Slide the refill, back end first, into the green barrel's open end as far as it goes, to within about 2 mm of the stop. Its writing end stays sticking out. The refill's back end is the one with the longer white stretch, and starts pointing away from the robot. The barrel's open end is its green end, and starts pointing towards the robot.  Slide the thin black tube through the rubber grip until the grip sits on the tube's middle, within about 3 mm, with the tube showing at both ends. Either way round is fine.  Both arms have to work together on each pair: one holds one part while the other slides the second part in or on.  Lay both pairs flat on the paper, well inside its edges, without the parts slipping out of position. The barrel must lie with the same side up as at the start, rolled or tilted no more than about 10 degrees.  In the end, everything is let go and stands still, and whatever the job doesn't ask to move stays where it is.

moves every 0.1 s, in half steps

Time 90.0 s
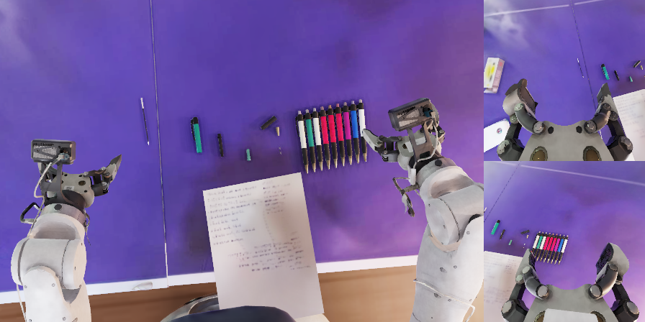C580 R574777325470555578593500536121e582776202 L431780305503559581600498497121e435774182

R484506499496500500460 L508516506490500499460
R468512498492502500460 L515530511482498501460
R432522496484502499460 L537556528464496500460
R404530495476504499460 L552582537448496499460
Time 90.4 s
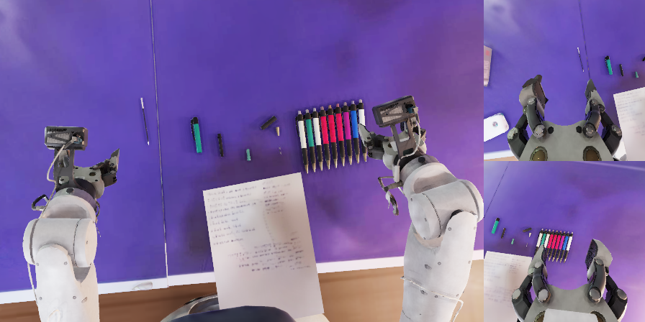C580 R566782325474563573594502533071e579777205 L435790307501575566600498501070e434773192

R382532496472502501460 L564588547442498499460
R374532495472502501460e469502548 L563594549440496499460
R372536495472504501471e469498554 L558586547450492499469
R374538493470502498485 L536582538458490504483e429432620
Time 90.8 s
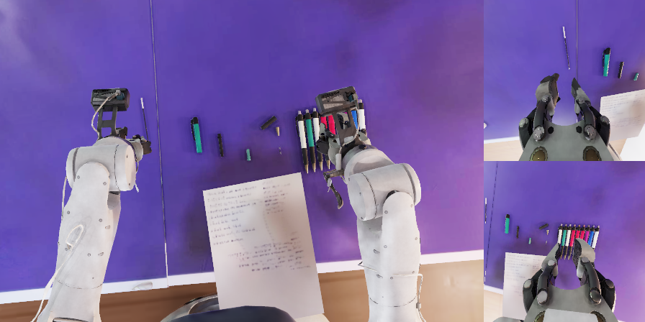C580 R543791323477578558596508528023e573777214 L448810314501594533600496508020e429766218

R372538493470502498495 L512572531472486508494
R372536495470502498500 L531564526482482501500
R374536495470502500500e548456609 L523546515490486499500
R394538498474502493500 L516530509494490500500
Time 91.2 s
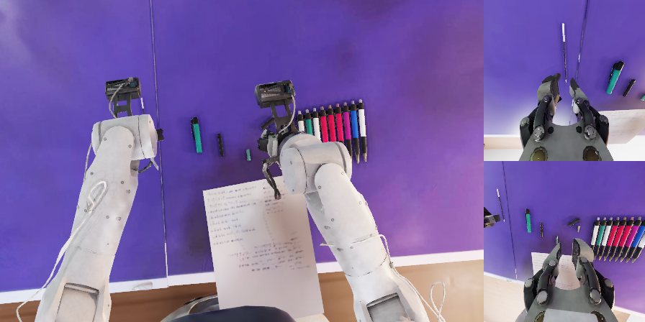C580 R516800321477589540597515521020e569773230 L452822318497598521598499519016e432761229

R422538504485502485500 L506514506
R418534502489502487500 L504502502e488492507
R416534496493502490500e448478541 Le480492505
R424532496499502488500 L496498502
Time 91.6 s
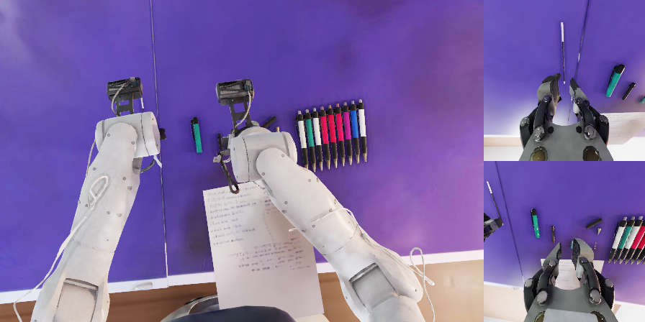C580 R501808321487593534598507518020e563767241 L453823319497598520598499520016e431759230

R432532496499502488500 L498498504
R430530494499500490500
R448520497500500492500
R464514494
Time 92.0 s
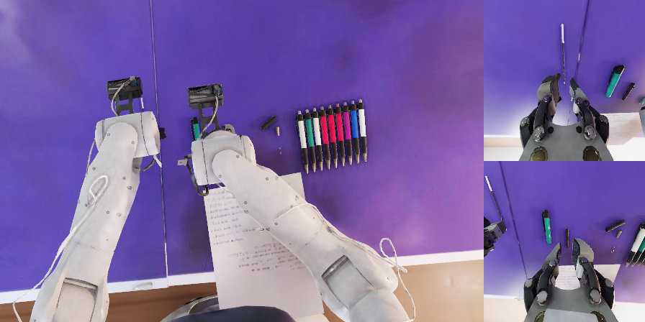C580 R490813321493594533599501517020e553764244 L452823319497598520598499520016e431759231

R482506499 Le486494503
R494502500 Le486494503
hold
hold
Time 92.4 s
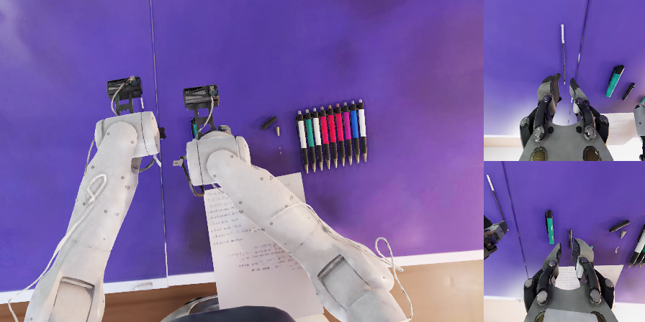C580 R489814320494594533599501517020e552764244 L452823319497598520598499520016e429758231

hold
L498506498
L498512496
L498518494
L500522494
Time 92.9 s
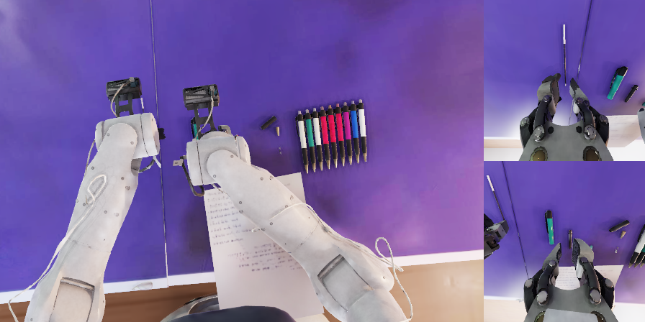C580 R489814321494594533599501517020e552764244 L452825319496598521598500520016e429759231

L502518496e490496501
L502514496e488494503
L496506500
hold
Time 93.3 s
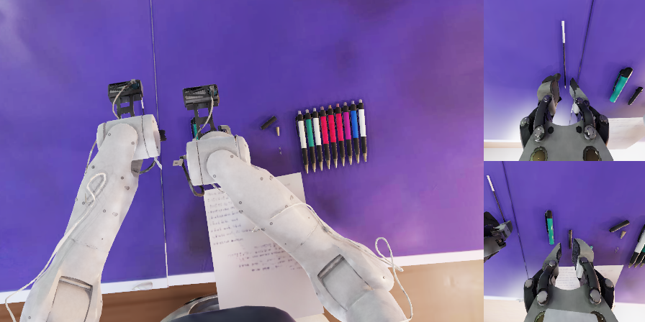C580 R489814321494594533599501517020e552764244 L452827319497598520598499520016e428758231

hold
hold
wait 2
L500502500500502500484
L500504500500502500484
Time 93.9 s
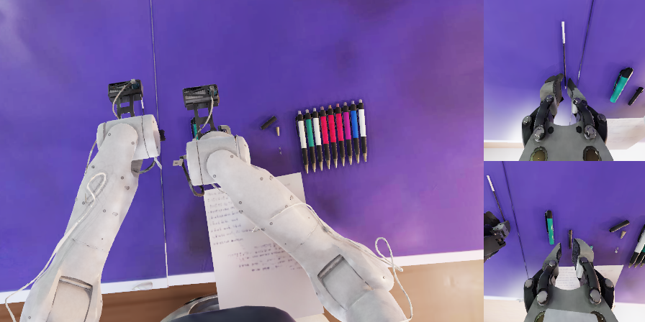C580 R489814321494594534599501517020e552764244 L452827319497598520598499520003e428758231

L500502498500500500494
hold
L500494498
L500488498
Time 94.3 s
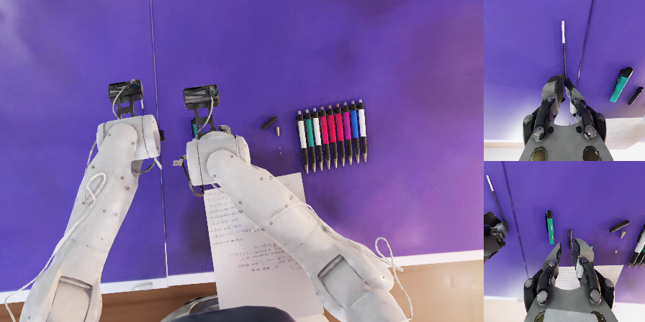C580 R489814321494594534599501517020e552764244 L452827319496598520598499520000e428758231

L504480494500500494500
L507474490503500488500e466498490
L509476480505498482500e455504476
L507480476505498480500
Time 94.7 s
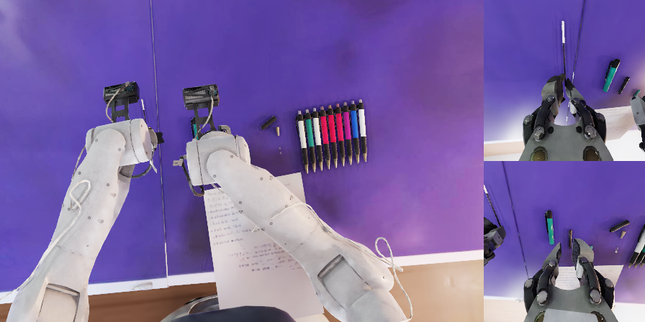C580 R489814321494594534599501517020e552764244 L454822317504597522597491521000e422758229

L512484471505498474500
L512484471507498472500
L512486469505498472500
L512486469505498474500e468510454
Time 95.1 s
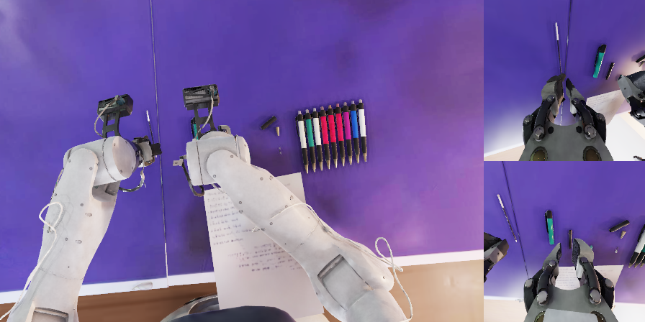C580 R489814321494594534599501517020e552764244 L457819311523594526594472521000e418762219

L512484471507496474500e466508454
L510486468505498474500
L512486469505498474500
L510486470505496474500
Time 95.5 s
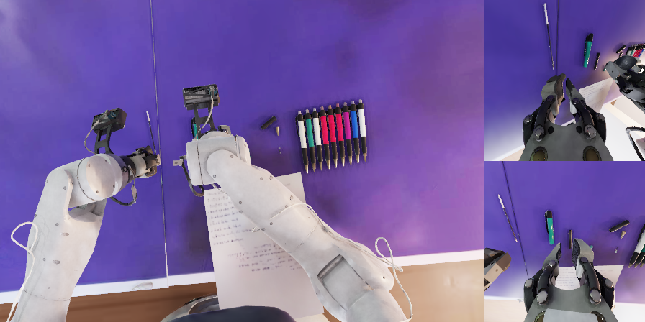C580 R489814321494594534599501517020e551764244 L461815305542585531585451521000e413765208

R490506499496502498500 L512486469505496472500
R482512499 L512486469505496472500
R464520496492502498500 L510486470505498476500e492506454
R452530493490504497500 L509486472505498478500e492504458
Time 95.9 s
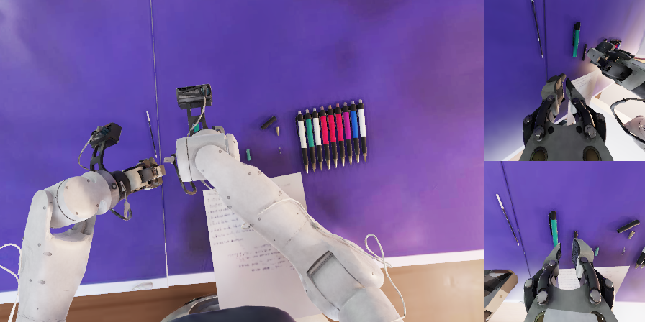C580 R485818321496595530599499515020e546762245 L464811299557575535573435520000e413767199

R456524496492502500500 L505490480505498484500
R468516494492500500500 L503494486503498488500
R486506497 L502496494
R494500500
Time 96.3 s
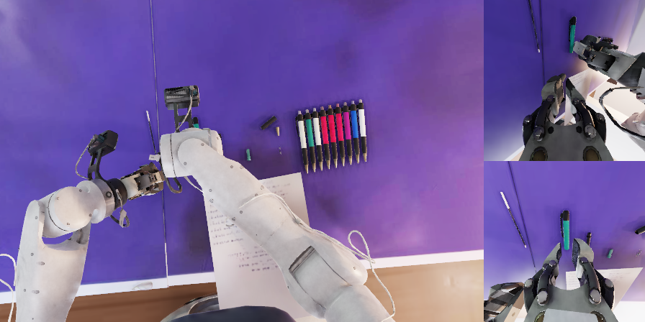C580 R480820320497596526599499514020e539758246 L465810297561570537569430520000e413768195

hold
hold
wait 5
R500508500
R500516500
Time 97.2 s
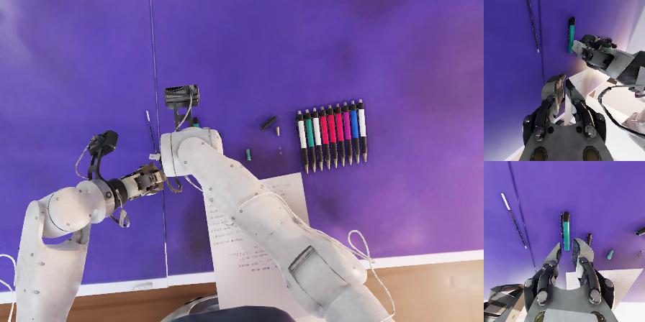C580 R479821320497596526599499514020e539758246 L465810297561570537568430519000e413768195

R500522498
R500522498
R500516496
R500510496
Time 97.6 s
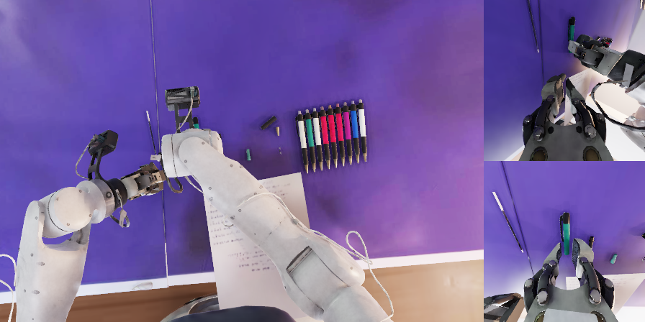C580 R479824320497596526599499514020e538758246 L465810297561570537568430519000e413768195

R500506498
hold
hold
hold
hold
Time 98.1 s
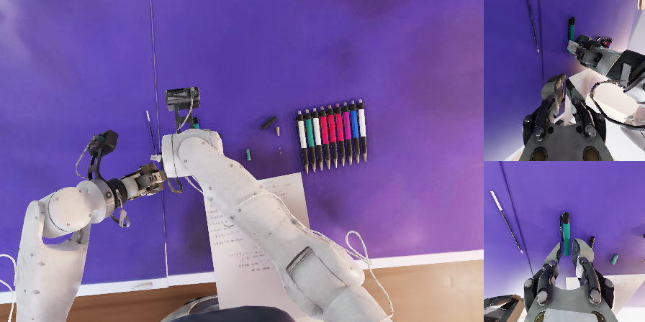C580 R479825320497596526599499514020e538759245 L465810297561570537568430519000e413768195

R500500498502500500480 L500500500500500500515
R500500498502500500480 L500500500500500500515
R502500500500500500491 L500500500500500500512
R504502502500502500492
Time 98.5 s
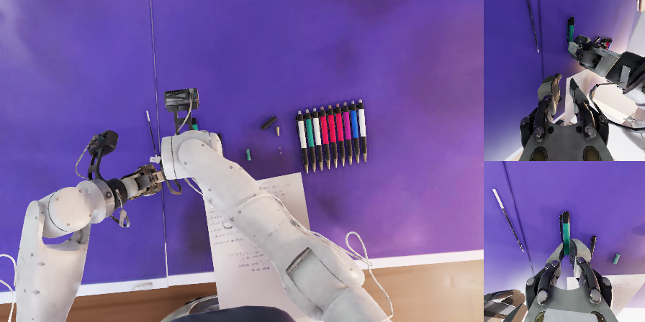C580 R479825320496596526599500515009e538759245 L465810297561570537568430519015e413768195

R504502502500502500492
R504500502500500498492
hold
R502494500
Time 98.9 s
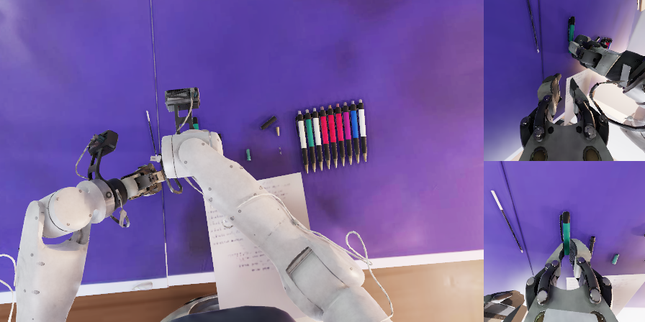C580 R479825320497596526599499514009e539759245 L465810297561570537568430519015e413768195

R502488500
R501476510499498512492 L498504506497500510500
R505468518497498522492 L495508512495500518500
R514468529494498538492 L491512528494504532500
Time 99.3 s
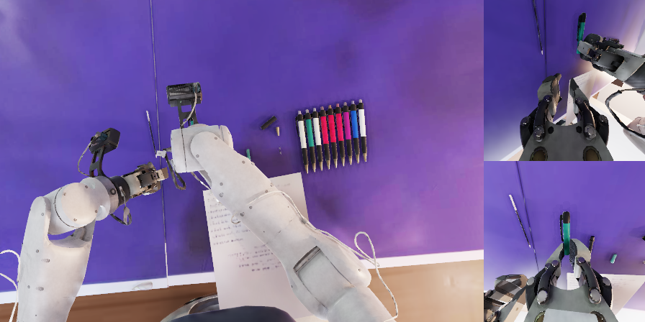C580 R478820321484596524598512517009e542760246 L464812298554577535575437522015e413767199

R514470535491496550492 L484520537492504546500
R524474543489496553492 L483524547489504555500
R522474543489496555492e546502510 L485524549487506559500
R522476541489498553492 L487522549487506557500
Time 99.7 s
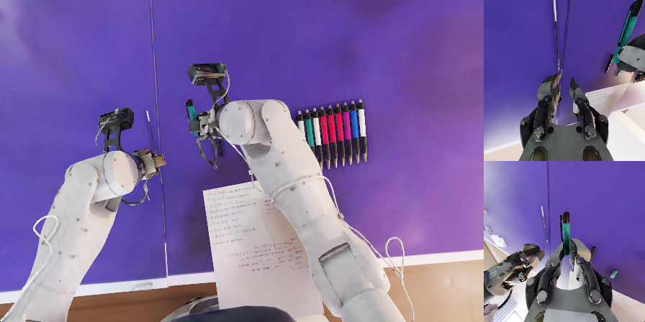C580 R477814327449585515586547520009e550762246 L460818305525593527592469524015e413762215

R526478539489496548492 L485520547489504553500
R520484531492498534492 L490514536492502538500
R517490523493500522492 L493508524495502524500e515468553
R507496510497500510492 L493504512497502512500e503478528
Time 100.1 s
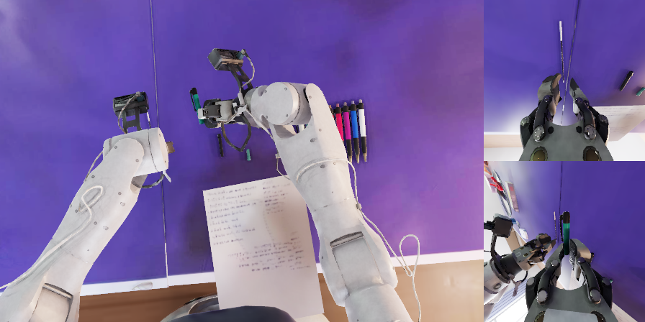C580 R480810332428569509569570519009e553760250 L457823311498598520597497524015e418756230

R508500506 L494498508
R504500502 L496498504
R504502502 L496498504
R504502502 L496498504
R504502500
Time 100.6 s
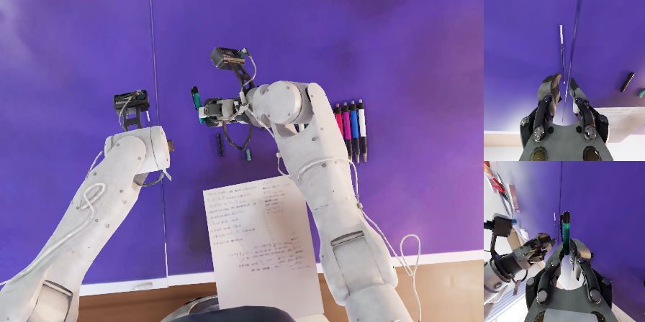C580 R480810333427568509568571518009e553760250 L457822312497598520597499523015e418754231

R504500500
R504500502
R504502502
R504502500
R504502500
R504500502
R504500502
R504502502 L498508496
R504502500 L496516494500498500500
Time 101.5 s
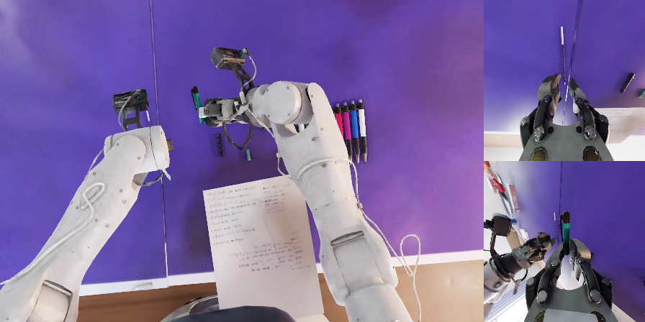C580 R480810333427568509568571518009e553760250 L456823312496598520597499523015e418754231

R504500500 L498522492
R504500502 L500524494
R504502502 L502518496
R504502502 L502512496
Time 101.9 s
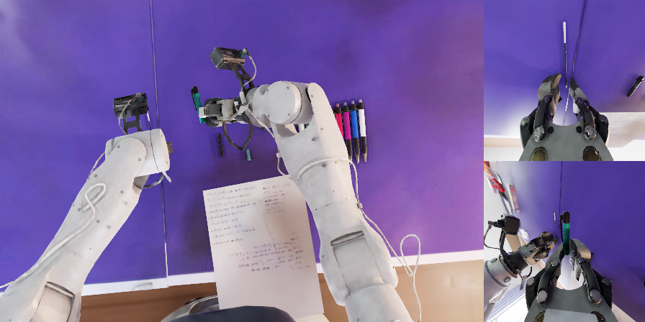C580 R480810333427568509568571518009e553760250 L456826312496598520597499524015e419756230

R504502500 L502508498
L504506498
R504500502 L502504498
R504500502 L502504498
R504500502 L502504498
R504500502 L502504498
R504500502 L502504496
R504500502 L502504496
R504502500 L502504496
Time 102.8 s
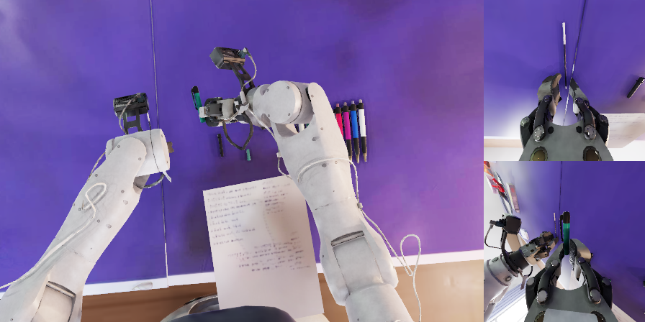C580 R480810333427568509569570518009e553760250 L456827312496598520597499524015e419756230

L502504496
L502504496
L502504496
L502504496
L500504496
L500504496
L500504496500500500485
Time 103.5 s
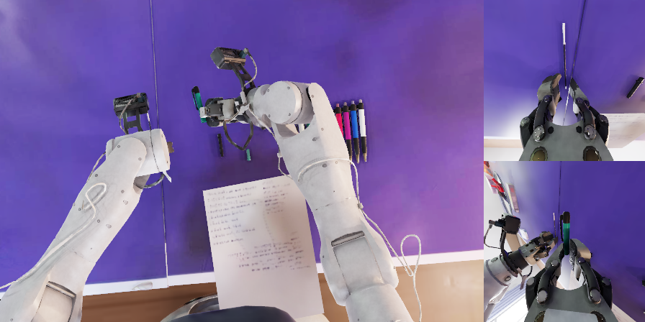C580 R481810333428568509569570518009e553760250 L456827312496598521597499524011e419756230

L500504496500500500485
L502502496498500500494
hold
hold
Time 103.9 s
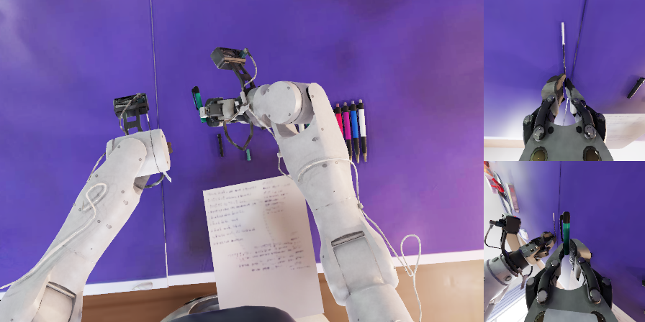C580 R481810333428568509569570518009e553760250 L456827312496598520597499524000e419756230

hold
L502498498
L500492498
L500486498
L500480504
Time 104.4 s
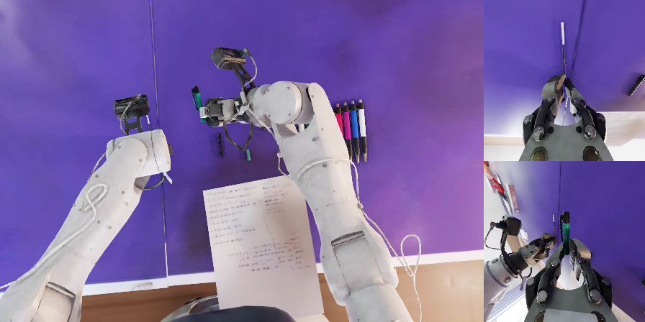C580 R481810333428568509569570518009e553760250 L456826311496598519597499524000e419756230

L498478506
L498480506
L498486506
L498492506
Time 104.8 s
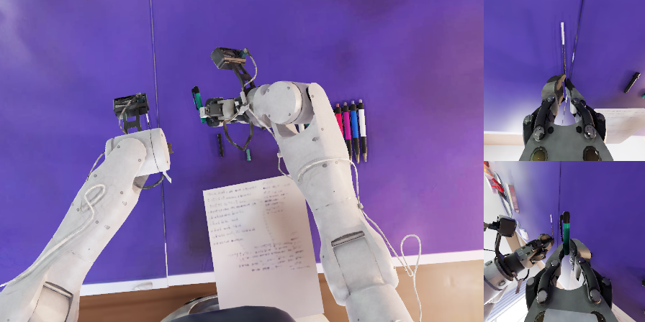C580 R481810333428568509569570518009e553760250 L456824311496598519597499524000e418755231

L498494506
L498494506
L498494506
L498494506
L498494506
L498496504
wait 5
L506498498502500498500
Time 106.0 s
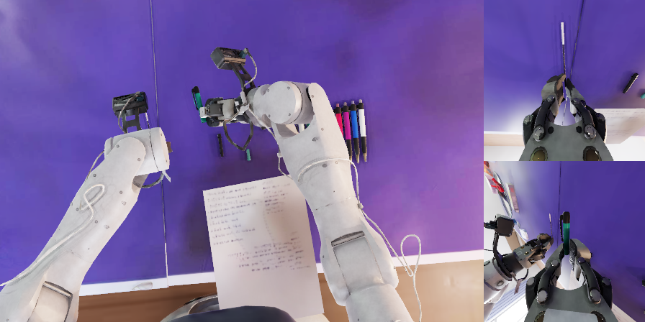C580 R481810333428568509569570518009e553760250 L456823311496598520597499524000e418755231

L512496497502500494500
L525496489503500486500
L533494484503498480500
L537492482503498476500
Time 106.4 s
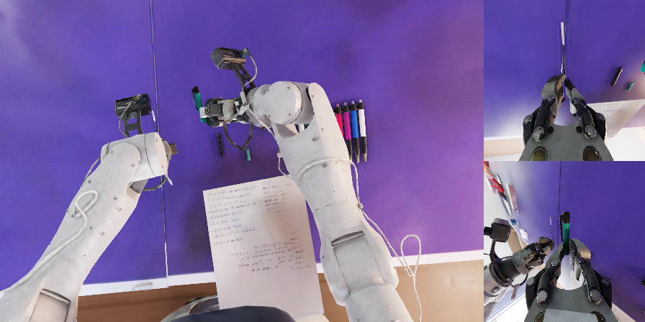C580 R481810333428568509569570518009e553760250 L462821311507597523596488524000e417757227

L539492482505500476500
L539492480505500476500
L539492478503498474500
L539492480503498474500
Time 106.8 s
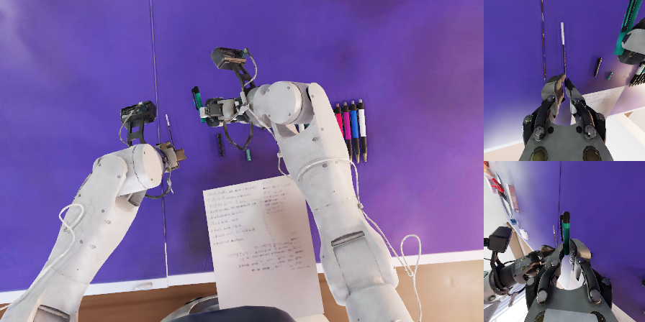C580 R481810333428568509569570518009e553760250 L470818308523593528592470524000e417761220

L539492482503498476500
L543490480505500476500
L543490480505500474500
L541492480503498474500
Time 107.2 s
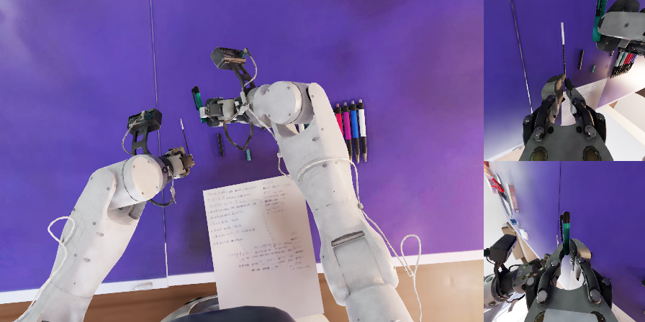C580 R481810333428568509569570518009e553760250 L479815305539586532586453522000e419765213

L539492480503498476500
L541490480503498476500
L543490480503498474500
L541490482505500476500
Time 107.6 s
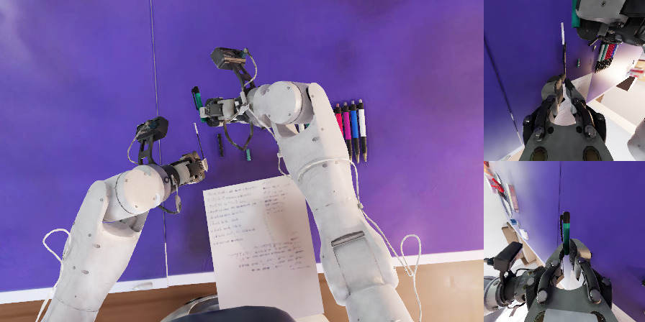C580 R481810333428568509569570518009e553760250 L487811302553577536576438520000e422769207

L537492482503500478500
L527496485501498484500
L519498489501498488500
L510500493500500494500
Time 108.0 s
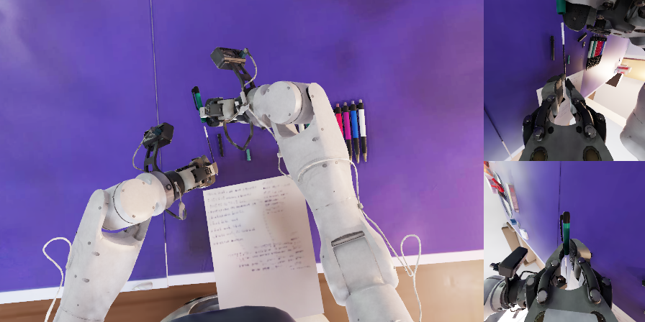C580 R481810333428568509569570518009e553760250 L492810301560571537569431519000e425771202

L504502494
L502502496
L502502496
L502504496
L502504496
L502504496
L502504496
L502504496
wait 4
L496504504502504500500
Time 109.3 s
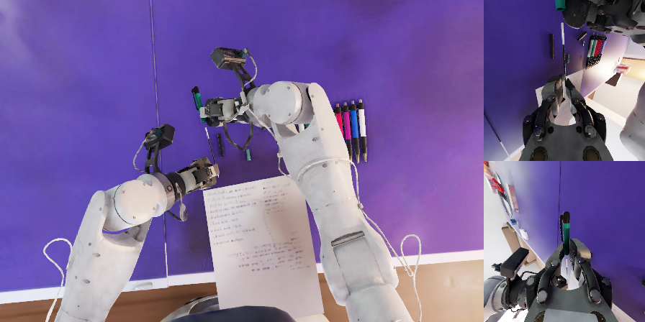C580 R481810333428568509569570518009e553760250 L492810300561570537569430519000e425771202

L494506506504506500500
L491502510
L495496510
L495496510
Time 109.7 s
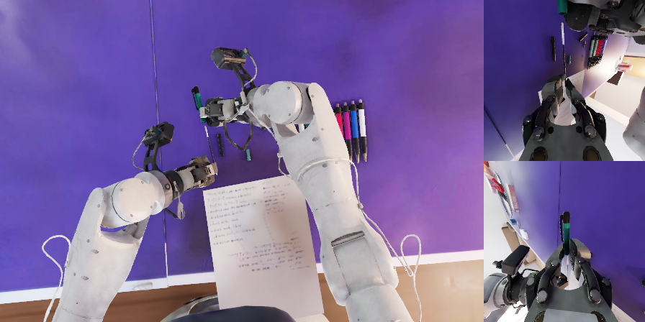C580 R481810333428568509569570518009e553760250 L491811301561570537569430517000e424770203

L498496508
L500496504
L500494504
L500496502
L500496502
L500496502
L500496502
L500496502
L500496502
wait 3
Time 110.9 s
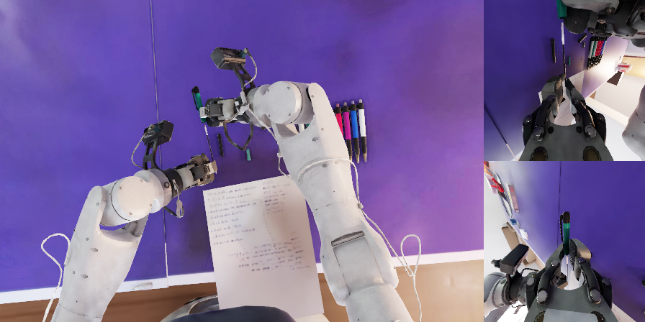C580 R481810333428568509569570518009e553760250 L491811302562570537569430517000e424770204

hold
L500498502
L500498504498502500500
L498498504
L498500504
L498504504
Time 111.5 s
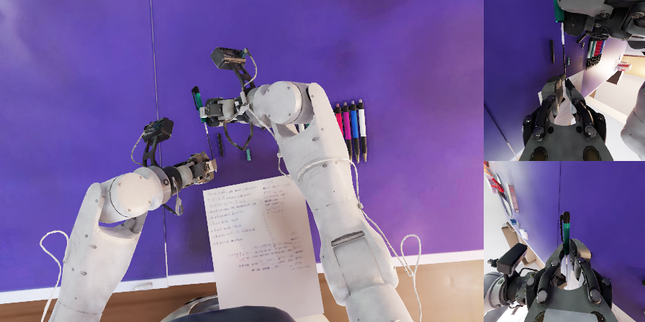C580 R481810333428568509569570518009e553760250 L491810303562570536569430516000e424770205

L498504504
L497502510
L497502514
L495500526
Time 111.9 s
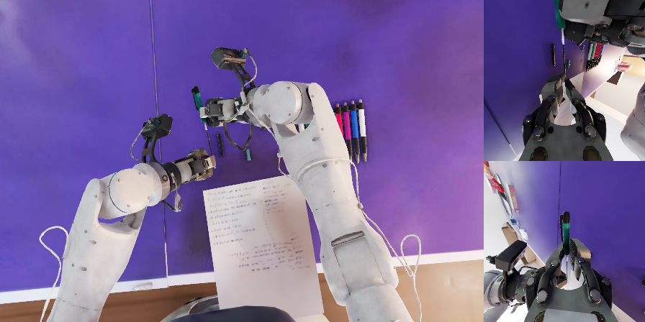C580 R481810333428568509569570518009e553760250 L490810305562570536570430516000e424769207

L492502532
L490500540
L490502542
L490500542
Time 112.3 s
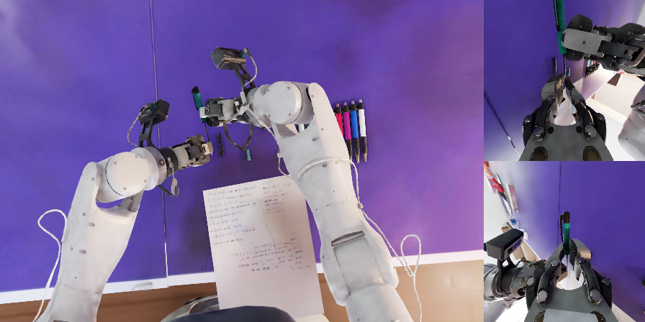C580 R481810333428568509569570518009e553760250 L489810313562570536570430516000e425767214

L490500540
L490500534
L492500530
L495502522
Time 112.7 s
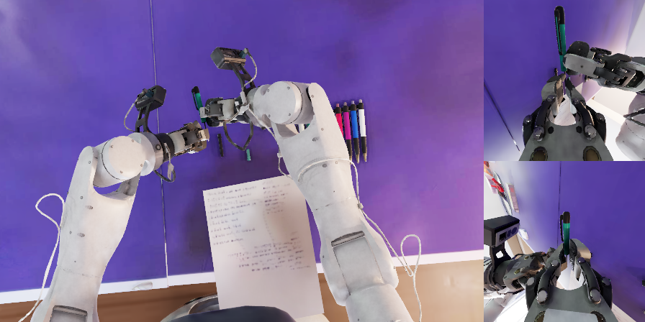C580 R481810333428568509569570518009e553760250 L487810319562570536570430516000e426765219

L497502516
L498502508
L498502506
hold
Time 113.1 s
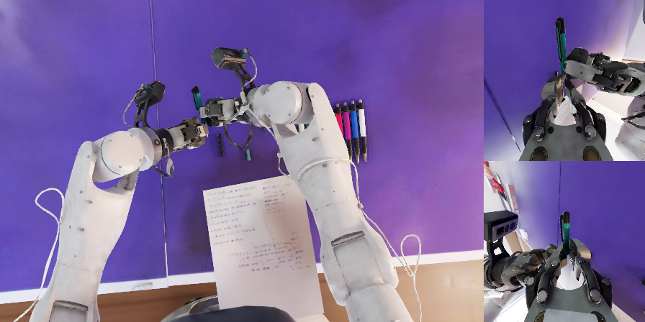C580 R481810333428568509569570518009e553760250 L486810321562570536570430516000e427764221

hold
hold
hold
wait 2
L500500500500498500516
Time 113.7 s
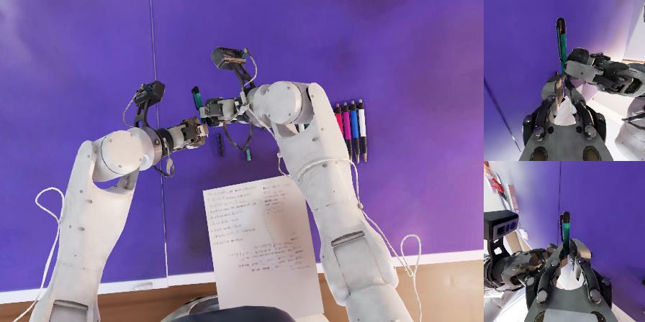C580 R481810333428568509569570518009e553760250 L486810321562570536569430517002e427764221

L500500500500498500516
L500500498500500500512
hold
hold
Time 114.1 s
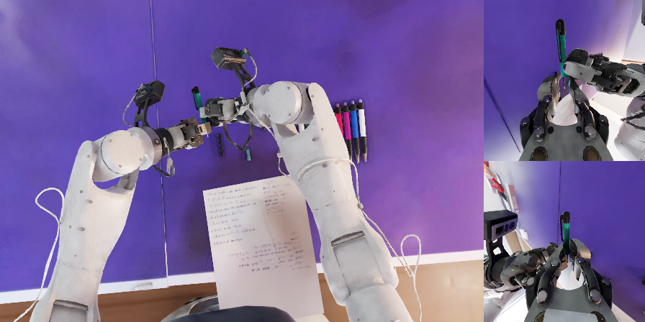C580 R481810333428568509569570518009e553760250 L486810321562570536569430517015e427764221

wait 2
L494496496
L490490493
R507502486500496494492 L481484487508500498500
R512504471503490490492 L475480481516502497500
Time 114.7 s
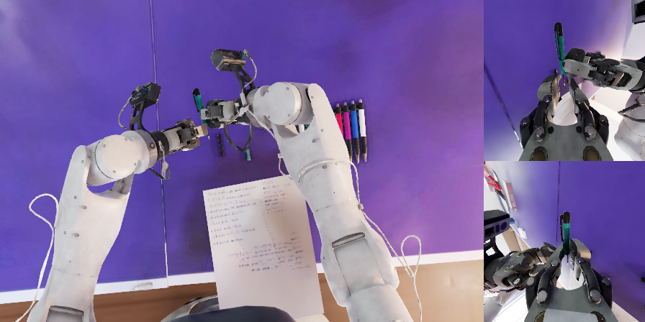C580 R481810331429570508570568520009e555761249 L484807319563568538569429513015e425765217

R525508439507480478492 L473490473532506492500
R539514412510474468492 L476494469547508488500
R544516396516468465492e570534458 L474510459551508487500
R548520388518466463492e584526462 L476510461555510487500
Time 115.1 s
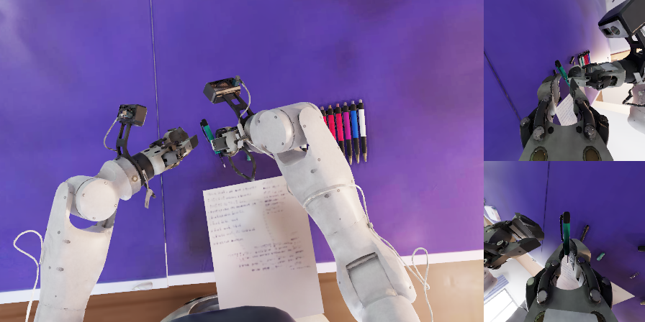C580 R488812313445584502577550539009e564767241 L480804314572544554562424480015e420769202

R554522385522462461492 L476514459555508487500
R552520387524462461492 L474514461555508487500
R548518388524464465492 L476518463551508487500
R544518388526466469492e587490477 L476516469549508487500
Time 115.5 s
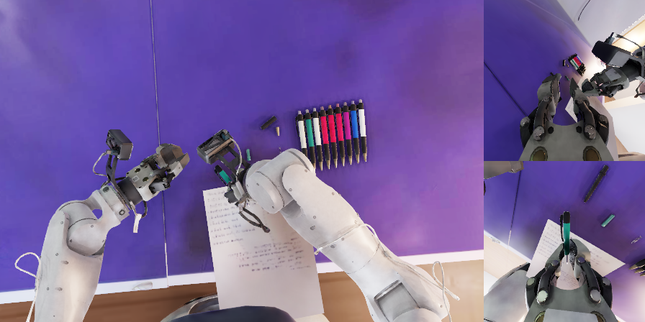C580 R498816291468595507573520565009e578769234 L476804306579511560551435444015e419770194

R541522402523470475492e587480489 L483514477532506492500
R543528416521472477492 L487510489518502495500
R529528443515482485492 L494498500512500497500
R514530457508488492492 L498502504e476490509
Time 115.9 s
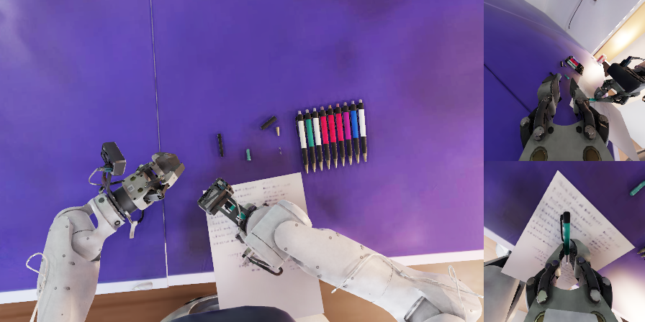C580 R504821276479597516563501577009e590767231 L474805303580500559548441435015e420770195

R509524480504494496492e523482513 L500498504e465486510
R505520490e517480525
R506510506
R504506504
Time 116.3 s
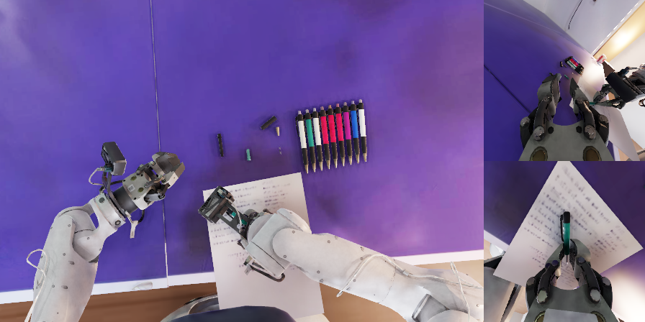C580 R504824274480597516562500579009e593765233 L474805303581500559548442434015e416769196

Le482492507
Re503492512 Le482492505
Re503492512
hold
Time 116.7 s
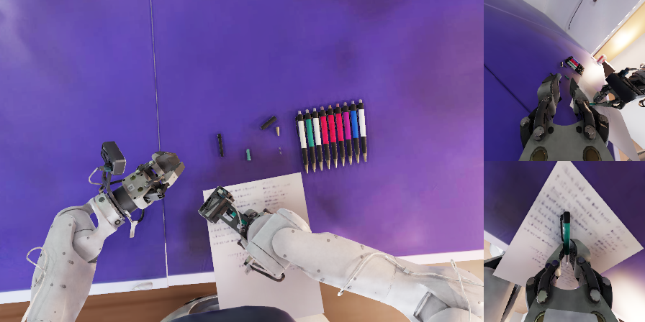C580 R504824274480597516562500579009e593764234 L474805303581500559548442434016e414768196

hold
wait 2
R500500500500500500514
R500500500500500500508
R500500500500500500505
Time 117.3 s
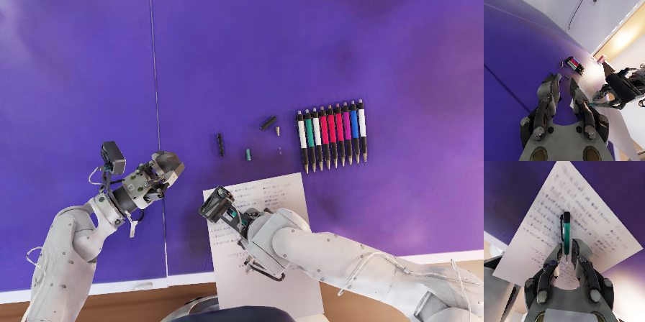C580 R504824274480597516562500579017e593764234 L474805303581500559548442434016e414768196

hold
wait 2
R500494500
R500488500
R493478512500506500500
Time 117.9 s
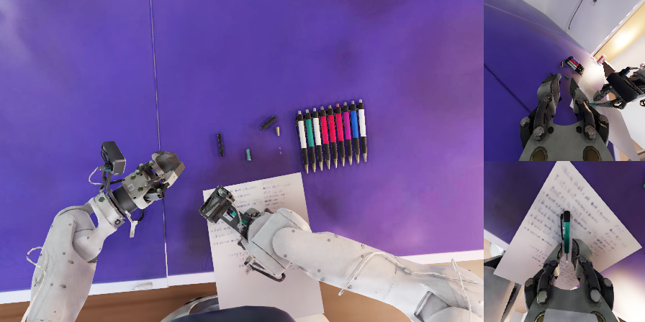C580 R505823275481597516563500578017e593763235 L474805303581500559548442434016e414768197

R489472525502514500500e492482536
R475472559504528502500e471482549
R469480584504538500500
R459484600504548502500
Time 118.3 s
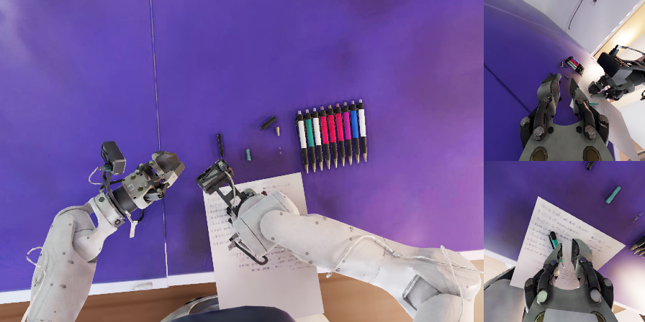C580 R503820285484597521576499565017e588761242 L474805303581500559548442434016e414768197

R452486606504552504500
R453492602504550504500e418490544
R455496596504546502500e414486539
R464502580502538500500
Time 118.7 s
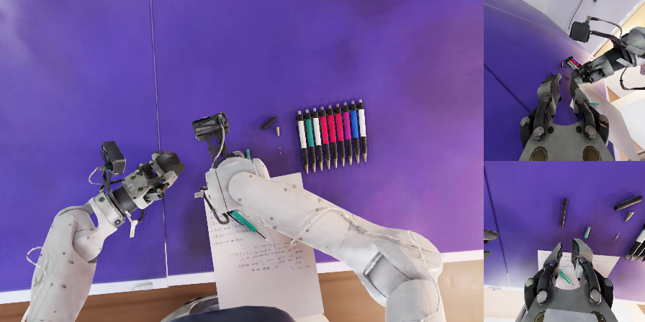C580 R496819309493596528596498529017e571760250 L474805303581500559548442434016e414768197

R465508564502532502500
R476510543502522502500
R483508523500512502500
R489502509
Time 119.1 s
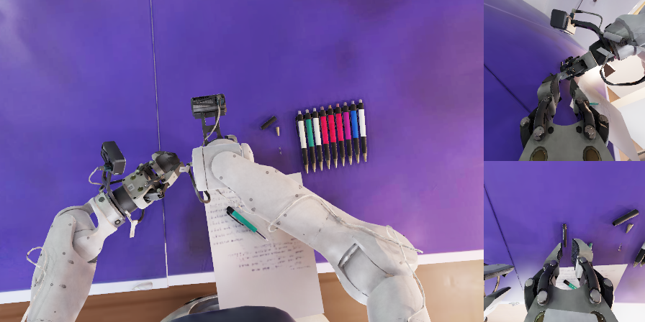C580 R493821317497595530599499515017e561759251 L474805303581500559548442434016e414768197

R492498502
R494498500
R496500500
R496498498
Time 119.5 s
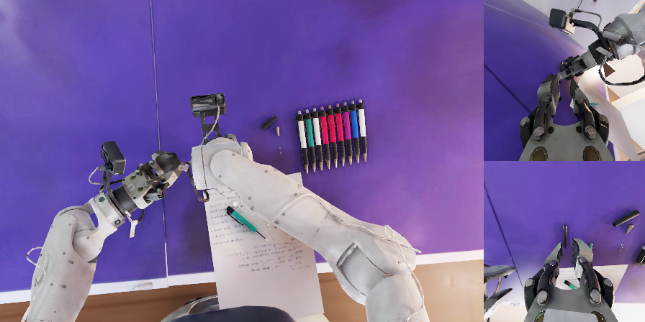C580 R493821317497595530599499515017e561759251 L474805303581500559548442434016e414768197

R496498498
R496498498
R496498498
R496498498
R496498498
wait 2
R498510500
R498518502
R500524500
R500522498
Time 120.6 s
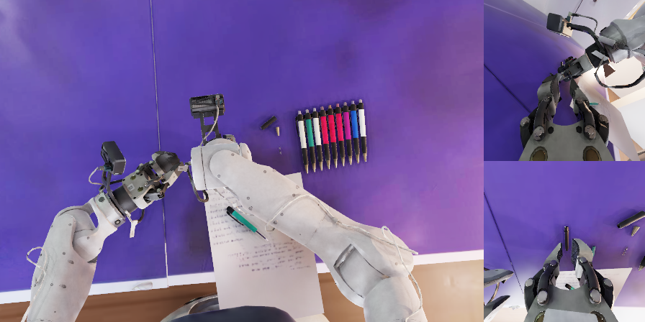C580 R492823317496595530599499515017e560760250 L474805303581500559548442434016e414768197

R500516498
R500510498
R500506498
Re497508490
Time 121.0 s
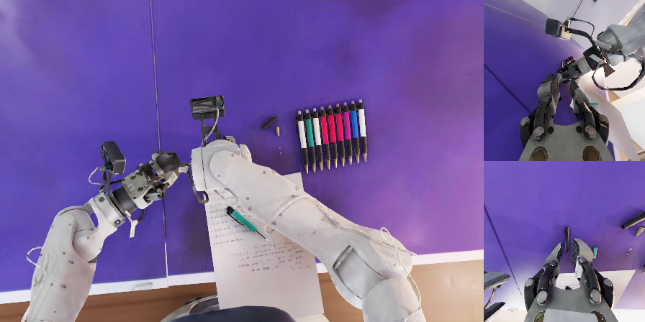C580 R492825317496595530599499515017e559761250 L474805303581500559548442434016e414768197

Re496508492
hold
hold
hold
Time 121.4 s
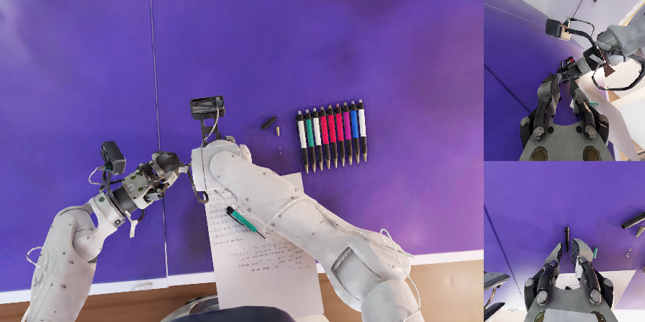C580 R492825317496595530599499515017e559761249 L474805303581500559548442434016e414768197

R500502500500498500483
R502502500500498500483
R502500500500500500493
hold
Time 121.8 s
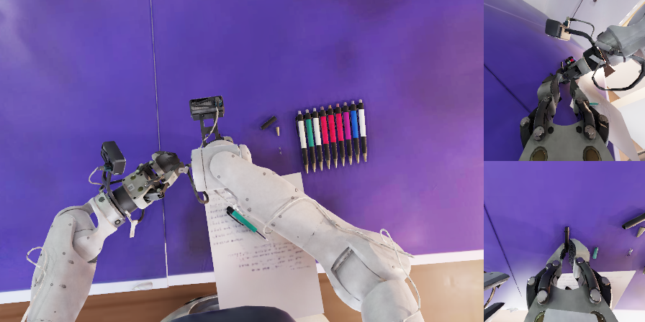C580 R492825317496595530599499516005e559761249 L474805303581500559548442434016e414768197

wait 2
R502494502
R502488502
R502478504508488496496
R504472508514478495496 Le478490507
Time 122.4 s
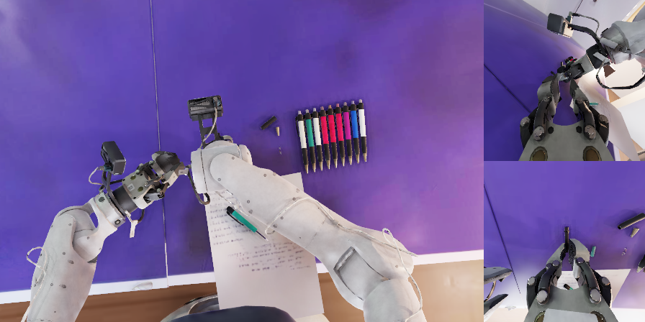C580 R491822317495594532598498521005e561761249 L474805304580499560548441435016e414768197

R507476510525466489496 Le474486509
R511480513533458486496 L502502496
R512486509533452486496e551508487
R514488509533450486496e557506485
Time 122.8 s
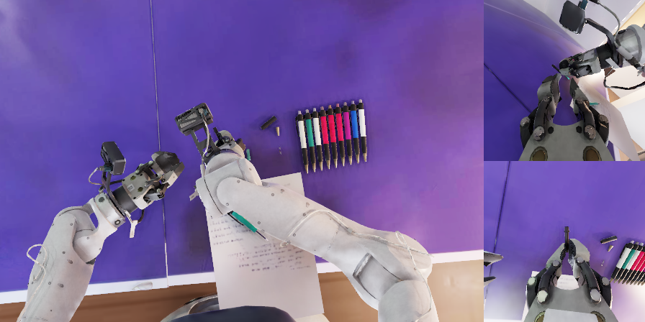C580 R491817320490585551586482548005e569761248 L474805303581500559548441435016e410766198

R514490507533450486496 Le484490507
R516490509535450484496 Le481488509
R516488509535450484496
R516488509535450484496
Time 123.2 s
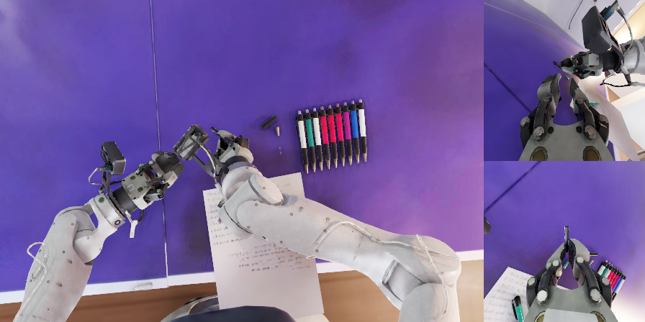C580 R491813321476572565560459568005e582760247 L474805303581500559548441435016e408765199

R515486511535452484496
R517488511535452484496
R517488511535450484496 Le483488509
R519490511533452484496 Le481488511
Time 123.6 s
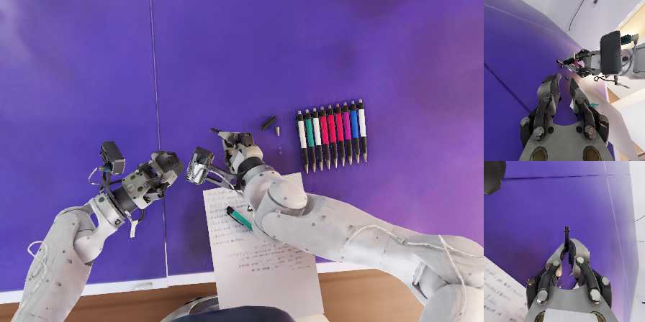C580 R492810321457558570528435571005e593754247 L474805304580500560548441435016e407764200

R517488513533452484496e546474494 L512502505
R515486513535452484496e540474494 L521502513
R519490513535454486496 L541500528
R521492513535452484496 L556502539
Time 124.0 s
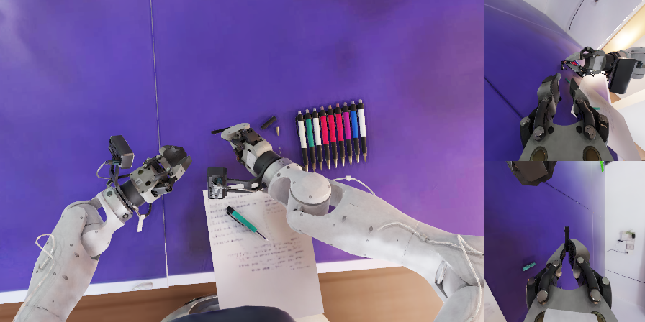C580 R492806321437545563497417556005e600749247 L479805308580500560548442435016e410764204

R521492515533456484496 L566498546
R519490517531458484496 L564500545
R515494513521470489496 L548500535e528498542
R513496513514482493496 L533502522e514494531
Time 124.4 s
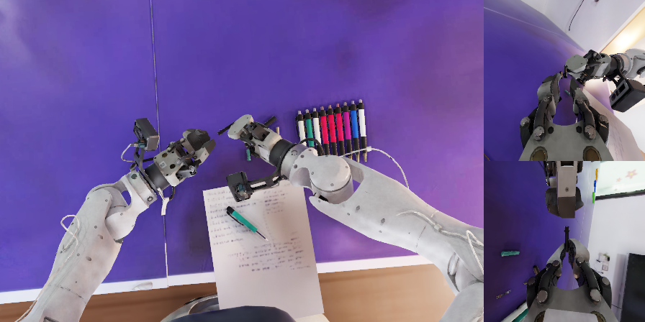C580 R495805321425540552477409536005e603744249 L490805316580500559548442435016e417765212

R506500506508492496496 L514504509
R506502504 L506502502
hold
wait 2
L502502502498500502500
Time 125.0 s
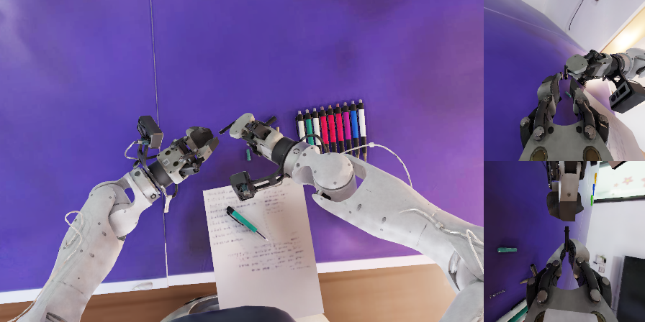C580 R495805322424539552475409533005e603743249 L491805317581500559548442435016e418765214

L504500502
L512496505
L516500509
L516500509
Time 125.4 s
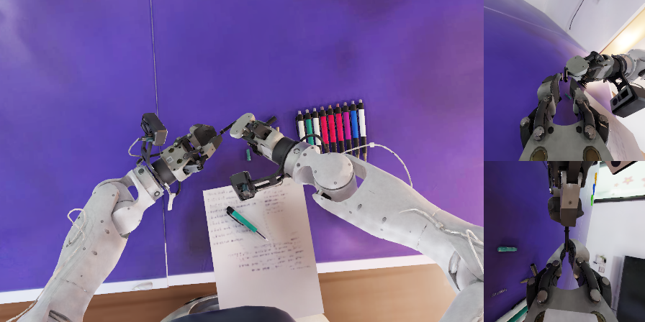C580 R495805322424539552475409533005e603743249 L494805318581501559548441435016e419765215

L510500507
L504502504
L504502502
hold
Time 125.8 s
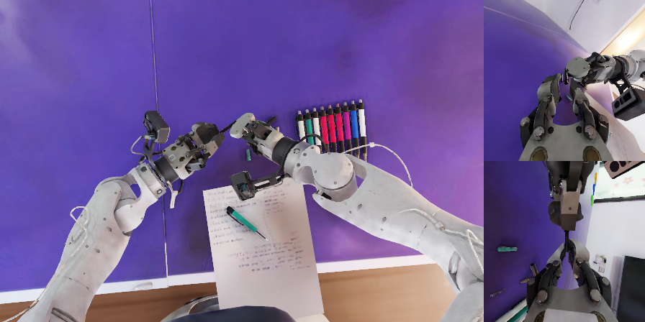C580 R495805322424539552475409533005e603743249 L495805319580501559548441435016e420765216

Le492494504
Le492494504
hold
hold
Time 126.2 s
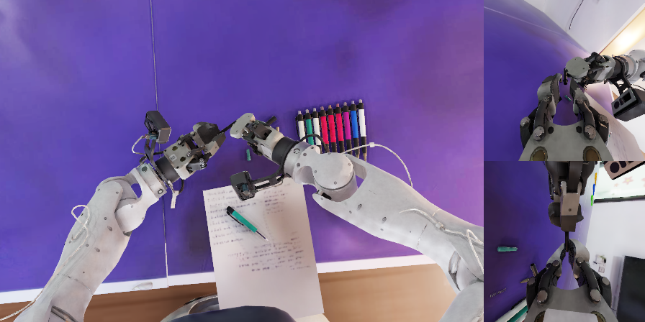C580 R495805322424539552475409533005e603743249 L495805319581501559548441435016e419764217

hold
L498502500498500500485
L500502500498500500485
L500502500500500502494
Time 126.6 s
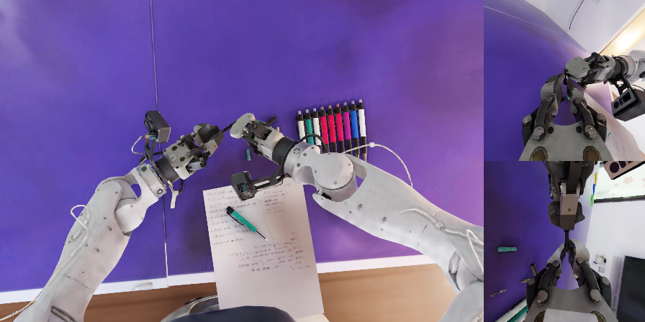C580 R495805322424540552475409533005e603743249 L495805319581501559548441435004e419764217

hold
hold
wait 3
R498500500498500500514
R498500500498500500511
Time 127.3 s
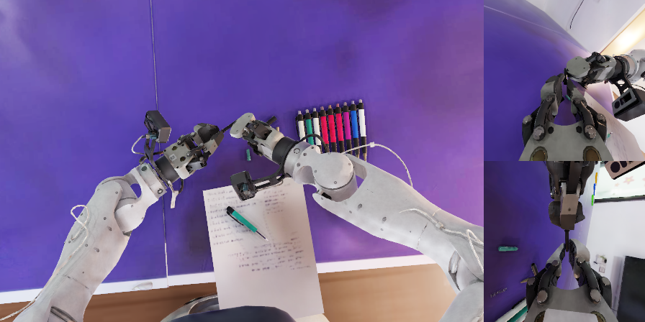C580 R496805322424540552475409534010e603743249 L495805319581502559549441435004e419764217

R498498500500500500508
hold
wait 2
R508496500 L498500496
R516494501 L492500494
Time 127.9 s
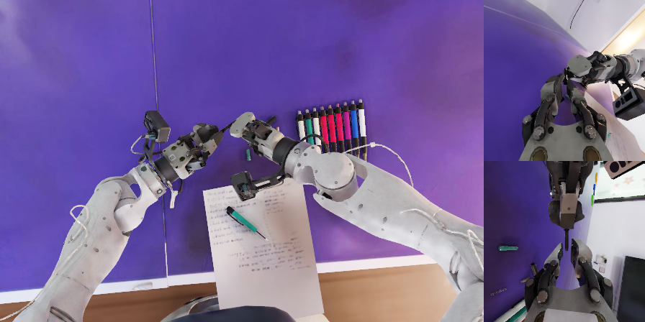C580 R496805322424540551475409533015e604742249 L494805319581502559549442435004e418764216

R532498504492500492500 L487500489
R542502506487502485500 L483498487
R541508514476504471500 L485500487
R535520514462504458500 L489500487
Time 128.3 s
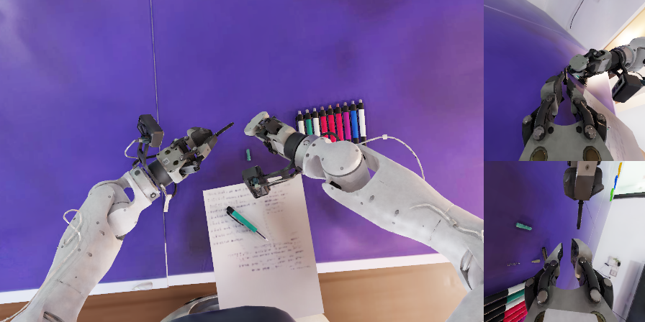C580 R504808322432556546464419545015e606739249 L491805317581502559549442435004e416764214

R523514517460504456500 L494500492
R517516521460504454500
R515520521458502454500
R513522521458502454500
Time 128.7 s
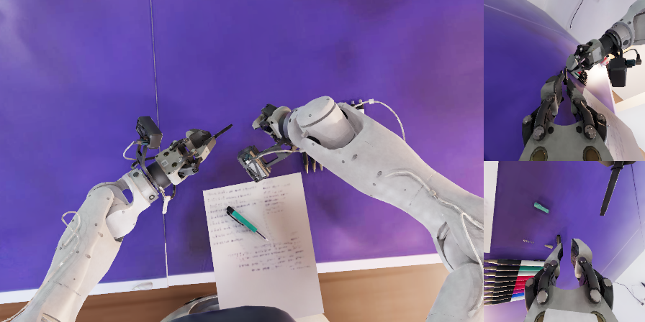C580 R512816324463591520440460570015e594732261 L491805316581502559549442435004e415764214

R507516516468504464500 Le492494508
R497510514479502475500 Le492492508
R505512510481500477500
R515510513481500473500 L502496502
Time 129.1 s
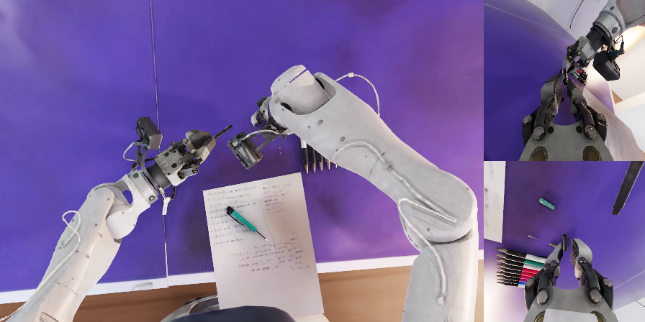C580 R513820324480598501437486576015e575724270 L491805315581502559549441436004e414763214

R515506517485500475500 L502496502
R513504519489498475500 L502496502
R509502515497498484500 L500498502
R505496516505496490500
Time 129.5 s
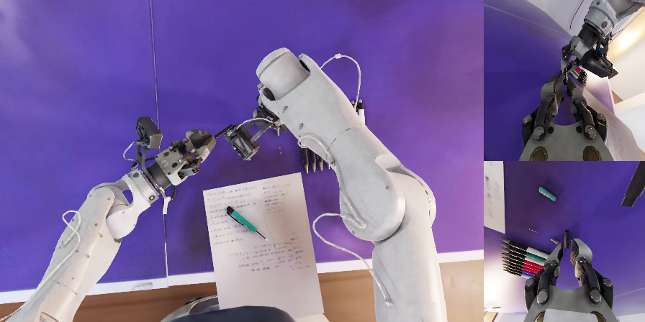C580 R515821326492599494436500577015e556716273 L491805316581502559549441435004e414763214

R500498504
hold
hold
hold
R500510500
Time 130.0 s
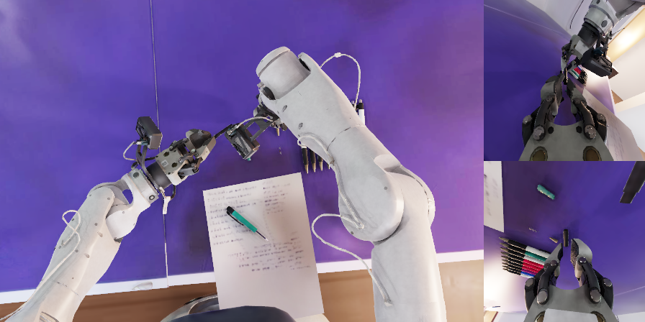C580 R515821327492600494436499577015e556717273 L491805316581502559549441435004e414763214

R498518500
R498522500
R498520500
R500516500
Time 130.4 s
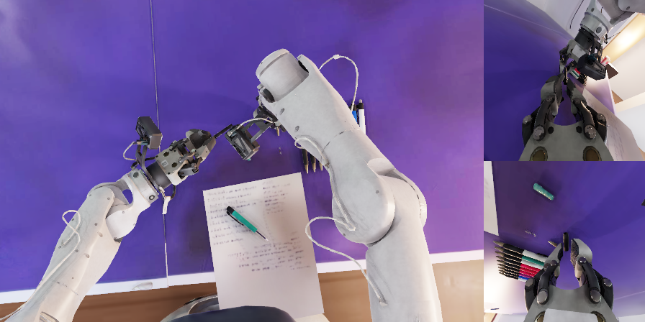C580 R516825327492600494436500577015e554720272 L491805316581502559549441435004e414763214

R498510500e482500497
R498504500e484494499
R504500504
hold
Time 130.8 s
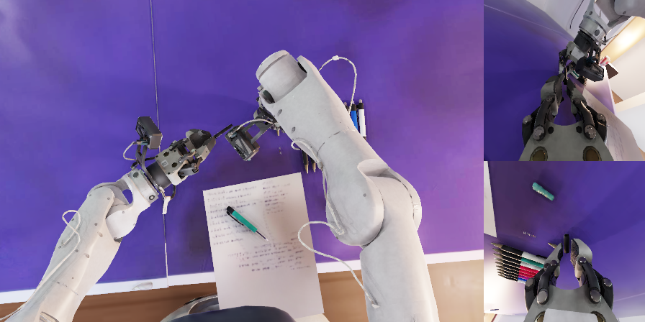C580 R516826327492600494436500577015e552720272 L491805316581502559549441435004e414763214

hold
hold
hold
R498500500500500500485
R498500500500500500485
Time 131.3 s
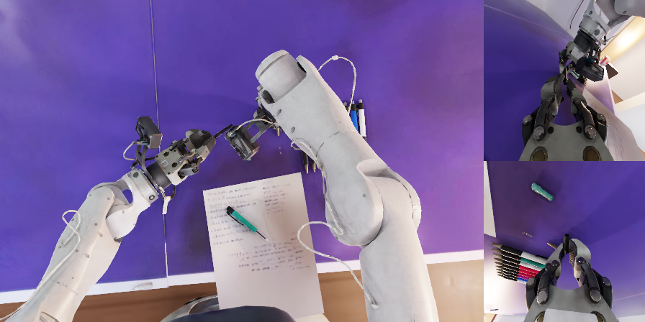C580 R515826327492600494436500577009e552720272 L491805316581502559549441435004e414763214

R500500500500500500492
R500500500500500500492
R500500500500500500492
R500492500
R500486500
R498478502507506510492
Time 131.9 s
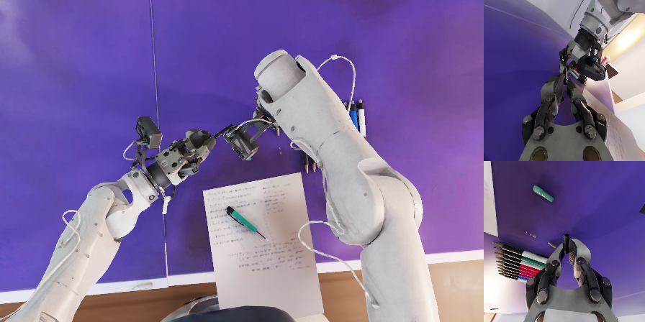C580 R515825327491600496436498577009e554717272 L491805316581502559549441435004e414763214

R498472504513512519492
R498470500520518533492e588428509
R496474504528522542492e602442499
R506480496528524542492
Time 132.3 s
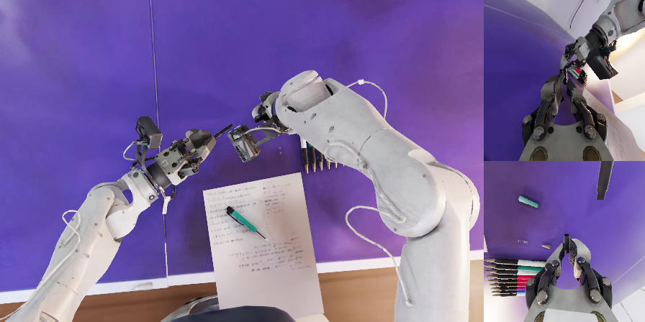C580 R512819330467593517451468581009e570707273 L491805316581502559549441435004e414763214

R498480496528526548492
R498482494527524550492
R500486496530524548492
R498490494528526546492
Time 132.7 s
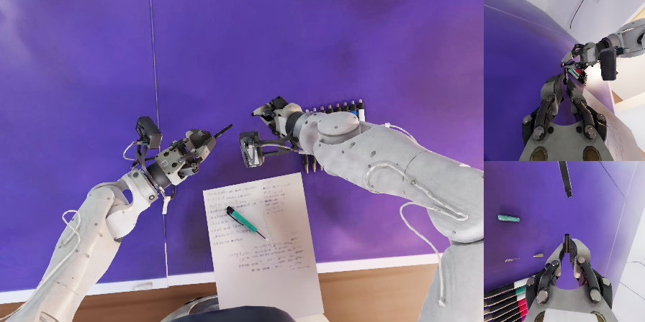C580 R509813332443569545482436575009e587710269 L491805316581502559549441435004e414763215

R496490492528526548492 Le494492508
R494490492528524548492e544580470 L506500504e497494512
R496496492528524546492e528592467 L512502507
R495498490522522537492 L517500513500500498497
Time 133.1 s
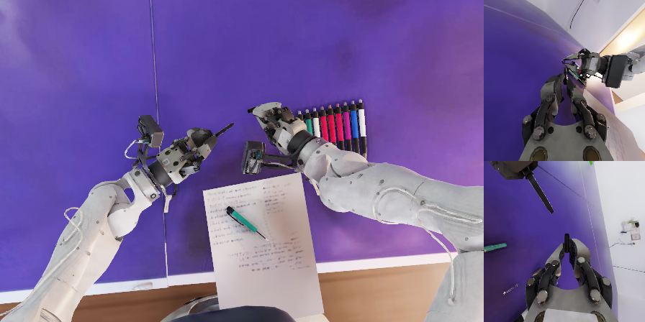C580 R508808333435535568518421558009e594724264 L492805317580501559549441435004e414762216

R493504488516516529492 L521500515
R491502489509508517492 L519500513
R491508489502504506492 L516498509
R492500498 L510500505
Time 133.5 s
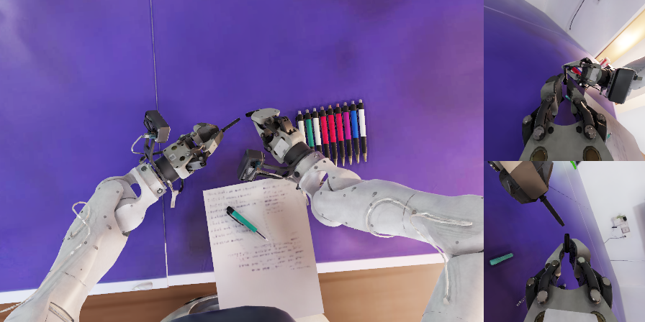C580 R506808331436524573530420552009e593732262 L495805319580501559548441435004e417762219

R496498500 L506500502
hold
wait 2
R498498498
R494500494500500504492
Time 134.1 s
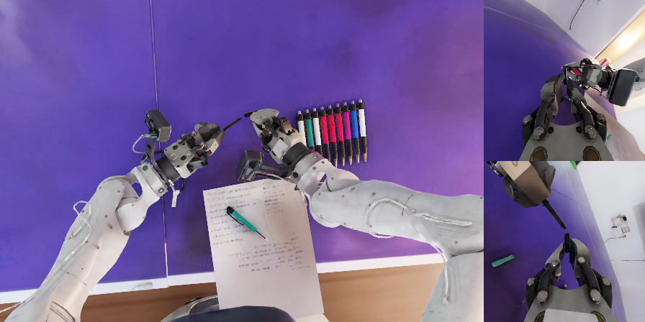C580 R506807330436523573531420552009e593732262 L495805319580501559548441435004e418762219

R488498491
R488500491
R488498493
R488498493e506508492
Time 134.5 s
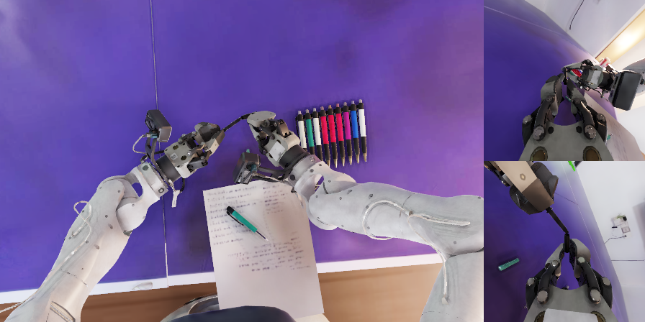C580 R504807329436523573531420552009e593733262 L495805319580501559548441435004e418762219

R492496496e511508491
R498496498
R498494498500498498492
R498492500
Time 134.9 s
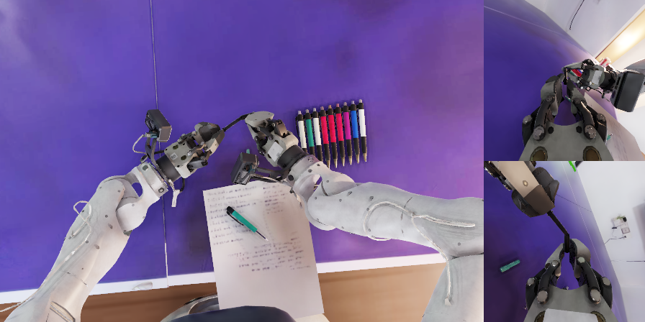C580 R503807329436523573531420552009e594733261 L495805319580501559548441435004e418762219

R500490502504496494492
R500490504509494490492
R500488504511494489492e508496498
R500488506513494487492e508498496
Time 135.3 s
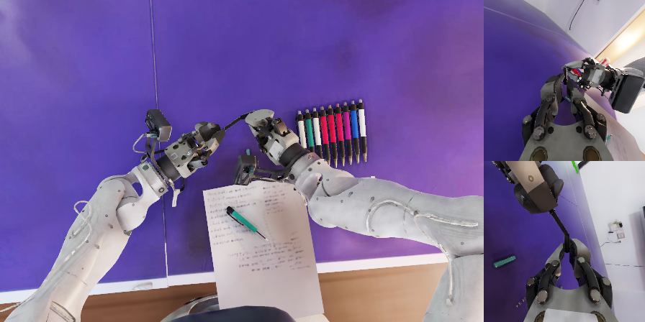C580 R504806329435524572522415548009e594732262 L496805319580501559548441435004e418762219

R500490504513494487492
R498490504513494483492
R496490504515494481492
R494488502517492481492
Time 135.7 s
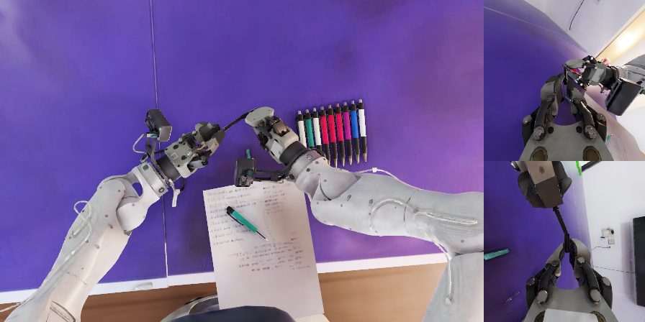C580 R504806329436526572508409541009e594729263 L496805319581501559548441435004e418762219

R492490500519490477492e500488504
R490490499519488475492e500488504
R494490500517490479492
R494492500515490479492
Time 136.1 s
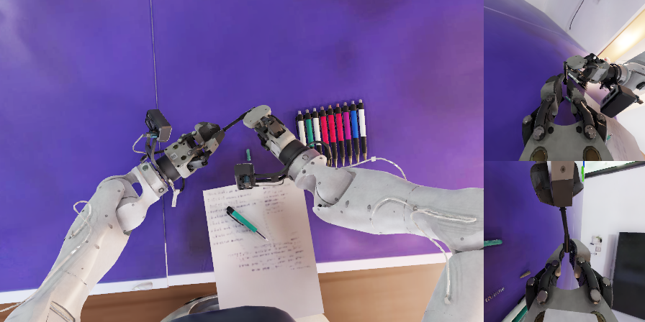C580 R503805329435528571489405528009e593726264 L495805319581501559548441435004e418762219

R492494498511494485492
R492496498508496492492
R492498496504496496492
R496498498
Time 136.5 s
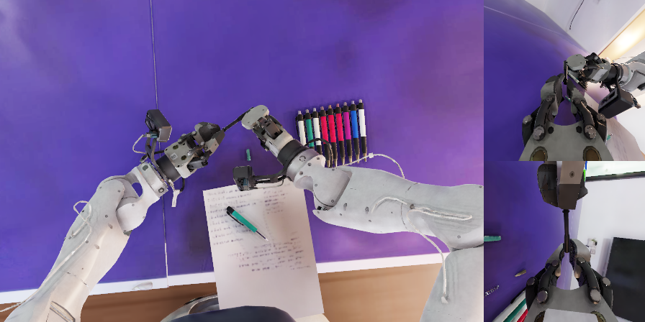C580 R502805329435529570483404523009e591724266 L495805319581501559548441435004e418762219

Re506504496
Re506506496
hold
hold
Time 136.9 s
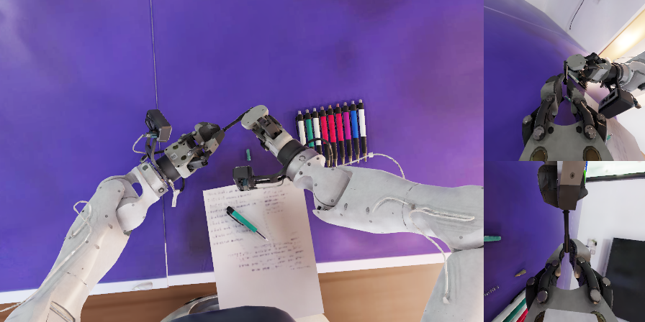C580 R502805329435529570482404523009e592725265 L495805319581501559548441435004e418762219

hold
R494500496500500502507
R488502491
R479502485
R471502478
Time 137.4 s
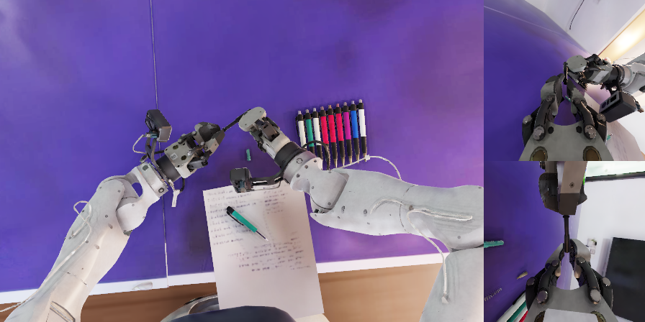C580 R501805328435528571483404523009e591725265 L495805319580501559548441435004e418762219

R467500476
R469500476
R473500481
R479500483e498510498
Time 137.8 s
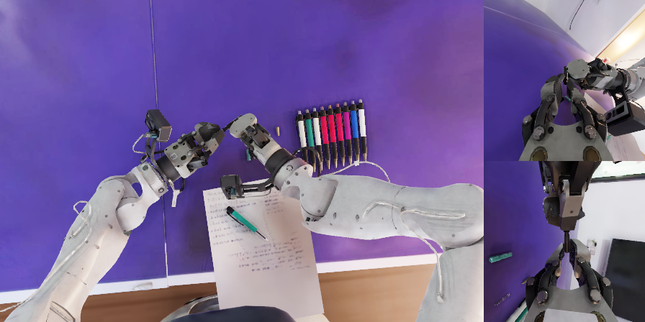C580 R496805324435529571483404523009e589726266 L495805319580501559548441435004e418762219

R487500489e502510496
R492500494
R496500496
R496500498
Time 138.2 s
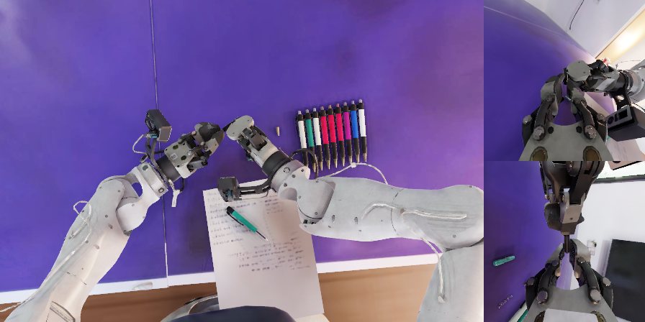C580 R495805323435528571483404523009e589727266 L495805319581501559548441435004e418762219

R496500498
R496500498
R496500498
R496500498
R496500498
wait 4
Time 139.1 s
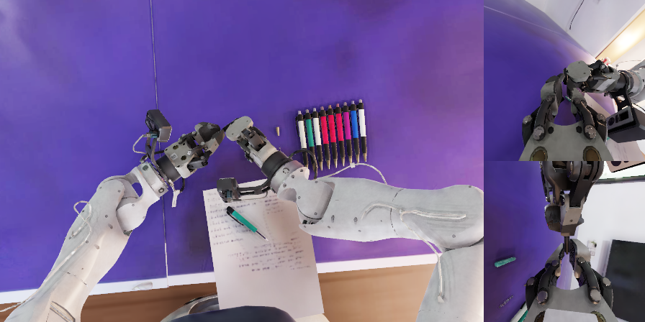C580 R494805323435529570483404523009e589727266 L495805319580501559548441435004e418762219

R500500500500500500490 L500500500502500498515
L500500500502500498515
L500500500500500500512
L498496502
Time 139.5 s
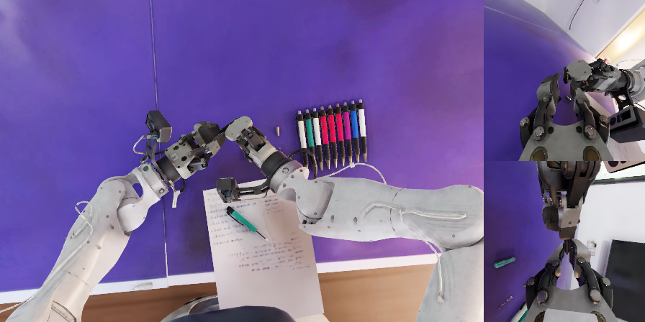C580 R494805323435528570483404523009e589727266 L495806319581501559548441435018e418763219

L498496502
L498496502
L498496502
L494496498
L488496493
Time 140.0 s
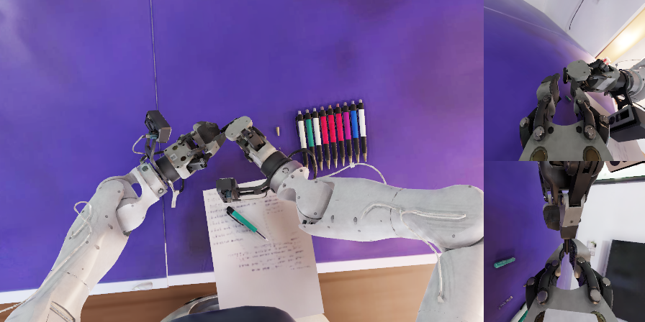C580 R494805323435528570483404523009e589727266 L495805319581500559548441435018e417762218

R506504492494504496492 L473496485
R513506485488508491492 L457494480
R522508467477518485492 L439486479
R528512455467526480492 L429480478
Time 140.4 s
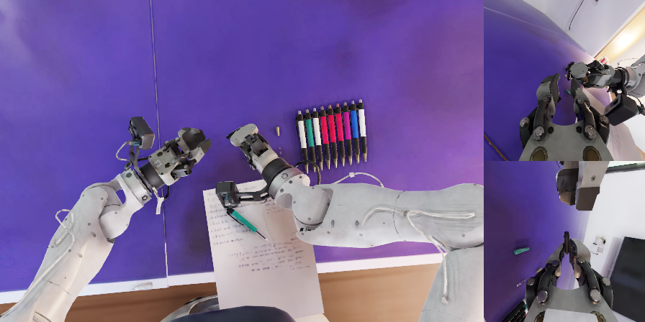C580 R497808320443540572478408534009e590725266 L488804315581500559548441435018e411761215

R527510443459530482492 L419474480
R529508441455534482492 L415470481
R529508439451534483492 L419470484
R525508439451536487492e508504494 L425474486
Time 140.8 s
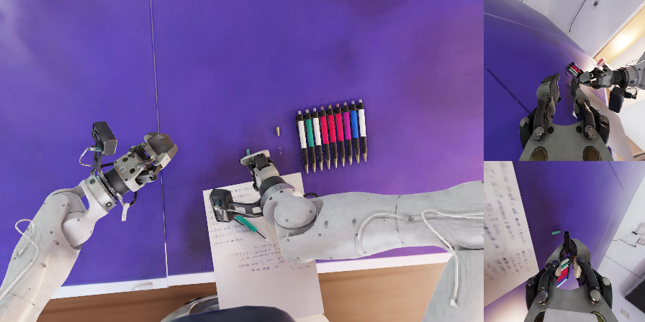C580 R506813306472574561480433572009e592720266 L469797311581500559548441435018e399756208

R527508443450536491492e510514493 L448482489
R529512439448536495492 L466488494
R533514444448538497492 L486494495
R531514444448536499492 L494498498
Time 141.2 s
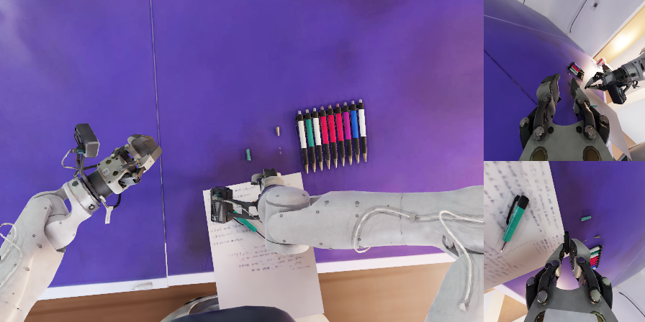C580 R512817293489594532500468595009e594722265 L463795310581500559548441435018e396754206

R533520448452534503492
R533522452456534506492
R528526461466526504492 Le492490508
R521526477478516503492e517528481 Le492490508
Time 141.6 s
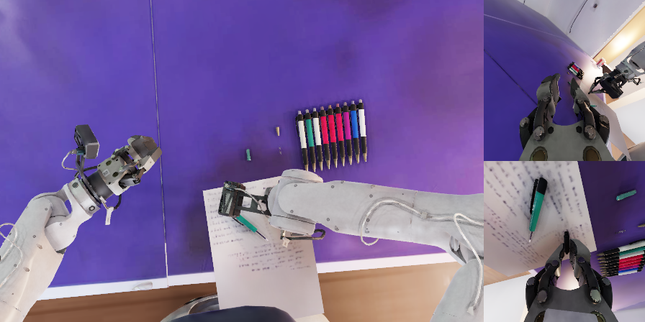C580 R518821284490599506520496598009e598725262 L463795309581500559548441435018e395753207

R511524489488508501492e509524486
R506522494496506502492 L500496504
R502512498 L498496504
R502506500
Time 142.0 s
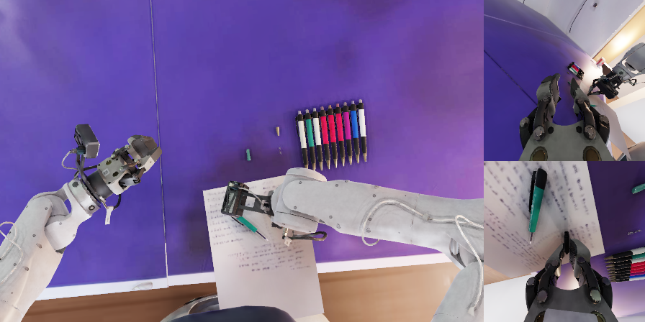C580 R519824282489599503523499597009e599728260 L463795310581500559548441435018e395753207

R502504502
R502502502
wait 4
R502502502500500500514
R502502502500500500513
R500500500500500500510
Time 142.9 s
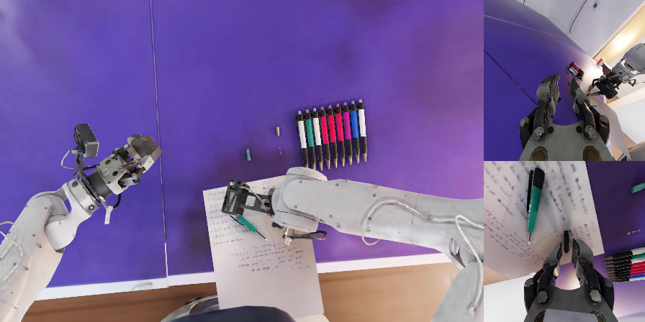C580 R519825283489599503523499597019e599728260 L463795310581500559548441435018e395752207

hold
hold
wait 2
R500496498
R500492500
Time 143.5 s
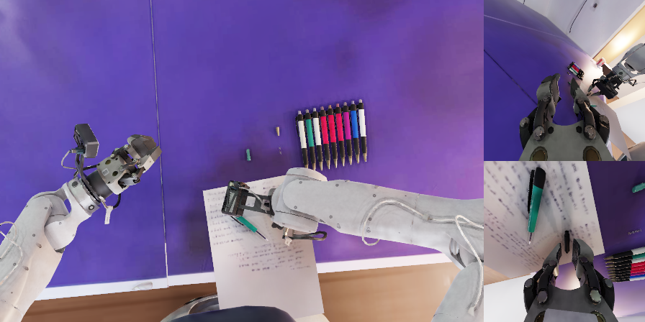C580 R519824283489599503523499597020e599728260 L463795310581500559548441435018e395752207

R500474500
R500458502
R498448504
R500444506
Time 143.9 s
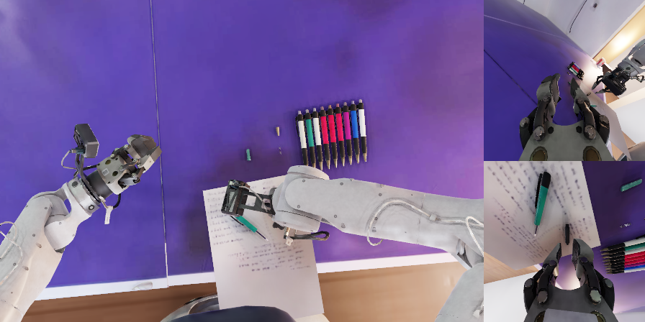C580 R519817282489599503523500597020e601725260 L463795310581500559548441435018e395752207

R498454504
R498466504
R500484502
R500494504
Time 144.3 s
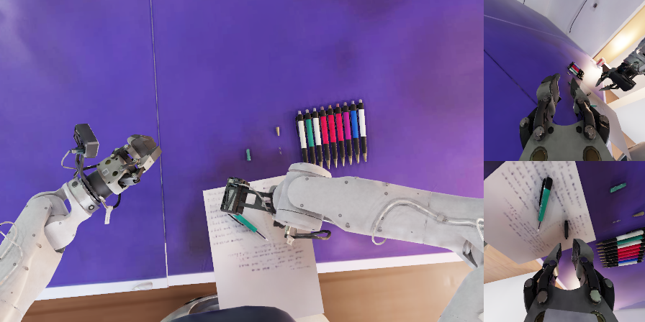C580 R519811283489599503523499597020e602723260 L463795310581500559548441435018e395752207

hold
hold
hold
hold
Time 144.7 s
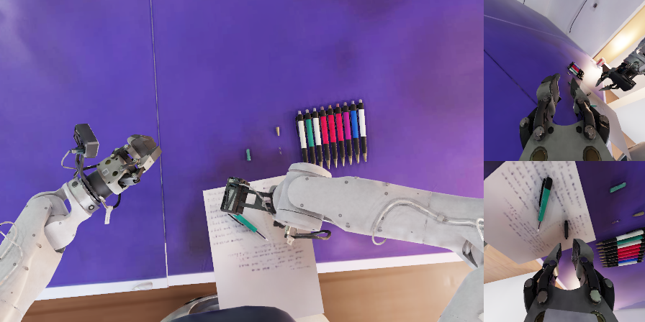C580 R519811283489599503523499597020e602723260 L463795310581500559548441435018e395752207

hold
hold
hold
hold
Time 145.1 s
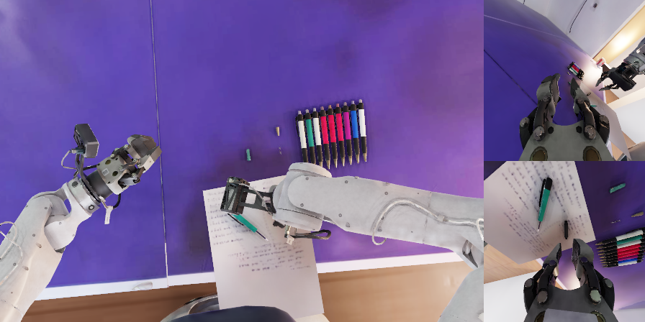C580 R519811283489599503523499597020e602723260 L463795310581500559548441435018e395752207

hold
hold
hold
hold
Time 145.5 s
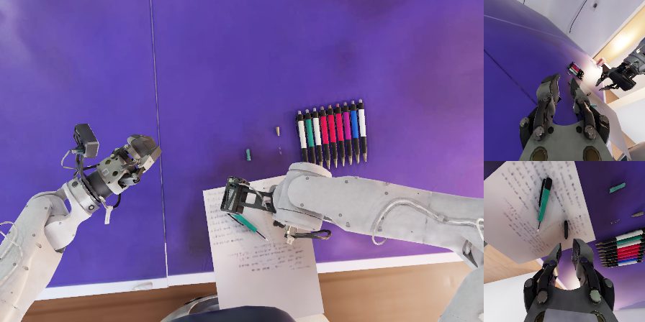C580 R519811283489599503523499597020e602723260 L463795310581500559548441435018e395752207

done
